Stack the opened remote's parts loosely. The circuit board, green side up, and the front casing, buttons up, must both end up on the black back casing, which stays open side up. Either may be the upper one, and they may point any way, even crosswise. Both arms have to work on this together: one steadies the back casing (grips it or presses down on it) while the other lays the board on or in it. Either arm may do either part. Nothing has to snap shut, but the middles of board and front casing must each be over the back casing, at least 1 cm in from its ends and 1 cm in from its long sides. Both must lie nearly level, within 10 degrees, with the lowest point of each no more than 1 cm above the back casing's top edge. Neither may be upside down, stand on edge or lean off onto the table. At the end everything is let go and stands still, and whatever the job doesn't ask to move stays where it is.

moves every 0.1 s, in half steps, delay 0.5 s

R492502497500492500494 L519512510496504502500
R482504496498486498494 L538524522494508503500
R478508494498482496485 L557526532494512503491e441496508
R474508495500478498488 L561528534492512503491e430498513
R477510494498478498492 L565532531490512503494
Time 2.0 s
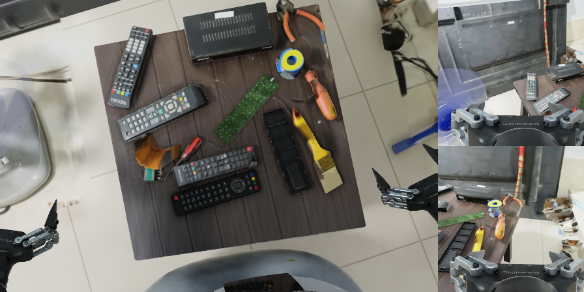C578 R584807309461555574590505544104e612727171 L425766286513556582599501483103e457731144

R488506497498488498500 L540516520496508502500
R484504496500488500489 L542514522496508502495
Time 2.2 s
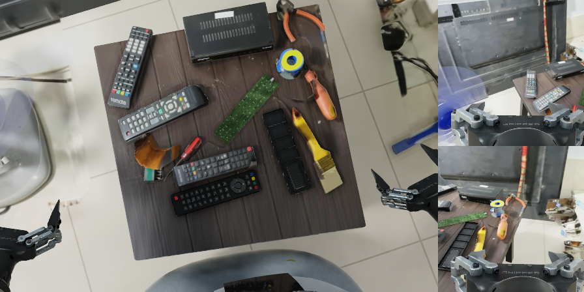C578 R583807309459556572588505547101e614727171 L427769287514558581598501482103e455732144

R477508494498482498489 L550526527492510503495e416496532
R476508496498478496493 L563528534492512503500e344458549
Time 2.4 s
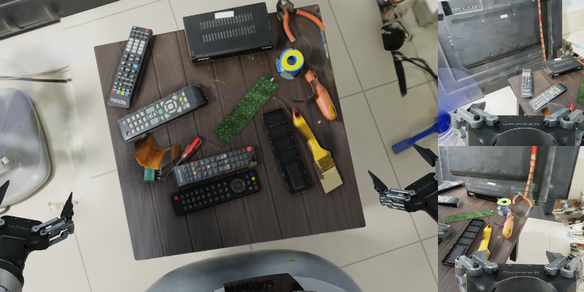C578 R581808308454556569585504553093e617726173 L432772290516560578598503479099e450732146

R486504499500486500500 L539524516494510503500
R486506497500488500489 L541528512494512503494
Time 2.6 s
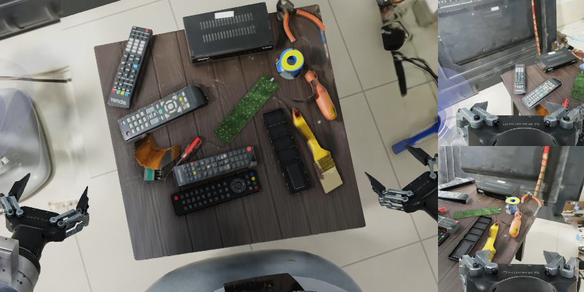C578 R579809308450557565581503559088e620726176 L438775293518563576597503475095e445733148

R479508492498482498489 L548532525492510503494
R476506496498478496492 L559534530489512505500e368464616
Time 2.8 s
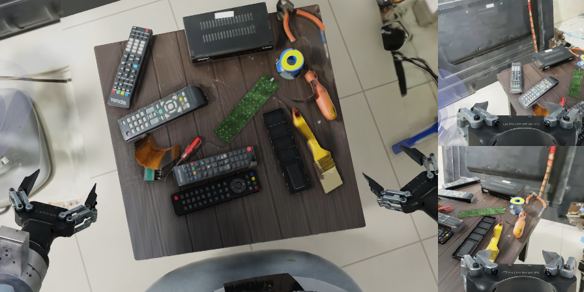C578 R577809307447558562578503563082e621726177 L441776296519564574596503473093e439733151

R486504499498488498500 L537522516494510503500e412468582
R484504496500488500489 L536522518494510503494
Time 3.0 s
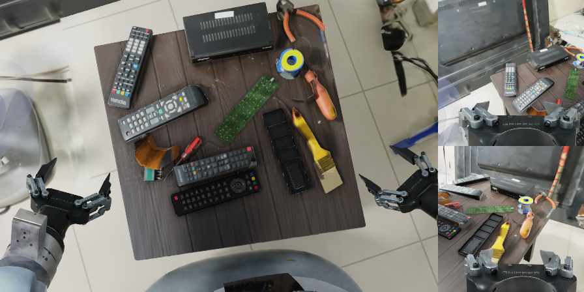C578 R575810307444558559573503568078e624726180 L446779299520566572595504470091e425730155

R479508492498482498489 L546530527491508505494
R478508496498478496492 L557530534491512505500
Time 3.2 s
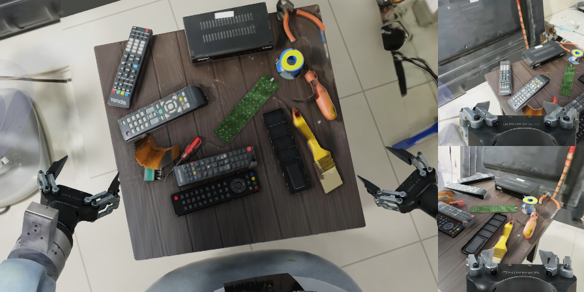C578 R573811306441559555570503572072e626726182 L451781301522568570594503467088e416728161

R486504499500488498500 L534518519496510504500e457484586
R486506497500488500489 L530518523495508506495
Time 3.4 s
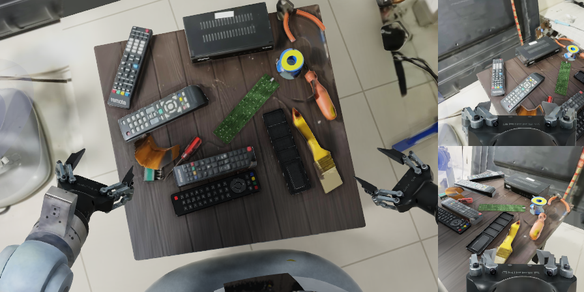C578 R571811306438560551565502576068e628726185 L456784304524571567593503463085e404725171

R479508492498482500489 L546530527491510505495
R478508496498478496493 L557530536492512503500
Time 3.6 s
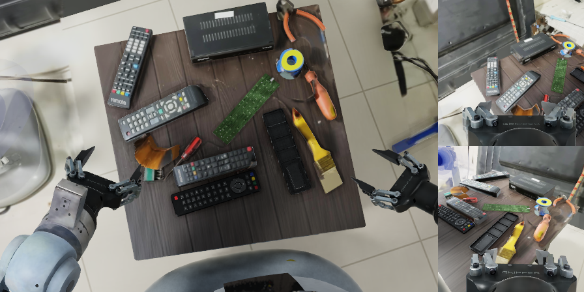C578 R569811305436560548561502579062e630726187 L460787305524573564592503461082e399724179

R486504499500488498500 L532518525496508504500
R484504496500488500489 L532518525497508506494
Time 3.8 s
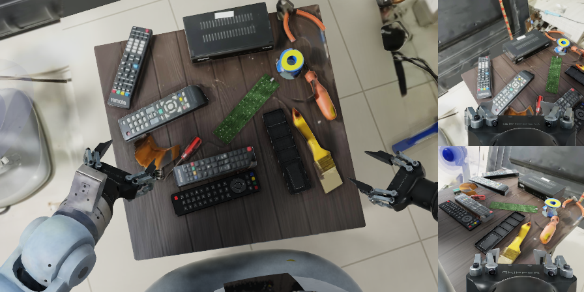C578 R568812305433561543555502583057e632726191 L465790308526575561591503458080e394724191

R479508492498482498489 L546530527493510505494e502496603
R478506496498478496492 L557532534491512505500
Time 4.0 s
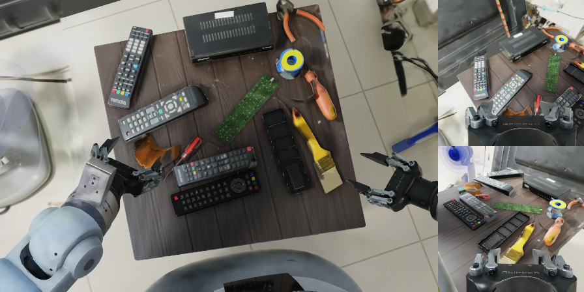C578 R566813304431561539551502586051e633726193 L469792310526577558589503455077e392724199

R486504499498488498500 L528518527496506504500
R486506499500488498489 L530518525496506504494
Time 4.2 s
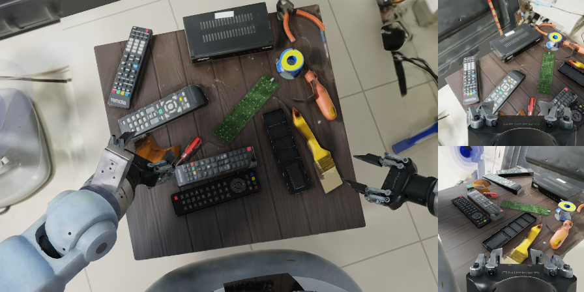C578 R564813304430562535545502589047e635727196 L474795313528579555588503452075e391724210

R479508492498482498489 L544530526491510505494e519490594
R476506496498478498492 L555530536491512505500e529486609
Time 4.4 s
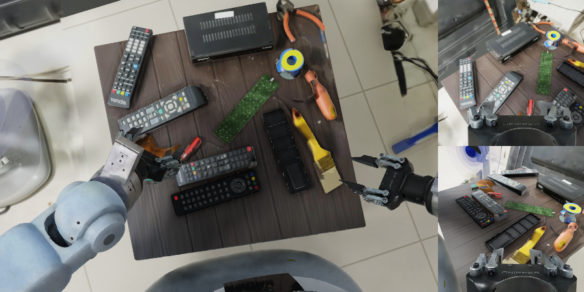C578 R562814303428562531541502591041e636727199 L478797315528580553586503449072e391724217

R488504499500486498500 L525518529497506506500
R488506499500488498489 L528520527498506504494
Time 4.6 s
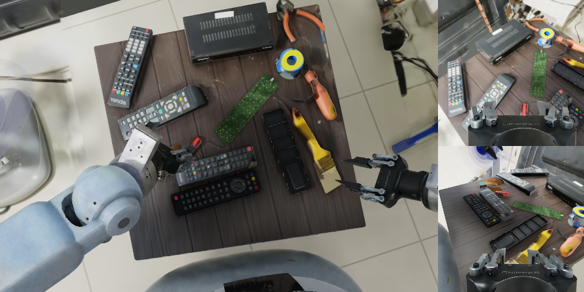C578 R560814303427563526535502594037e637728203 L483800318529582550584503446070e392724228

R481508492498482498489 L544530526492508503495e536490580
R476508496498478498493 L555532534489510505500e547480599
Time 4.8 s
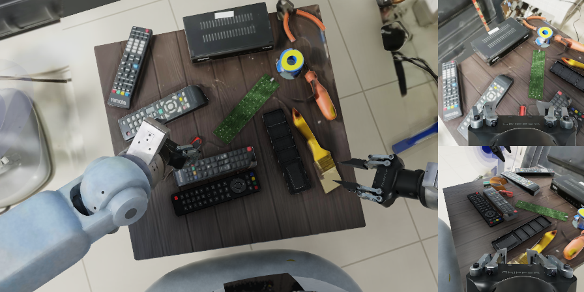C578 R558815302426564521530502595031e638728205 L487803320530584546583502444066e394724234

R486506501500488498500 L525518529497508506500
R484508498500488498491 L526522525496506504495
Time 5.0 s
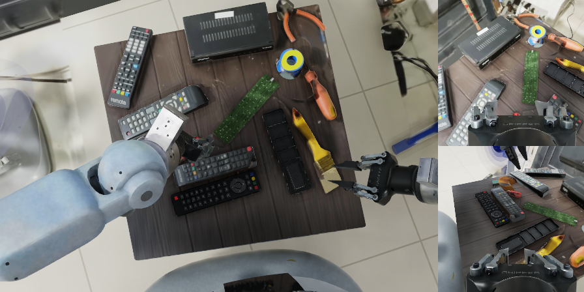C578 R556815302425565516523502597026e638729209 L492805323530585543581501441064e397723244

R475516491498482498492 L540536524491508505495e548492563
R472516495498480500495 L549534531494508503500e555486572
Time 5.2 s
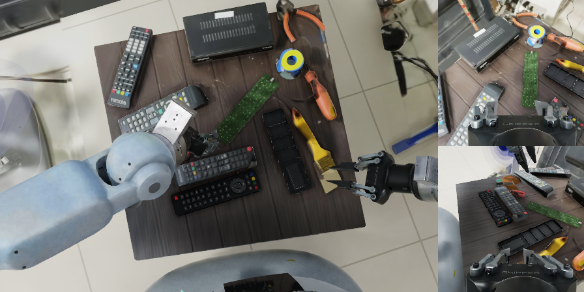C578 R554816301425565512518503598020e639730212 L496808325530586540579501439061e399723250

R482510498500488500500 L526522527498504504500
R484516498500494498494 L514524517
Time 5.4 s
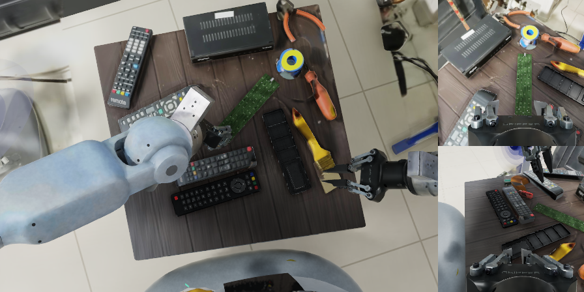C578 R552817300425566507512503599016e638731216 L501810328530588537577500436060e404722259

R480522494500496500495 L517528512498502502500e527486535
R480522494498496500500 L517530508e526478539
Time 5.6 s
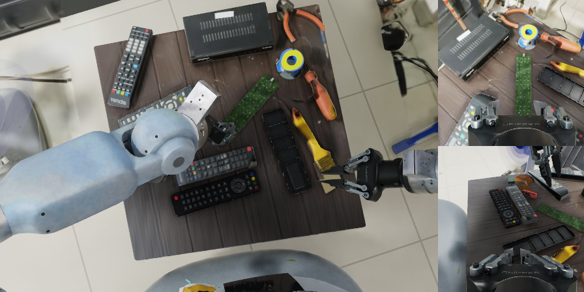C578 R550818300425567503506503600010e638733218 L504813330530589534575499434057e407721263

R486520497 L509522513
R488514499500496500500 L507518509
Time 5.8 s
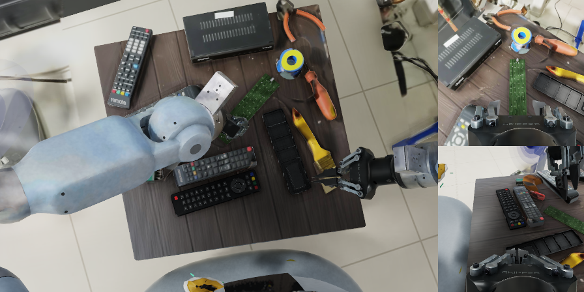C578 R548820299425567498500504600006e637735222 L509816333530590532574499432055e412720270

R490512497 L508514505e518478526
R492510499 L508514503e519468530
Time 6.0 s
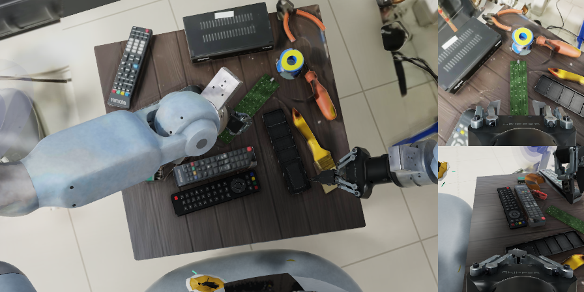C578 R546821299426567496498503600000e636736223 L511818334530590531573499432055e415720272

R492508497 L503510506
R492508499 L503510506500502502500
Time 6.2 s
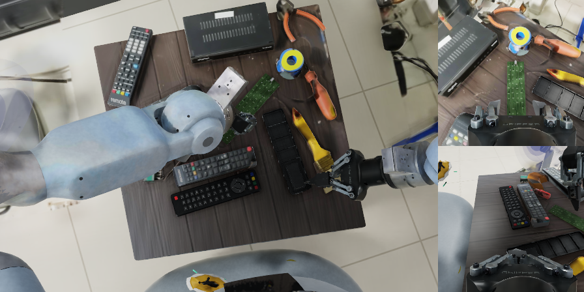C578 R545824298426567495497504600000e635738224 L513821335530590531573499432055e418718276

R492508499500498500500 L506510503e518478522
R494508499 L506510503e520470526
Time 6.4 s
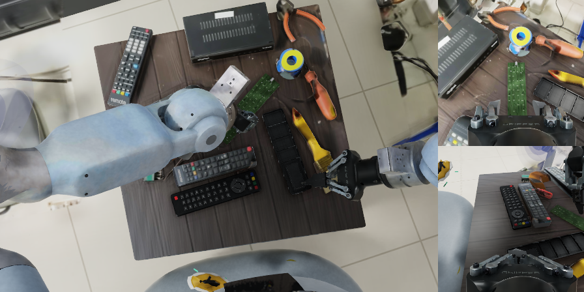C578 R544825298426567494496504600000e634739224 L514822336530590530573499432055e419717278

R496504500 L499504506
L496502502
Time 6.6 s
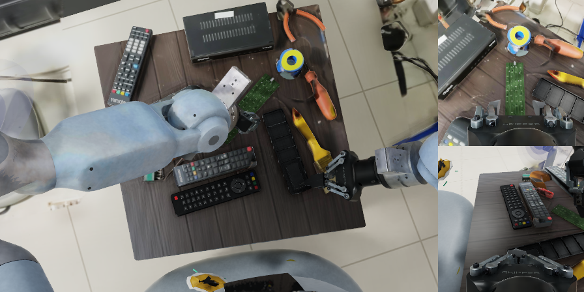C578 R543826298426567494495504600000e633739225 L514824336530590531573499432055e421715280

hold
hold
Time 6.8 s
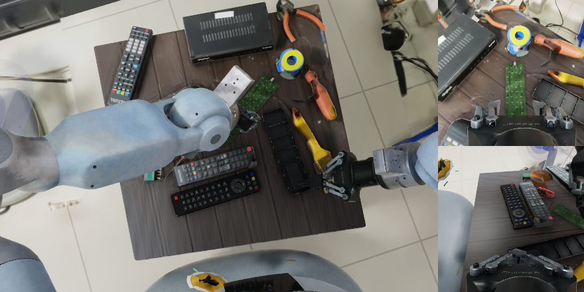C578 R542827298426567494495504600000e633740225 L515825336530591530573499432055e422714282

hold
L500504500
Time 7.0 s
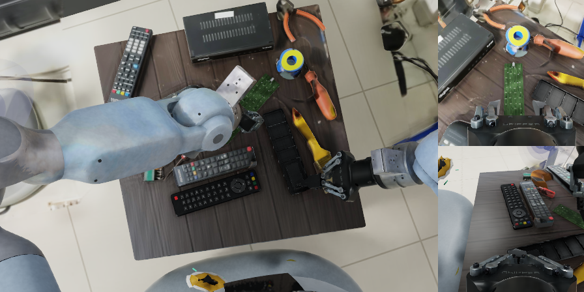C578 R542827298426567493495504600000e632740225 L516825337530591530573499431055e424711284

L500510502
L498514502498498500500
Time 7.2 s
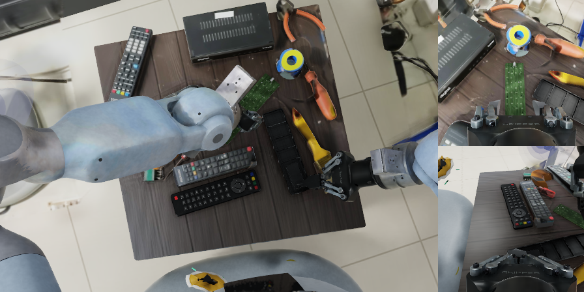C578 R542827298426567493495504600000e632740225 L515826337529591530572499431055e424711284

L498514500e515488514
L500508500e514480517
L498508504
L500510502
L500514498
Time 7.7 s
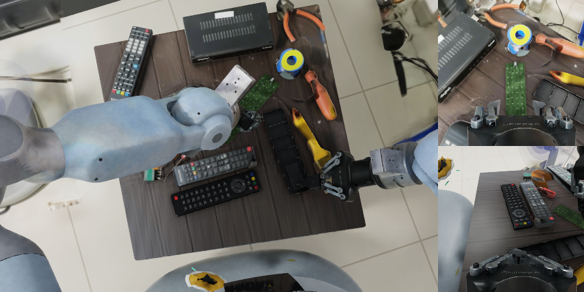C578 R541827298426567493494504600000e632740225 L515826337529591530573499431055e425711284

L502510498
L500510500e511494509
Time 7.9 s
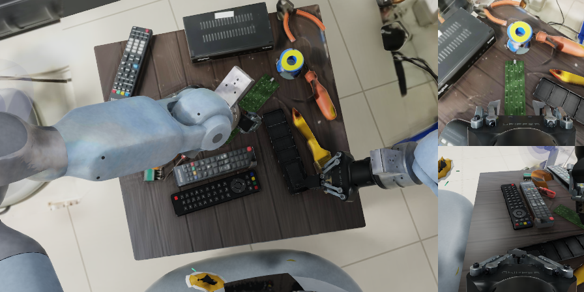C578 R541827298426567493494504600000e632740225 L515828337530591529573498432055e426710285

L502512500e511494509
L498510502
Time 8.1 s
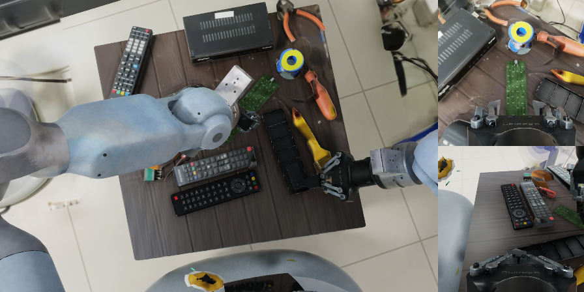C578 R541827298426567493494504600000e632740225 L515828338529591530573499432055e427709286

L500508502
L502510500
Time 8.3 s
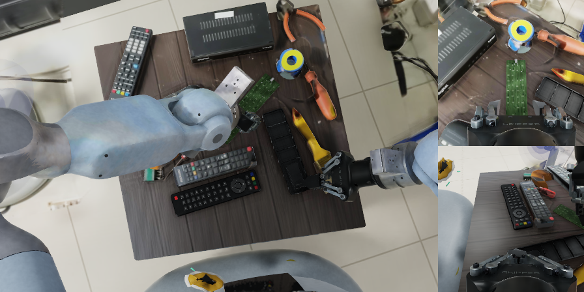C578 R541827298426567493494504600000e632740225 L515829337529591530573499432055e427710286

L502512498
L500512498
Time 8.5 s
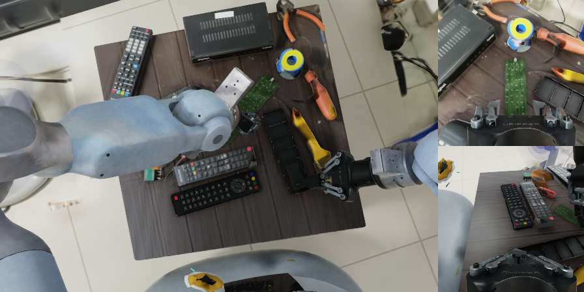C578 R541827298426567493494504600000e632740225 L515831337530591529573498432055e428709287

L500510498
L502510498
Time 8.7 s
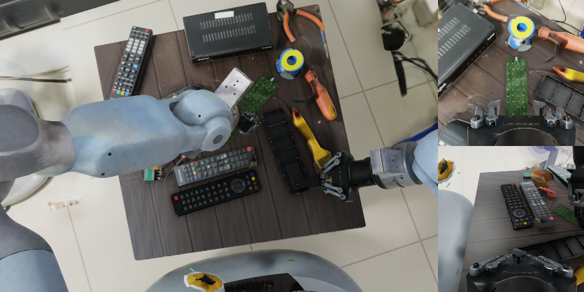C578 R541827298426567493494504600000e632740225 L515831337529591530573499432055e428709287

L502512498
L500500500
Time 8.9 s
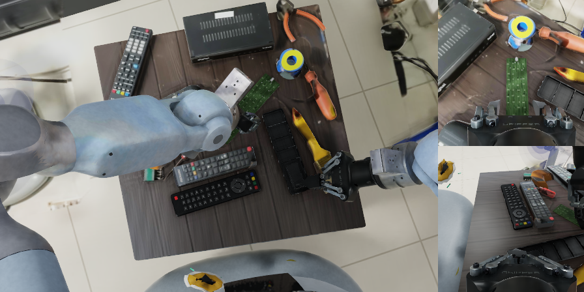C578 R541827298426567493494504600000e632740225 L515832338529591530573499432055e429710287

L500500500
hold
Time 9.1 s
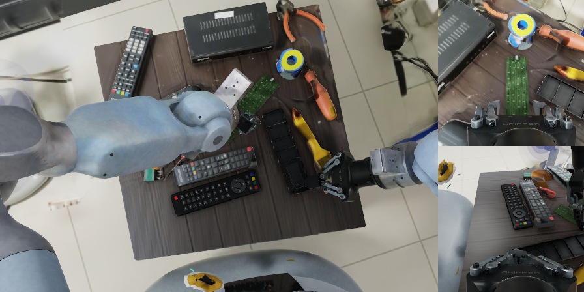C578 R541827298426567493494504600000e632740225 L515833337529591530573499432055e429710287

hold
L502500500500500498469
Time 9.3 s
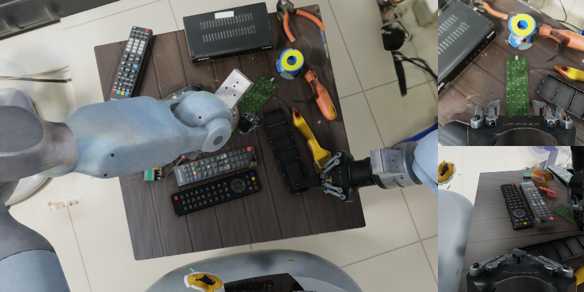C578 R541827298426567493494504600000e632740225 L515833338530591530573499432055e429710287

L502500500500500498469
L498500502502500500479
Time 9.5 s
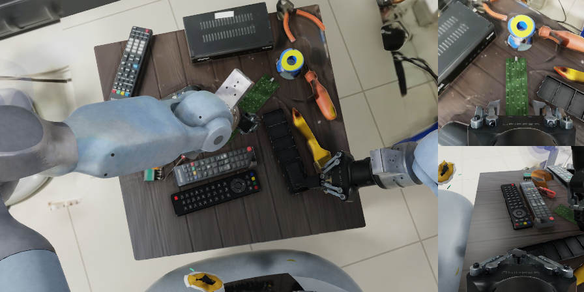C578 R541827298426567493494504600000e632740225 L515833338530591530573499432055e429710287

L498500500502500500488
L498502498500500500488
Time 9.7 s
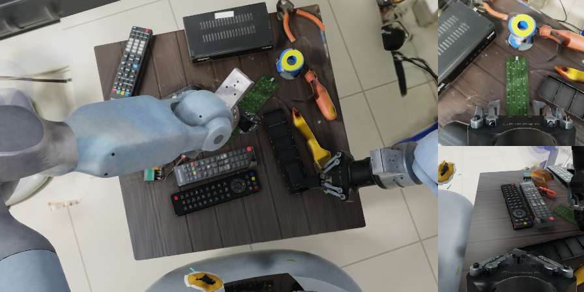C578 R541827298426567493494504600000e632740225 L515833338529591530573499432055e429710287

L498502498500500500488
R504506500 L500488502
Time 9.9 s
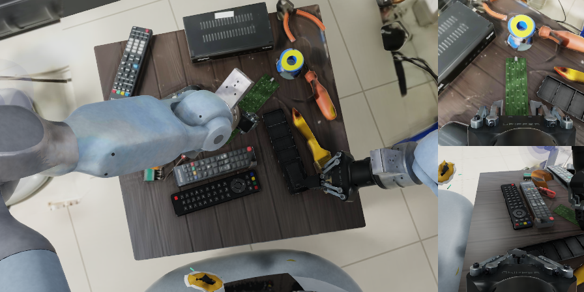C578 R541827298426567493494504600000e632740225 L515833338530591530573498432042e429710287

R508512499 L502476504
R506514499 L504458504
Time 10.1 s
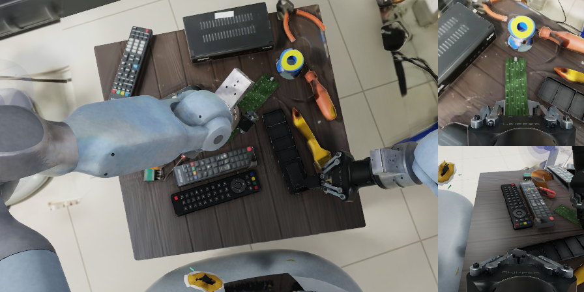C578 R541827298426567493494504600000e632740225 L516833338530590530573498432038e429710287

R502512500 L504446500
R500510500 L524458482500486500490
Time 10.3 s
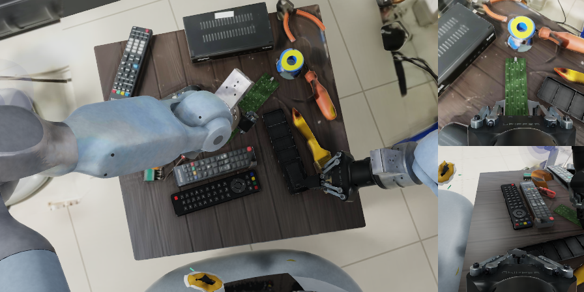C578 R541827298426567493494504600000e632740225 L516833338530590530573499432038e429710287

R500510502 L542474464500474500490
R500510502 L551490453498470498490
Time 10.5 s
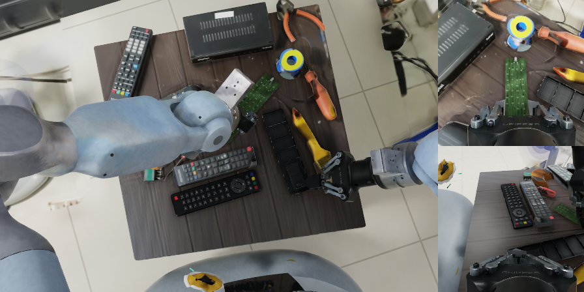C578 R542828298426567493494504600000e632741225 L516832338530591530573498432038e429709287

R500510502 L540498464498466498490
R502510500 L531500473500464498490
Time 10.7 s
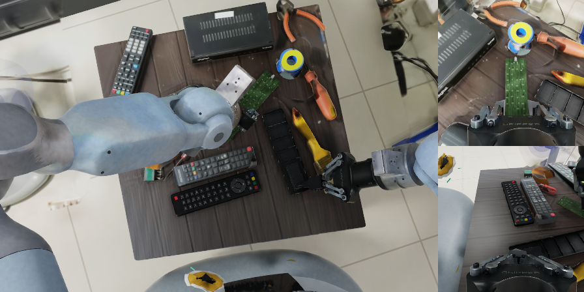C578 R542830297426567493494504600000e632741225 L516827338530591530573499432038e428708288

R500508498 L533502473500466498490
R500506498 L533502471498466498490e532566477
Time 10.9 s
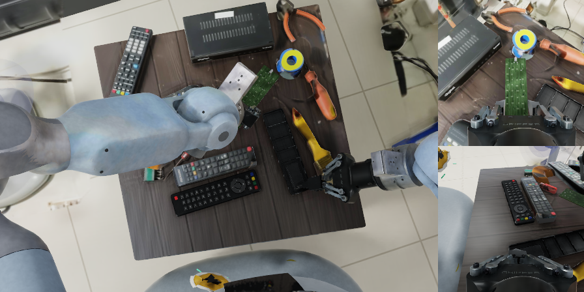C578 R542831297426567493494504600000e631741225 L517823337526591533579500438038e428708288

R500506498 L531502473498464498490e535570473
R502506498 L527510474498472498490
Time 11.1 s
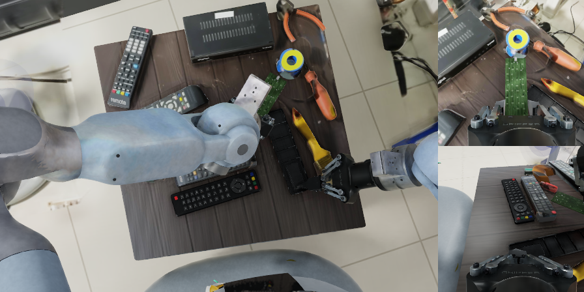C578 R542832297426567493494504600000e631742225 L521823333522591536586500448038e430712287

R502506498 L524512480498486498490
R502504498 L513512487500492500490
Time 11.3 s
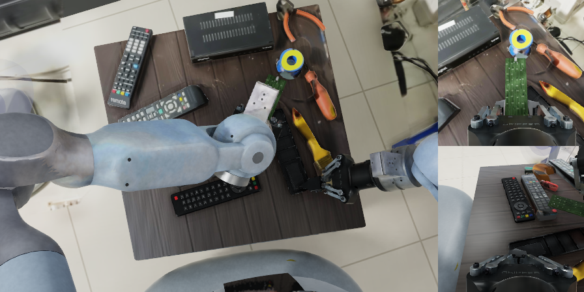C578 R543833297426567493494504600000e631742225 L523823331517590539592500460038e433717286

R502504498 L509510491500492500490
R502506498 L509508491500494500490e512524485
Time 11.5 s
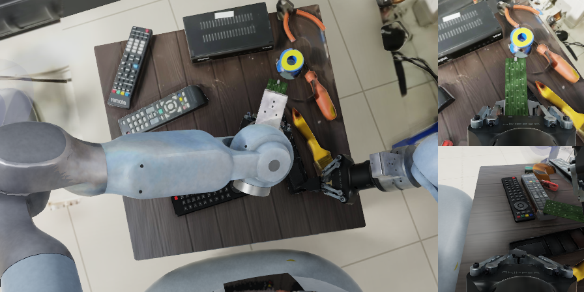C578 R542833297426567493494504600000e631742225 L526823328512590541596500473038e437723284

R502506498 L507508493500494500490e510524485
R502506498 L509508491498494500490
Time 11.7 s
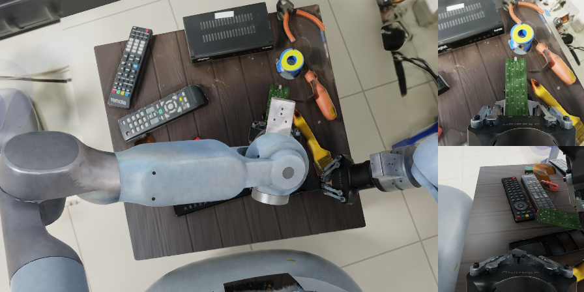C578 R542833297426567493494504600000e630742225 L529824325509591541598499480038e440727283

R502506498 L509506493500494500490
R502506498 L509504495
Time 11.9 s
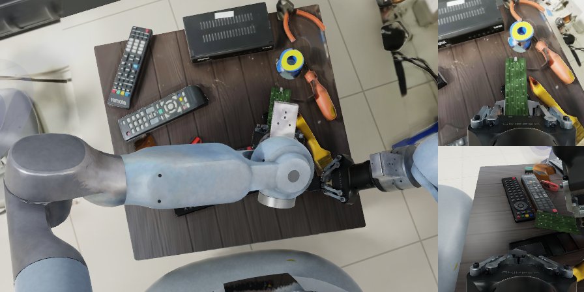C578 R542833297426567493494504600000e630742225 L530825324508591542599499483038e442729282

R502506498 L504504496
R504506498
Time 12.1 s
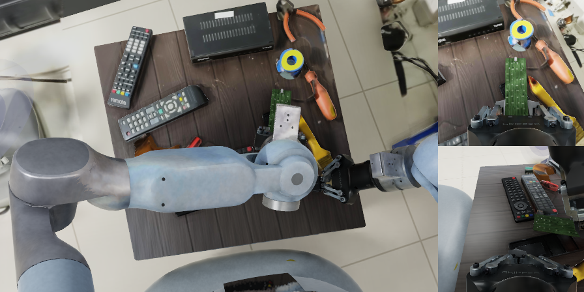C578 R542833297426567493494504600000e630742225 L531826324507591542599499485038e443731281

R504506498
R504506498
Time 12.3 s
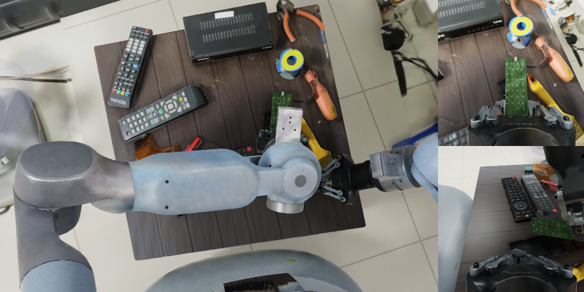C578 R542833297426567493494504600000e630742225 L532826323507591542599499487038e444733280

R504506498
R502506498
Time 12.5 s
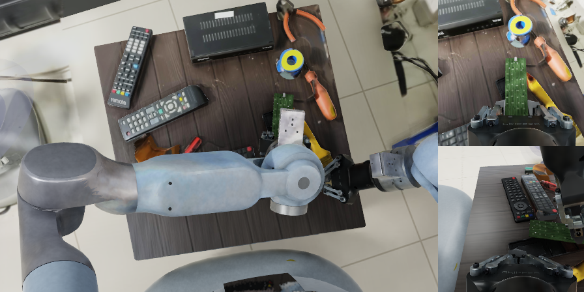C578 R542833297426567493494504600000e630742225 L532827322506591542599498488038e445733280

R502506498
R504506496
R504506496 L502508498500494500490
R504506498 L504514496498490500490
R504506498 L504514496
R504506498 L502512500
R504506498 L500506500500500500516
R504506498 L502502500500500500516
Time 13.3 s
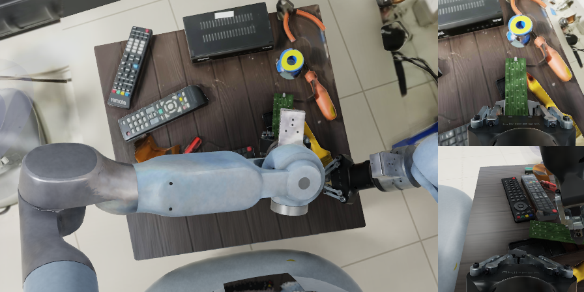C578 R542833297426567493494504600000e630742225 L532827322506591542599499489038e446734280

R504506496 L502500500500500500512
R504506496
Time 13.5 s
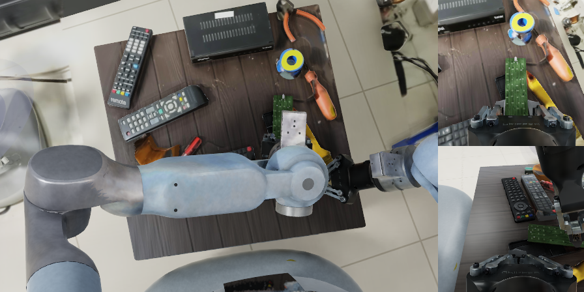C578 R542833297426567493494504600000e630742225 L533828322504591542600499492038e447735279

R504506498
R504506498
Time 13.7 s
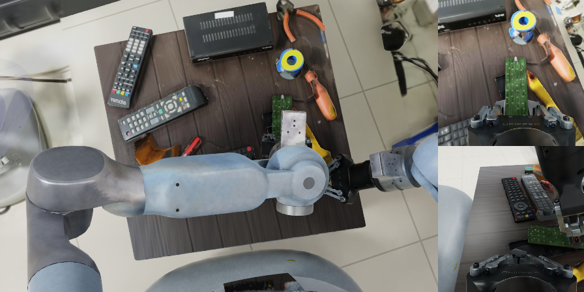C578 R542833297426567493494504600000e630742225 L533829322504591541600499493039e448735279

R504506498
R504506498 L496476498500502500500
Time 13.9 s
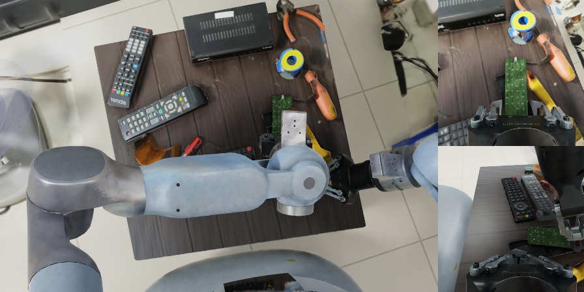C578 R542833297426567493494504600000e630742225 L533829322504591542600499493050e448735279

R504506496 L494450495500506500500
R504484498 L483442488500520500500e448478499
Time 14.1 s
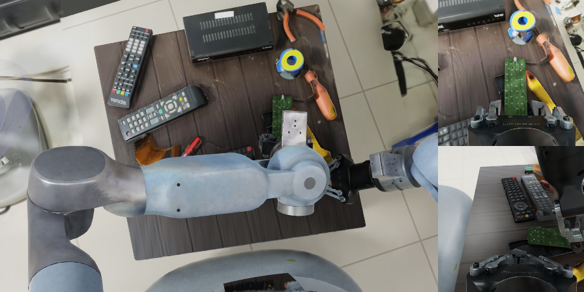C578 R542833297426567493494504600000e630742225 L533829322504591542600499493052e448735279

R504462498 L470450479500534500500e426472495
R516440502 L466472475500534498500
R528434503 L472484477500532498500
R530446503 L476494478498524500500
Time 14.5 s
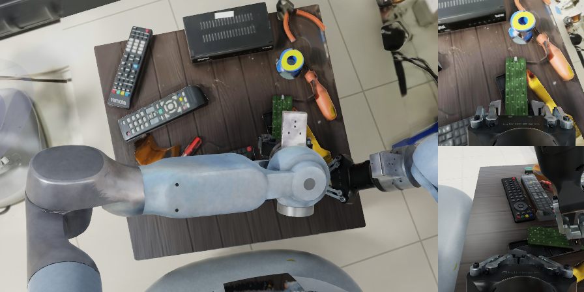C578 R542833297426567493494504600000e630742225 L533827321504591541600499492052e446734280

R542462504 L474496481500522502500
R558470504 L474496479500528502500
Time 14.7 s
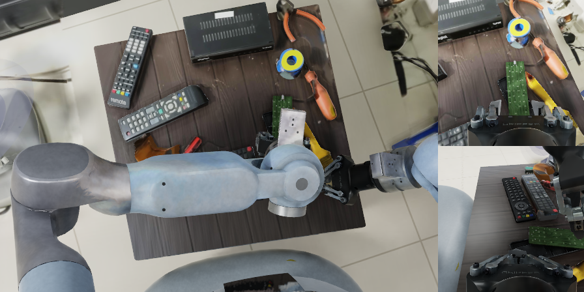C578 R543831297426567493495505600000e631741225 L530821320508591540598499483052e441732280

R562476504 L474498479500526500500
R562478504 L474496481500524500500e459474488
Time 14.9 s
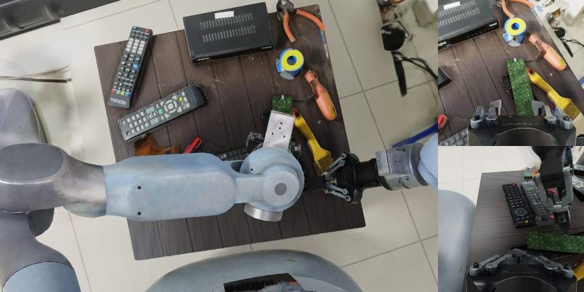C578 R545825297426567493495505600000e634738224 L527819318513591539596499471052e434729279

R566478504 L472496477498526502500
R564480506 L474496481500524502500
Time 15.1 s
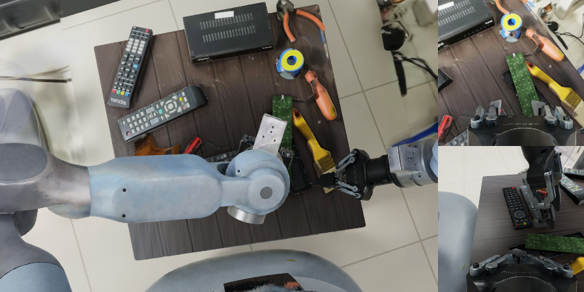C578 R548820297426567493494504600000e637734223 L525819316516591538593499463052e429726279

R564480504 L472496483500524500500
R568478503 L470498477498526500500
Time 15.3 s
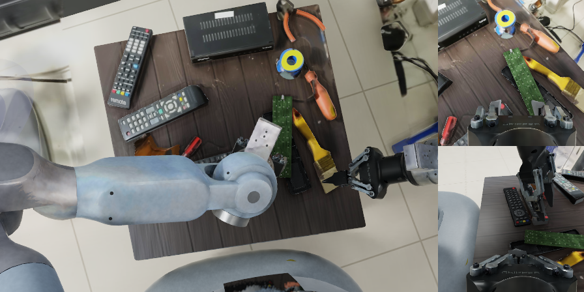C578 R554817298426567493494504600000e640731223 L522819314520591536589499454052e425723278

R564480506 L470498481500524502500e477442512
R564480506 L474496479500524502500e484436517
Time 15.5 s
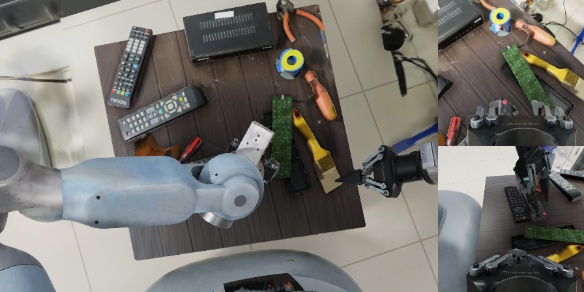C578 R560814298426567493494504600000e642727222 L520818312523591533584499445052e421720277

R566478504 L470496481500528502500
R564480506 L468498481500524502500
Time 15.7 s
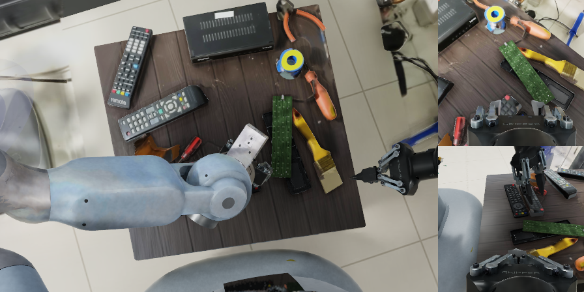C578 R566812298426567493494504600000e645724222 L518818310526591531579499438052e417717276

R536490504e515468508 L464498478500528502500
R512498501e511474509 L463496470498536502500e487430511
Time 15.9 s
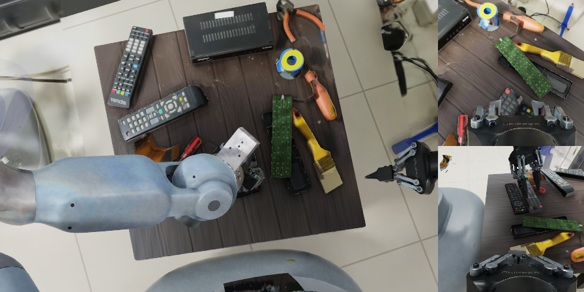C578 R572810299426567493494504600000e646720222 L515818308529592528573499431052e414713276

L453502469498536502500e491424513
L450506473500536502500
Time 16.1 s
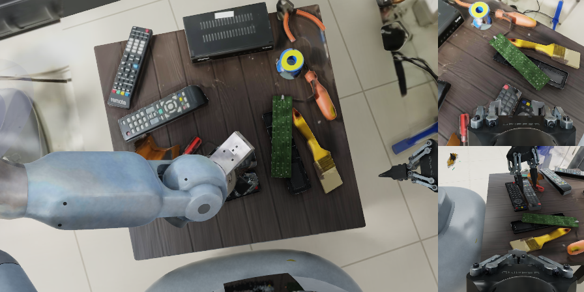C578 R578807299426567493494504600000e648717221 L513818306531592525565499424052e413707278

L464506480500520504500
L473514489500508502500
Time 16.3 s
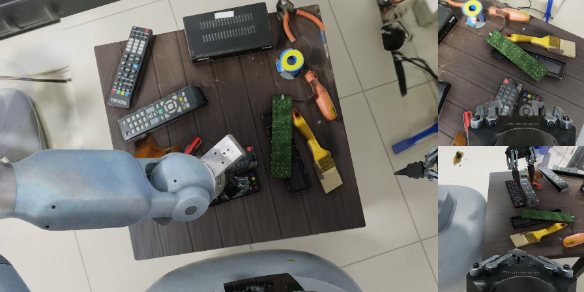C578 R584806300426567493494504600000e649714222 L510817304533592522558499418052e410703277

L481520486500506500500
Re505486507 L477526486498504502500e505492507
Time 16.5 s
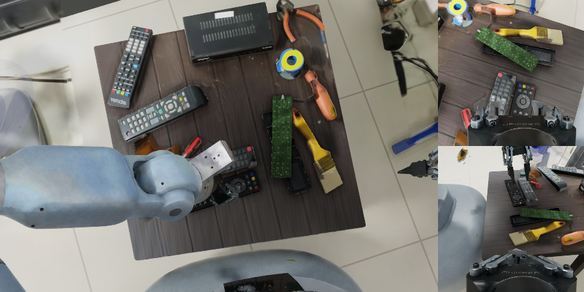C578 R585805300426567493494504600000e650712222 L507817301536592517546498411052e409697278

Re505486507 L483520486498504502500e509490509
L485514492500504502500
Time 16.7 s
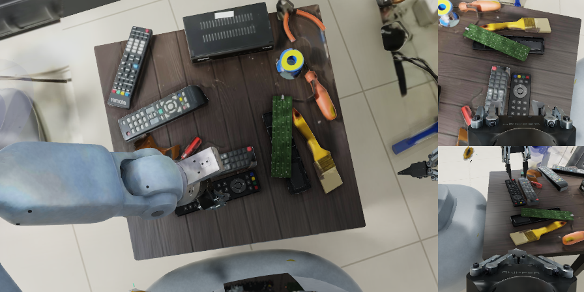C578 R585806300426567493494504600000e650712222 L503818298537592513536498407052e408692278

L489512493500504500500
L491510493
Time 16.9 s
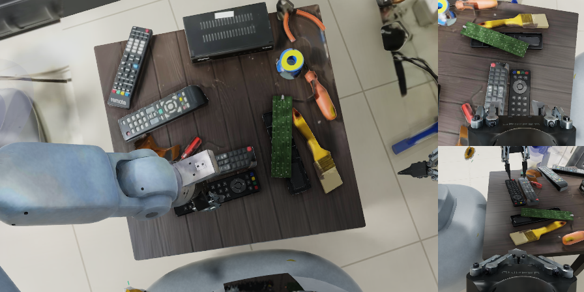C578 R585806300426567493494504600000e651712223 L501819297538592512533499405052e408691278

L489510493500502500500
L491510493
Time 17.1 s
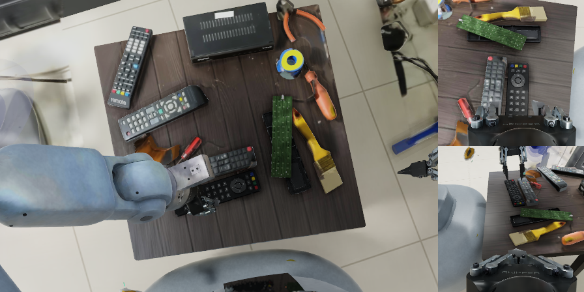C578 R585805300426567493495504600000e651711223 L499822296537592511531498405052e408690278

L489512493498502500500
L493508493
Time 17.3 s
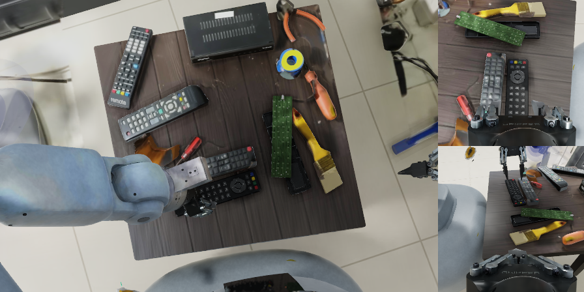C578 R585806300426567493494504600000e651710223 L498823295537592510530499405052e408690279

L492504497
hold
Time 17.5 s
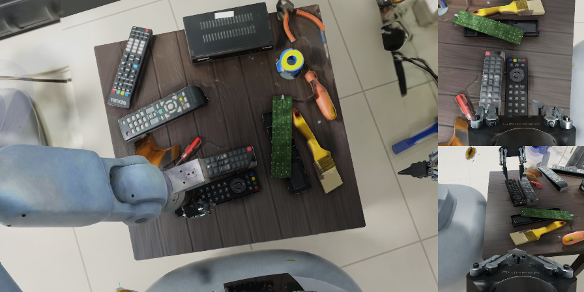C578 R585806300426567493494504600000e651710223 L497824295538592510529499404052e408690279

hold
hold
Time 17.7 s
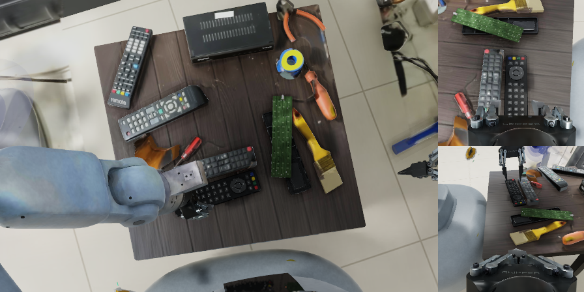C578 R585806300426567493494504600000e651710223 L497825294538592510528499404052e408690279

hold
hold
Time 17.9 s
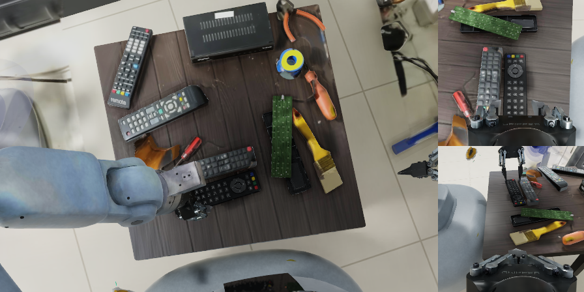C578 R585806300426567493494504600000e651710223 L496825294538592509527498404052e408691278

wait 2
L502504500
L504510498
L506512501
L506510503
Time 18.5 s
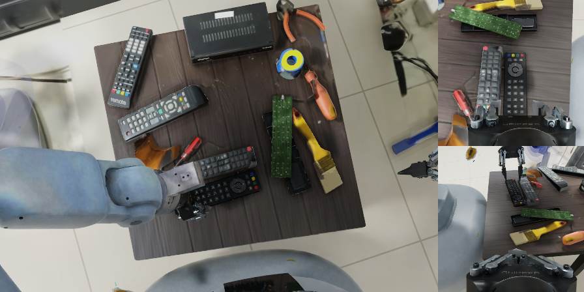C578 R585806300426567493494504600000e651710223 L496826293538592509528498404052e408691278

L504510504
L502510504
L502510504
L502508504
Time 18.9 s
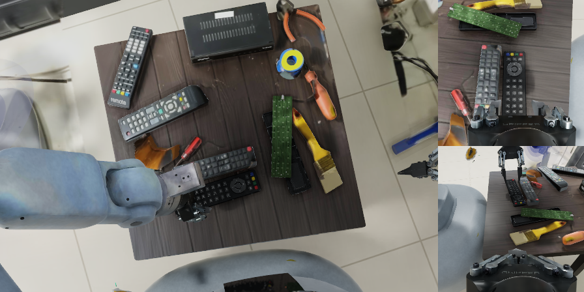C578 R585806300426567493494504600000e651710223 L496827293538592509528498404052e408691278

L502508504
L502510504
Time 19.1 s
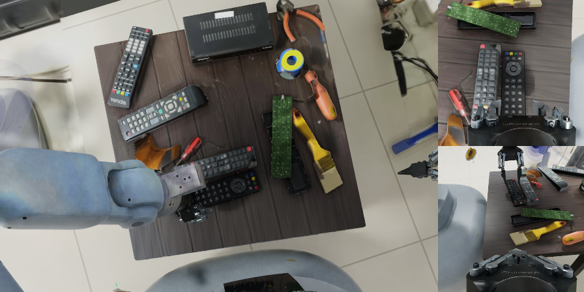C578 R585806300426567493494504600000e651710223 L496828293538592509528498404052e409692279

L502508504
L502508504
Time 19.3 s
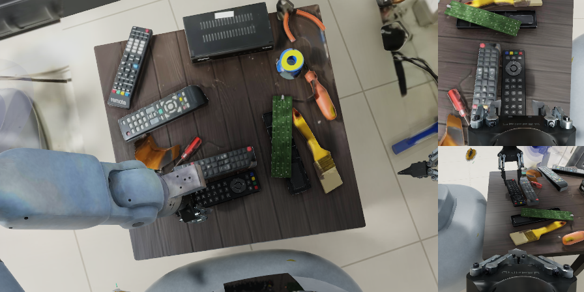C578 R585806300426567493494504600000e651710223 L496829293538592509528498404052e409693279

L502508504
L502508500
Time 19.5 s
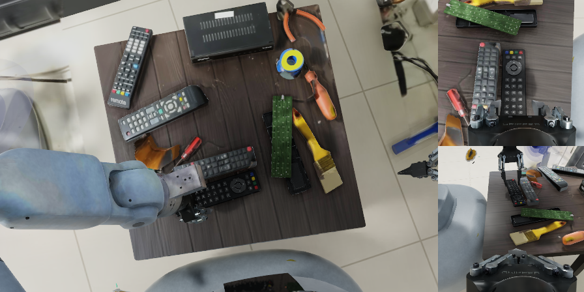C578 R585806300426567493494504600000e651710223 L496830293538592509528498404052e409694279

L502508498
L502508498
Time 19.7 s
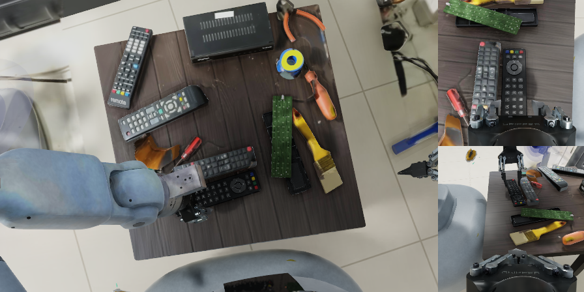C578 R585806300426567493494504600000e651710223 L496831293538592509528498404052e410694279

L502508498
L502508500
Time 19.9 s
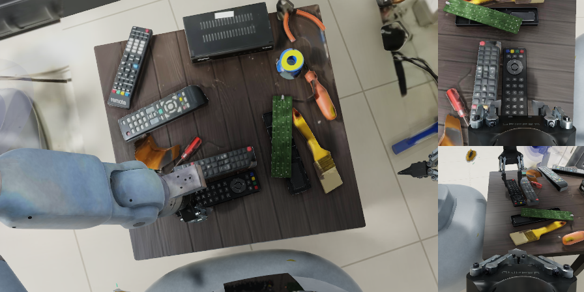C578 R585806300426567493494504600000e651710223 L496831293538592509528498404052e410695279

L502510500
L500510500
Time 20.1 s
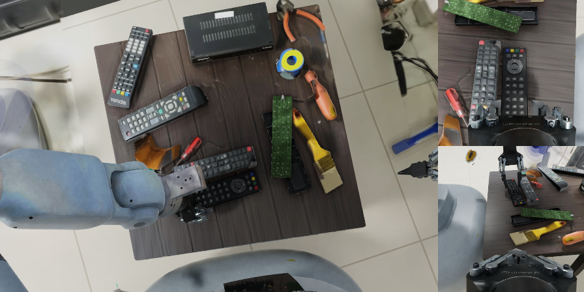C578 R585806300426567493494504600000e651710223 L496832293538592509528498404052e410695279

L500500500
L500500500
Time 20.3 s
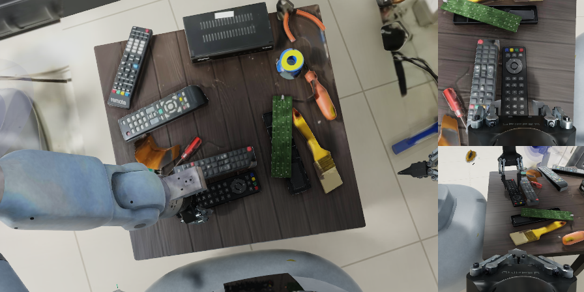C578 R585806300426567493494504600000e651710223 L497833292538592509528498404052e410696279

hold
L500500500
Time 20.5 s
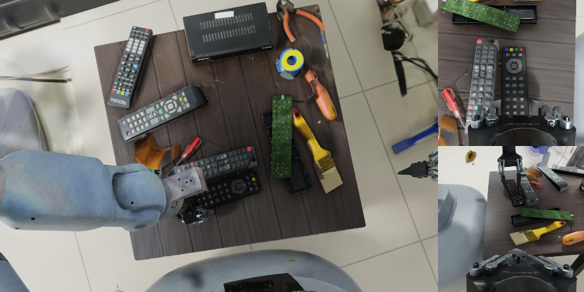C578 R585806300426567493494504600000e651710223 L497833293539592509528498404052e411696279

L500498500
hold
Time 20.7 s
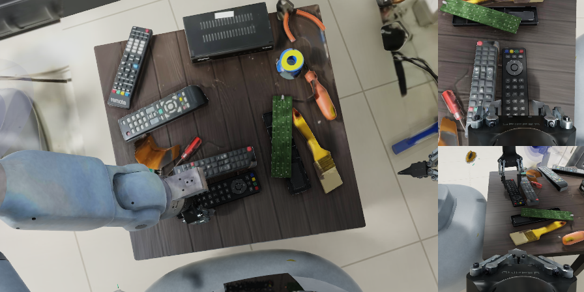C578 R585806300426567493494504600000e651710223 L497833293539592509528498404052e411697280

hold
hold
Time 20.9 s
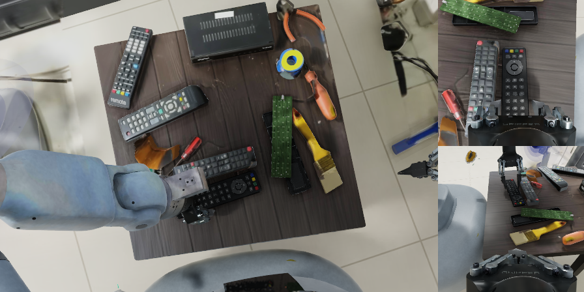C578 R585806300426567493494504600000e651710223 L497833293538592509528498404052e411697280

hold
L500498502502500500479
L500498500502500500479
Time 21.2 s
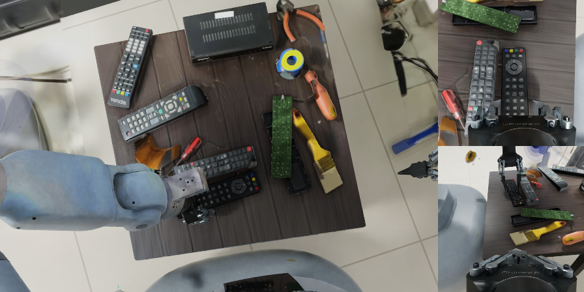C578 R585806300426567493494504600000e651710223 L497833292538592509528498404052e411697280

L502486496500500500485
L505474492500500500487
L506458499500500500487
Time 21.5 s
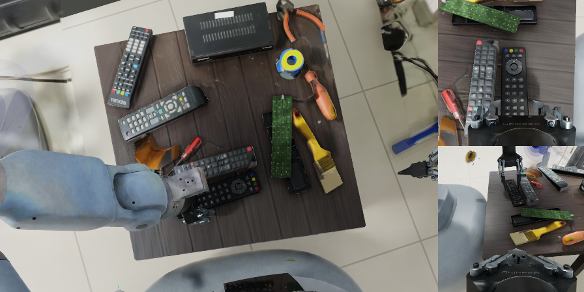C578 R585806300426567493494504600000e651710223 L497833292538592509528498404052e411696280

L508448503500500500487
L530458525502488498490
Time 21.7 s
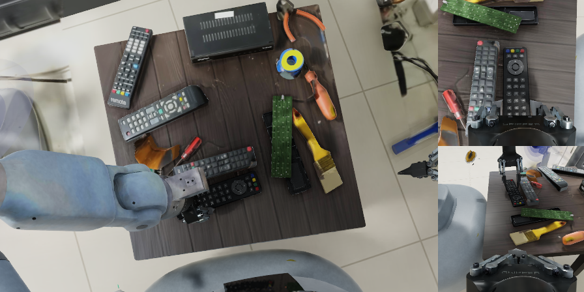C578 R585806300426567493494504600000e651710223 L497833293538592510528499404046e411696280

L550474539502474498490
L553488533500468498490
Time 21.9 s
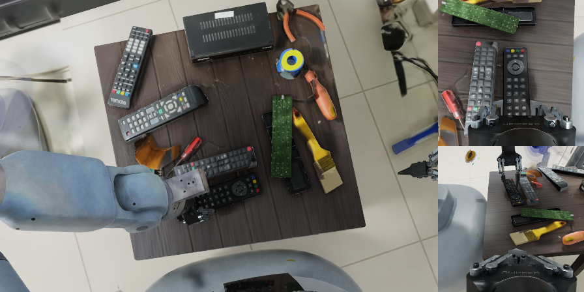C578 R585806300426567493494504600000e651710223 L497831292538592509528499404045e410695280

L546496525500466498490
L538500522500464498490
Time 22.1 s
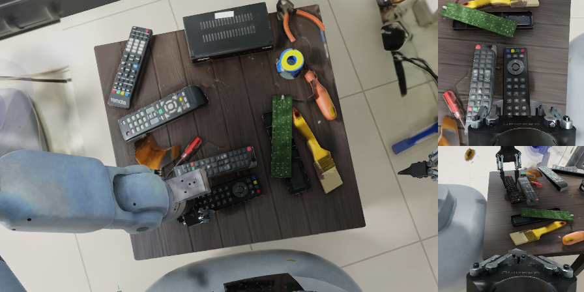C578 R585806300426567493494504600000e651710223 L498827291537592509528498404045e409693279

L538500522500464498490
L540500524500464498490
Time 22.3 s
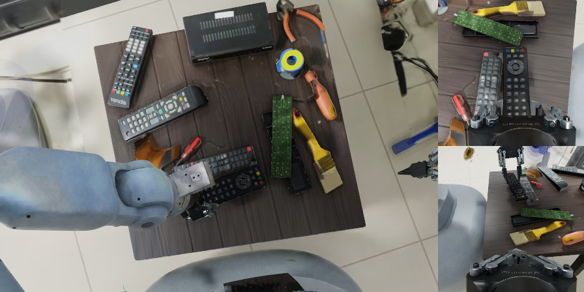C578 R585806300426567493494504600000e651710223 L502823296536592514537499407045e410694280

L540500524500464498490
L540500526500464498490
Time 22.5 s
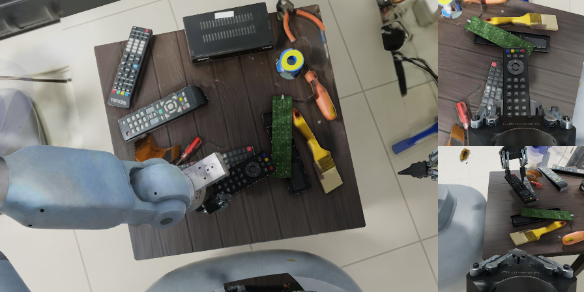C578 R585806300426567493494504600000e651710223 L505822298535592517546499411045e411697280

L538500526500464498490
L538500526500464498490
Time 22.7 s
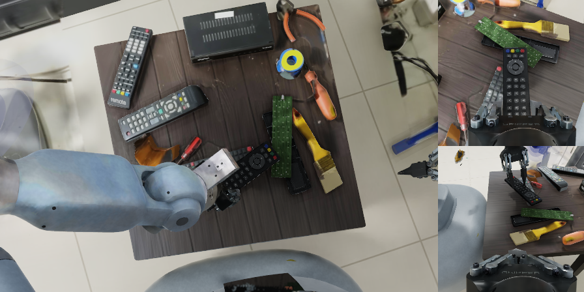C578 R585806300426567493494504600000e651710223 L508823300532592522558499418045e413702280

L538500524498464498490
L536500526500462498492
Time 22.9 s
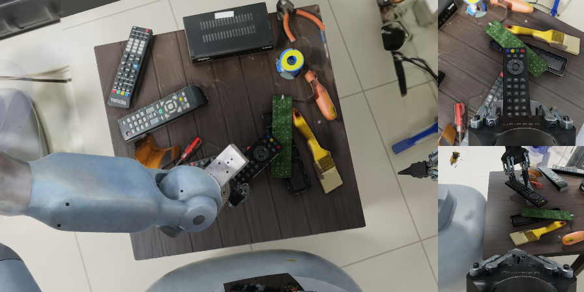C578 R585806300426567493494504600000e651710223 L512823302529592526568499427045e416707280

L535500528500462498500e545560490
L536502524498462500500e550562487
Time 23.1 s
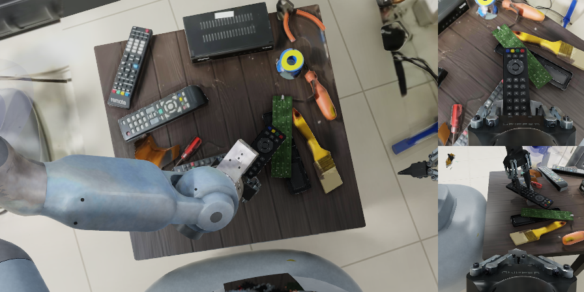C578 R585806300426567493494504600000e651710223 L515823305525592530578499437045e420711281

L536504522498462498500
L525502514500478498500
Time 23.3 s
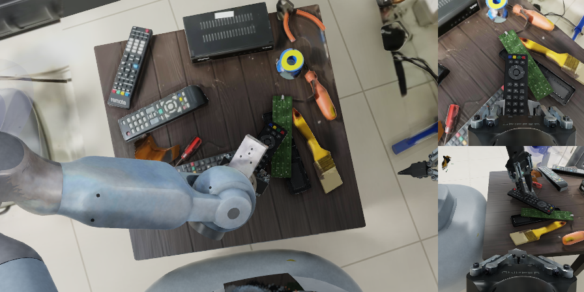C578 R585806300426567493494504600000e651710223 L519822307521592532585499448036e424716282

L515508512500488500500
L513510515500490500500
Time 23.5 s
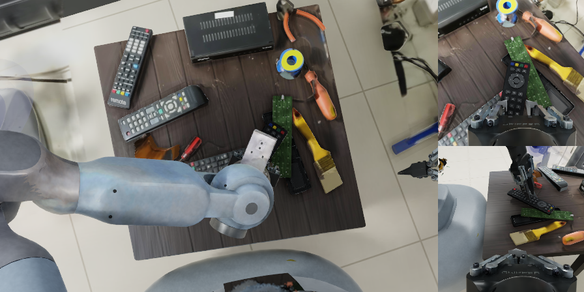C578 R585806300426567493494504600000e651710223 L522822310517592536592499460032e429721282

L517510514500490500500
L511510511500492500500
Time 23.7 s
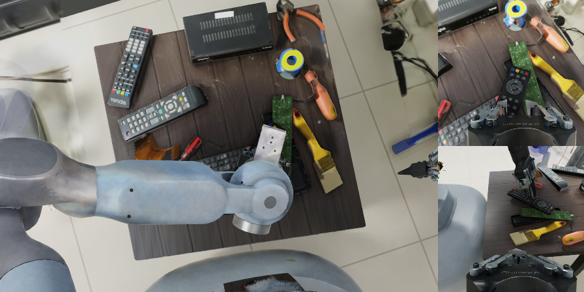C578 R585806300426567493494504600000e651710223 L525822312512592537596499474032e433726281

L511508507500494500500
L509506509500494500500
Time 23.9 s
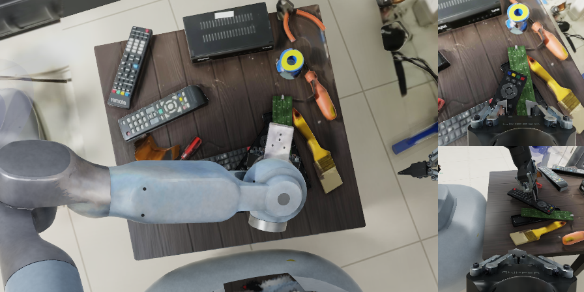C578 R585806300426567493494504600000e651710223 L528823313509592538598498481032e438729280

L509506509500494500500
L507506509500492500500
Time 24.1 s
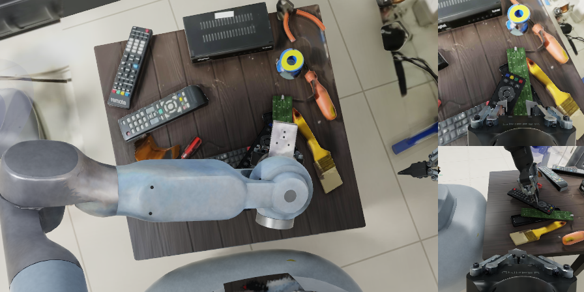C578 R585806300426567493494504600000e651710223 L529823314508592538599498483032e440730281

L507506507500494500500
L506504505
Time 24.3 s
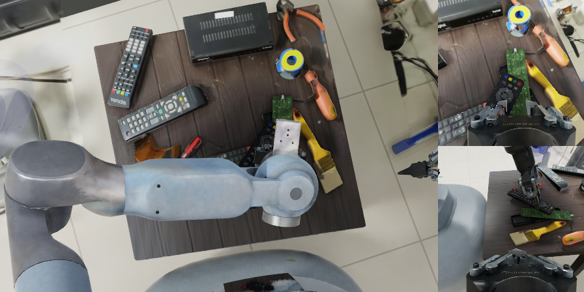C578 R585806300426567493494504600000e651710223 L530824315507592538599498485032e442731281

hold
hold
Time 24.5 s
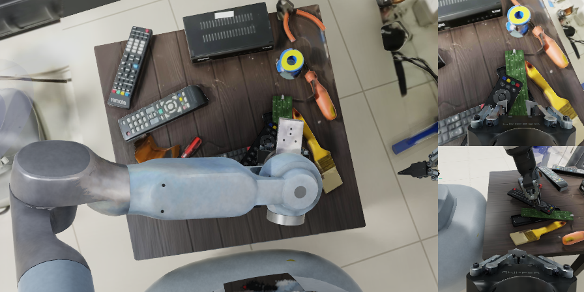C578 R585806300426567493494504600000e651710223 L532825316507592538599498487032e443732281

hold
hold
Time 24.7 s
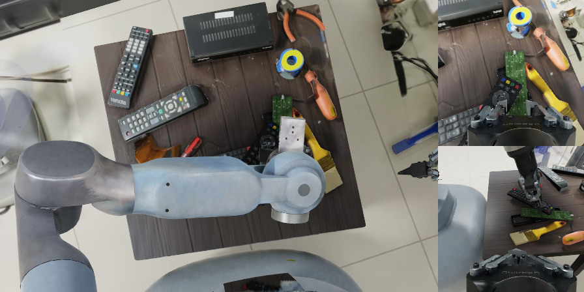C578 R585806300426567493494504600000e651710223 L532825317506592539599498489032e445732281

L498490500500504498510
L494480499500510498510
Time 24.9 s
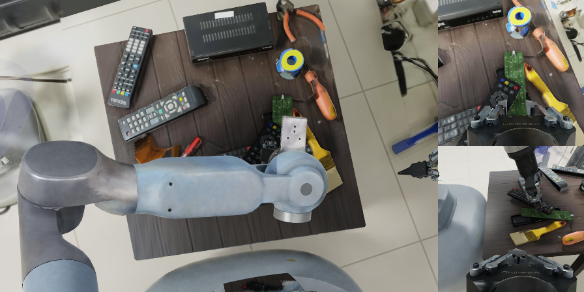C578 R585806300426567493494504600000e651710223 L533826317505592539599499490032e445732281

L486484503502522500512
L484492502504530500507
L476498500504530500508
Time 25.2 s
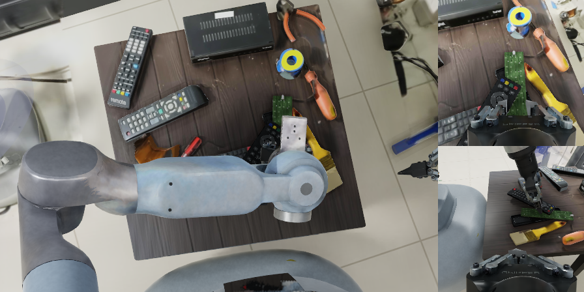C578 R585806300426567493494504600000e651710223 L533826317505592539599498490032e445732281

L476498500502530500505e451484489
L484500500502518500500e469498487
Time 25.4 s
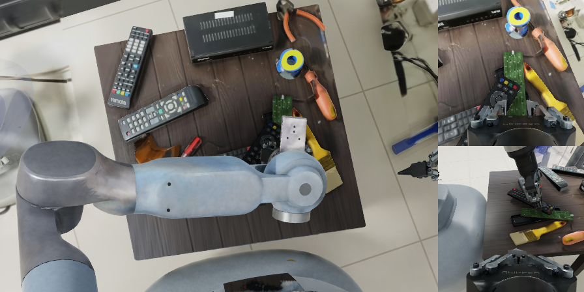C578 R585806300426567493494504600000e651710223 L532824317507592538599498487039e443731281

L488500499502514498505
L492500495500520498505
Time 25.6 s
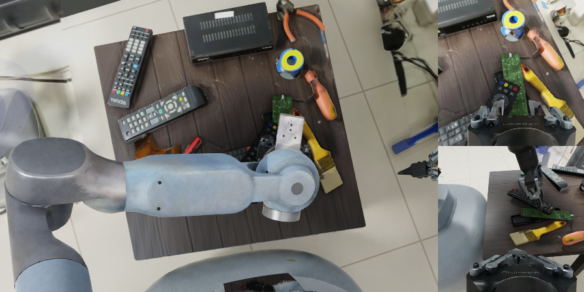C578 R585806300426567493494504600000e651710223 L532823317511592538598497479044e441729282

L482502500502520502500
L484498502502520500505
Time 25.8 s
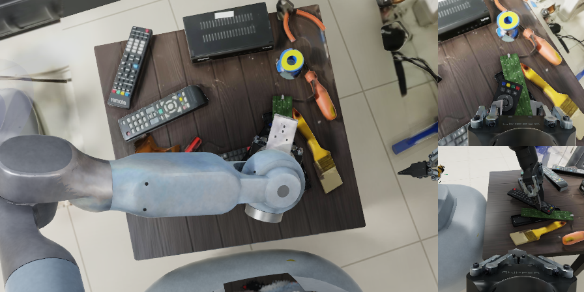C578 R585806300426567493494504600000e651710223 L529823317516591538593498464049e435727281

L484500498502520500500e473486493
L482500502502518500500e473486493
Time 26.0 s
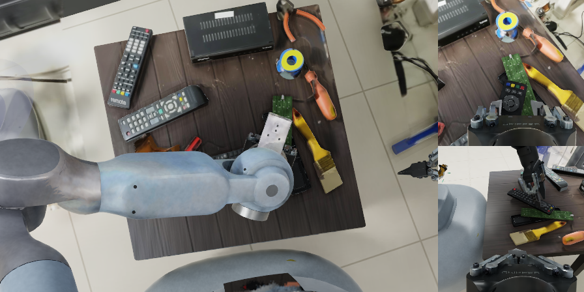C578 R585806300426567493494504600000e651710223 L528823318518591538592498462050e433726280

L490502497500512500500
L492500499
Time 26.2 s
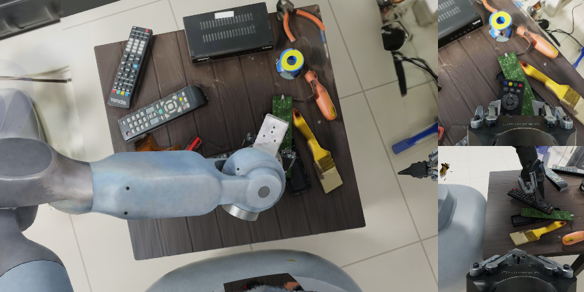C578 R585806300426567493494504600000e651710223 L527823317521591537589498455054e430724280

hold
hold
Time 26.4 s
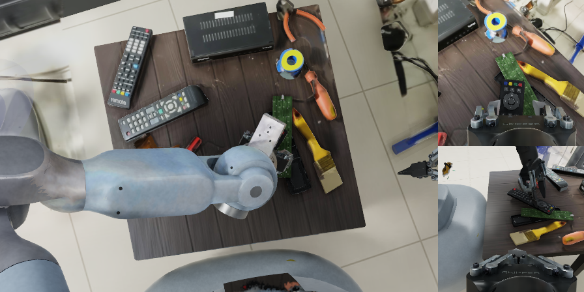C578 R585806300426567493494504600000e651710223 L526823318524590536586498448056e428723280

hold
hold
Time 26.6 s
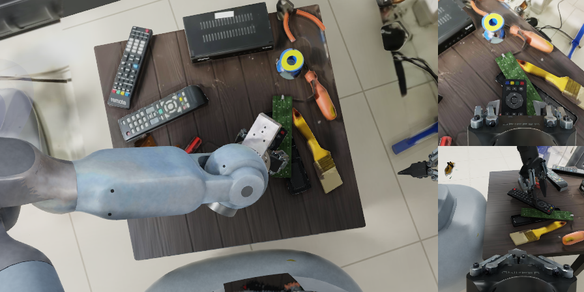C578 R585806300426567493494504600000e651710223 L525823318526590535583498444058e426722280

hold
hold
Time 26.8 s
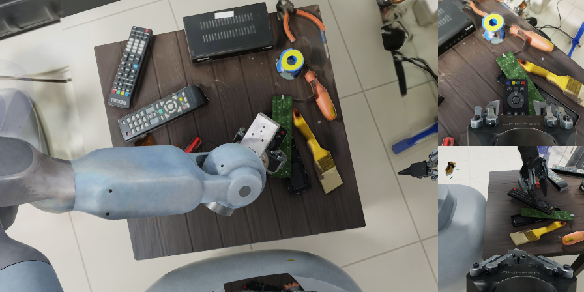C578 R585806300426567493494504600000e651710223 L525823318526590535582498443058e426721280

hold
hold
L500504500
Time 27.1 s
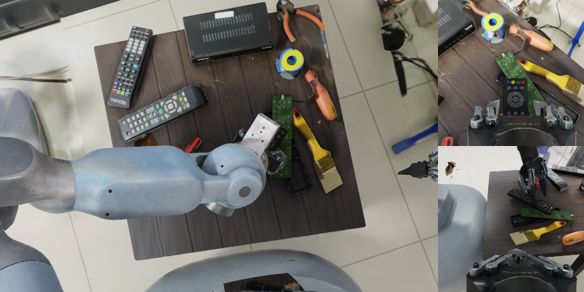C578 R585806300426567493494504600000e651710223 L525823317526590535582498443058e426721280

L502510500
L500514502
L502510500
L502510498
L504512498
L502514498
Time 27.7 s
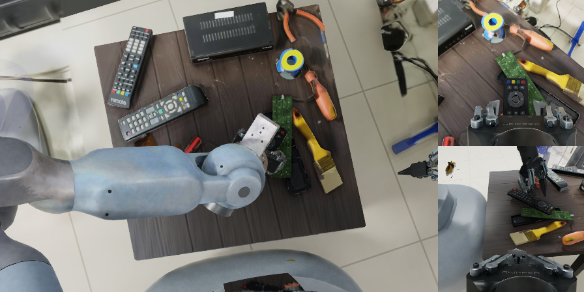C578 R585806300426567493494504600000e651710223 L524823318526590535582499442058e425721280

L502512500
L502510500
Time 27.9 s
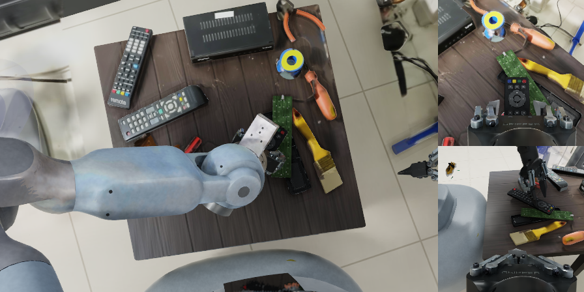C578 R585806300426567493494504600000e651710223 L524825318526590535582499442058e426721280

L504508498
L504508498
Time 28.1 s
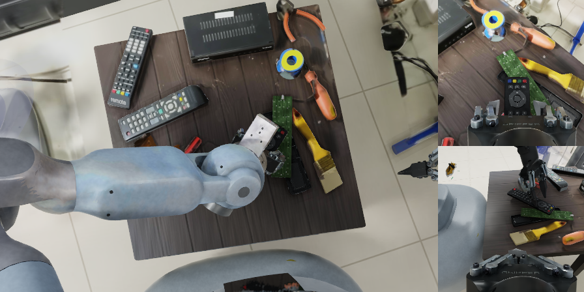C578 R585806300426567493494504600000e651710223 L524826318526590535582499442058e426722279

L504504498
hold
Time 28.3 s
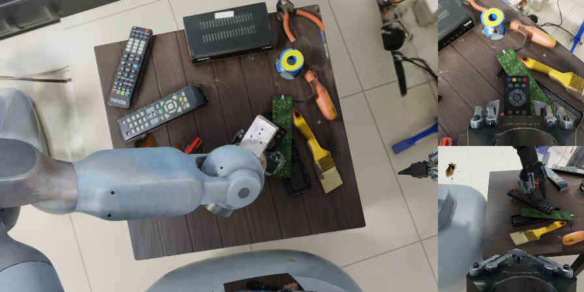C578 R585806300426567493494504600000e651710223 L524827318526590535582499442058e426722279

hold
hold
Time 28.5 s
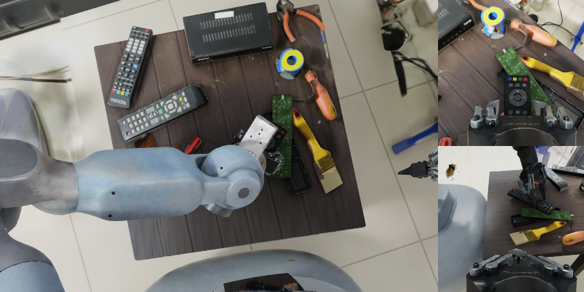C578 R585806300426567493494504600000e651710223 L524827318526590535582499442058e426722279

L502502500500498500474
L502502500500498500474
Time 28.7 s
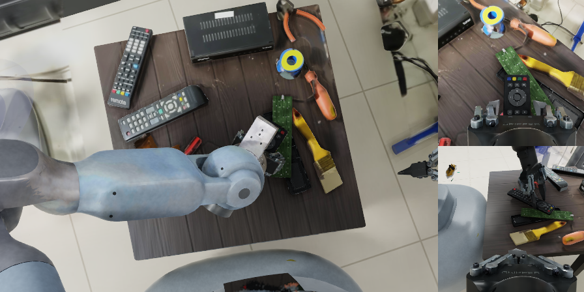C578 R585806300426567493494504600000e651710223 L524828318526590535582499442058e427723279

L500500500500498500482
L500500500500498500487
L500500500500500500487
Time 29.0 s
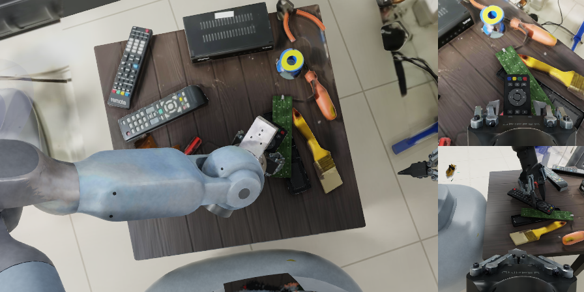C578 R585806300426567493494504600000e651710223 L524828317526590535582499442058e427723279

L502500500500500500487
L502492500
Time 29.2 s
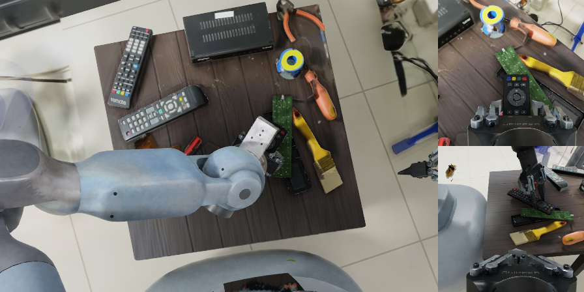C578 R585806300426567493494504600000e651710223 L524828317526590535582499443048e427723279

L502486500
L511480513500488498490
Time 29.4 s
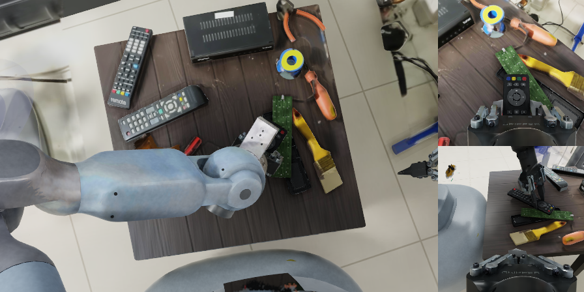C578 R585806300426567493494504600000e651710223 L524828317526590535582499443045e427723279

L518480526500474500490
L529488529500468498490
L531496527500466498490
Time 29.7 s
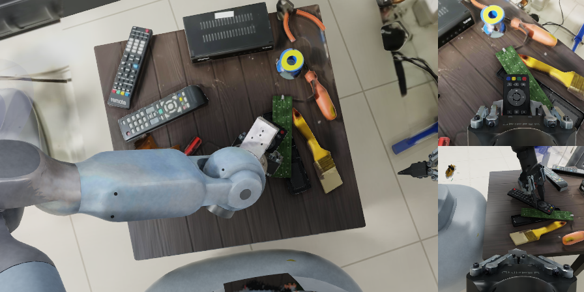C578 R585806300426567493494504600000e651710223 L524828317525590535582499443045e427723279

L524502526500468500490e546546486
L522500522500474500490e542542486
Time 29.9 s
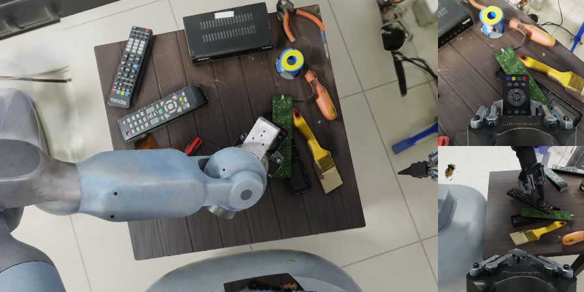C578 R585806300426567493494504600000e651710223 L525827317525590535583499445045e428723279

L516502518498478498490
L511500511500488498490
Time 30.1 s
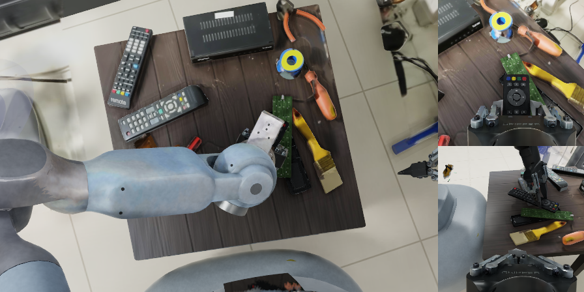C578 R585806300426567493494504600000e651710223 L527825320521590538589499454045e431725280

L505504511500490500490
L505506509500490502490
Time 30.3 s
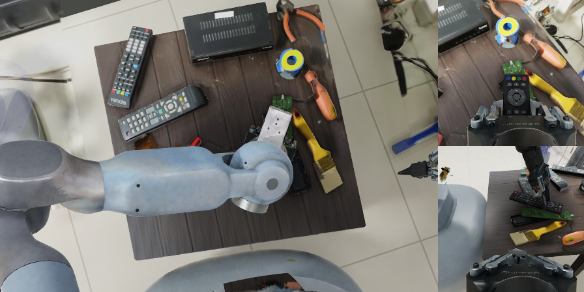C578 R585806300426567493494504600000e651710223 L529825323516590540594499465045e435729279

L509506509500490500490
L507506509500490500490e517518490
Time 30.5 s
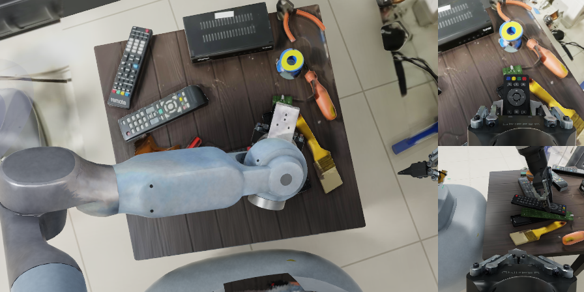C578 R585806300426567493494504600000e651710223 L531825325513590541596498473045e439733278

L505508509500490500490e517520490
L507508507498490500490
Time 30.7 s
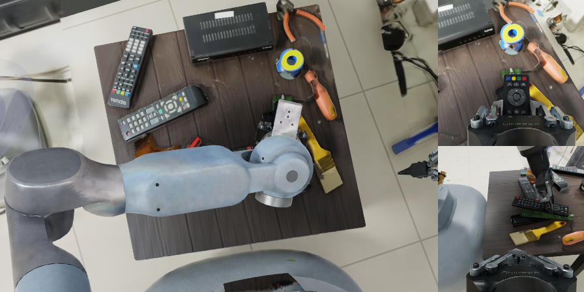C578 R585806300426567493494504600000e651710223 L532825326512590542597498477045e441734278

L504504504500494500490
L502500504
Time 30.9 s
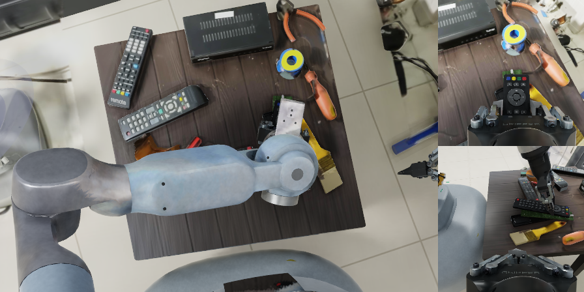C578 R585806300426567493494504600000e651710223 L533825327510590542598498480045e443735278

hold
hold
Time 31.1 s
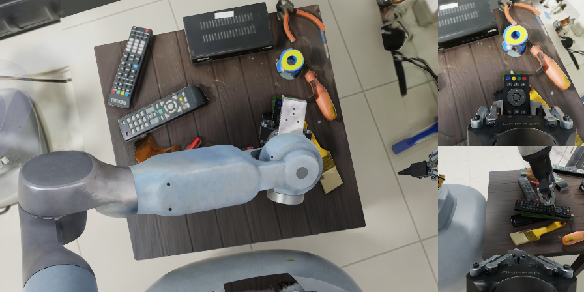C578 R585806300426567493494504600000e651710223 L534826327508590543599499484045e445737277

hold
L498504498500498500490
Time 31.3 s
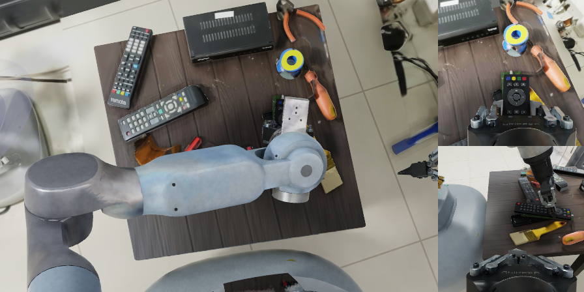C578 R585806300426567493494504600000e651710223 L534827328507590543599498486045e447738277

L496508498
L496510498
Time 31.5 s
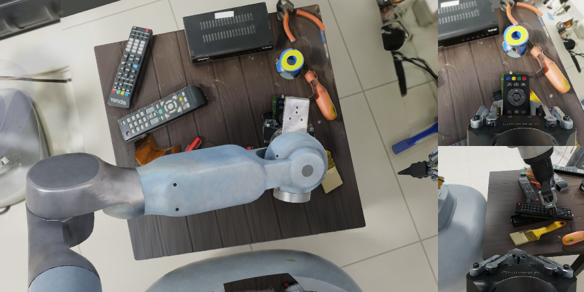C578 R585806300426567493494504600000e651710223 L535827328507590543599498487045e447738277

L498512500
L498508498500498502515
L500504498498498502515
L504500498498500500512
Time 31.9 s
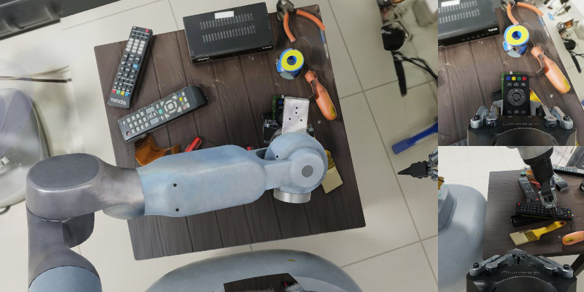C578 R585806300426567493494504600000e651710223 L534827328507590543599498488045e447738276

hold
hold
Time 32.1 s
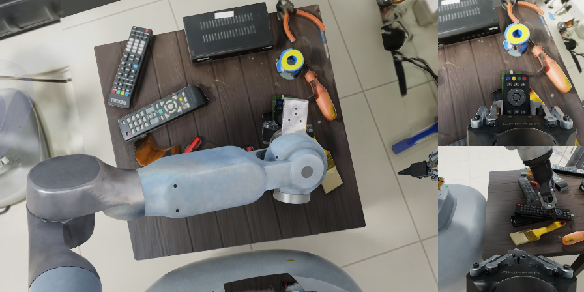C578 R585806300426567493494504600000e651710223 L534828328507590543599498488045e447739276

hold
hold
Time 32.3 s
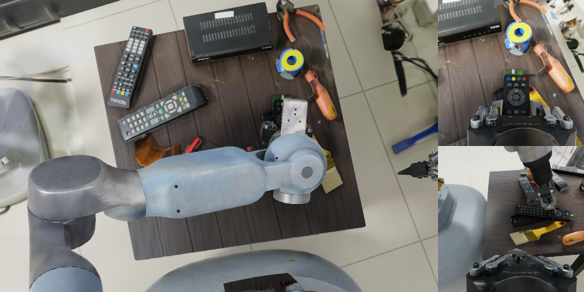C578 R585806300426567493494504600000e651710223 L534829328506590543599499488051e448739276

L500474500
L498448498
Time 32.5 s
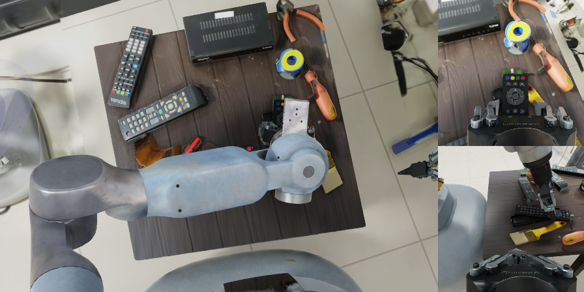C578 R585806300426567493494504600000e651710223 L534829327506590542599499488059e448739276

L498416478
L499402454e472492497
L504398436e476494496
L503404428
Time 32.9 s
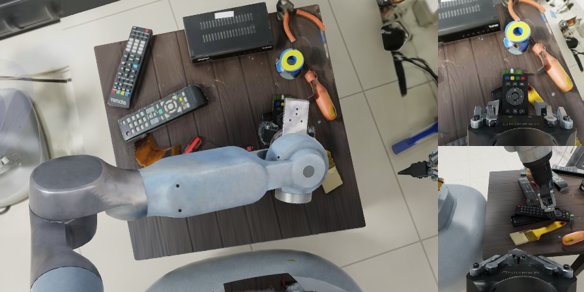C578 R585806300426567493494504600000e651710223 L534828327506591542599499488059e448738276

L502444456
L505480488
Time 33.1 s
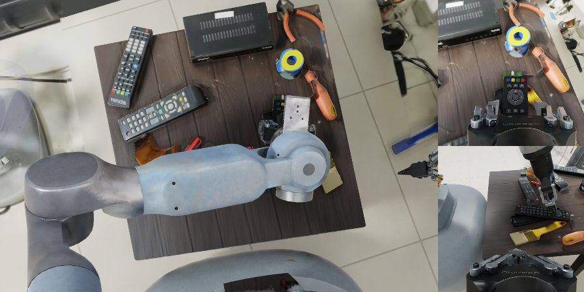C578 R585806300426567493494504600000e651710223 L533822326505591542599499489059e446737277

L496498502
L496498502
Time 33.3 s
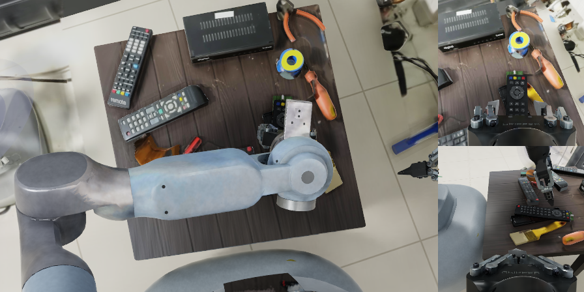C578 R585806300426567493494504600000e651710223 L533812321505591542599500489059e444736277

hold
hold
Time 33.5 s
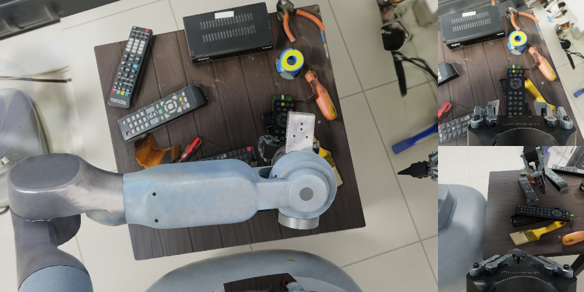C578 R585806300426567493494504600000e651710223 L533804315506591542599499489059e442736277

hold
hold
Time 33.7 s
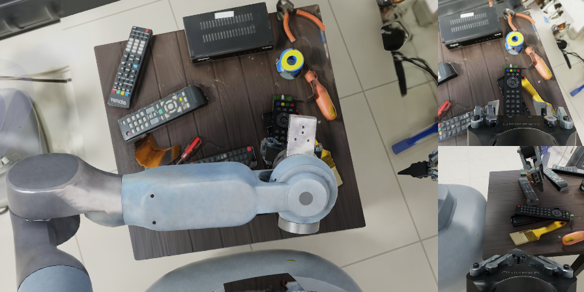C578 R585806300426567493494504600000e651710223 L533803314506590542599499488059e442736277

hold
hold
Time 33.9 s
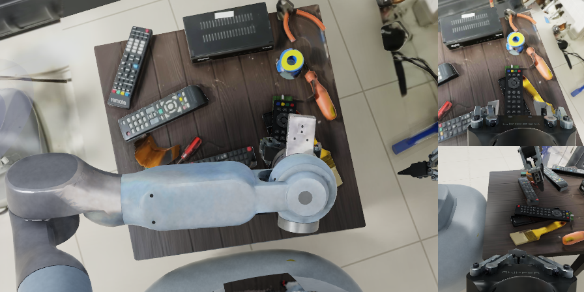C578 R585806300426567493494504600000e651710223 L533803314506590542599499488059e442735277

hold
hold
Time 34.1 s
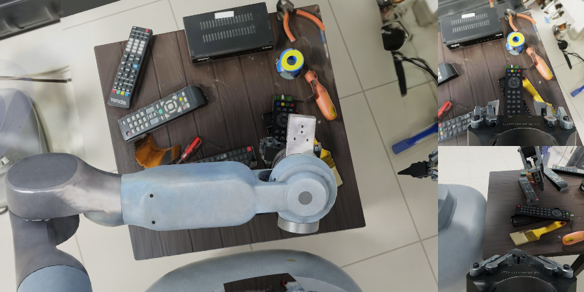C578 R585806300426567493494504600000e651710223 L533803314506590542599499488059e442735277

hold
hold
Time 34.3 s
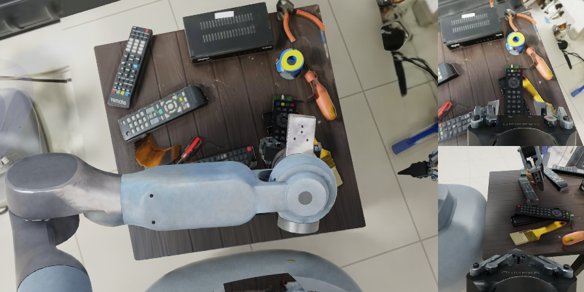C578 R585806300426567493494504600000e651710223 L533803314506590542599499488059e442735277

hold
hold
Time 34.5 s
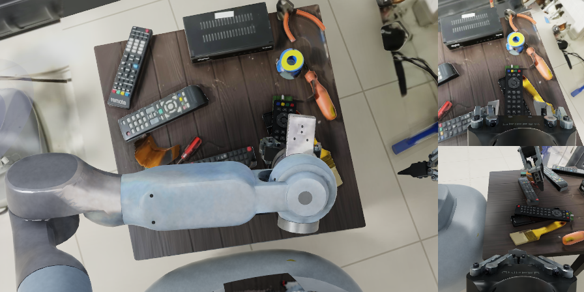C578 R585806300426567493494504600000e651710223 L533803314506590542599499488059e442735277

hold
hold
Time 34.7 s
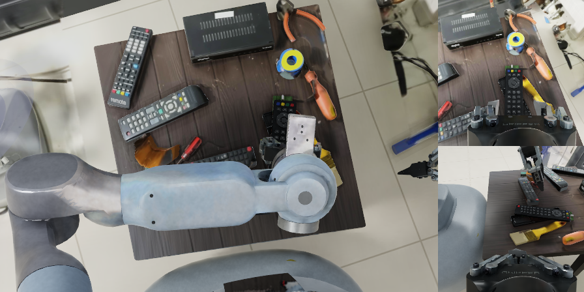C578 R585806300426567493494504600000e651710223 L533803314506590542599499488059e442735277

done
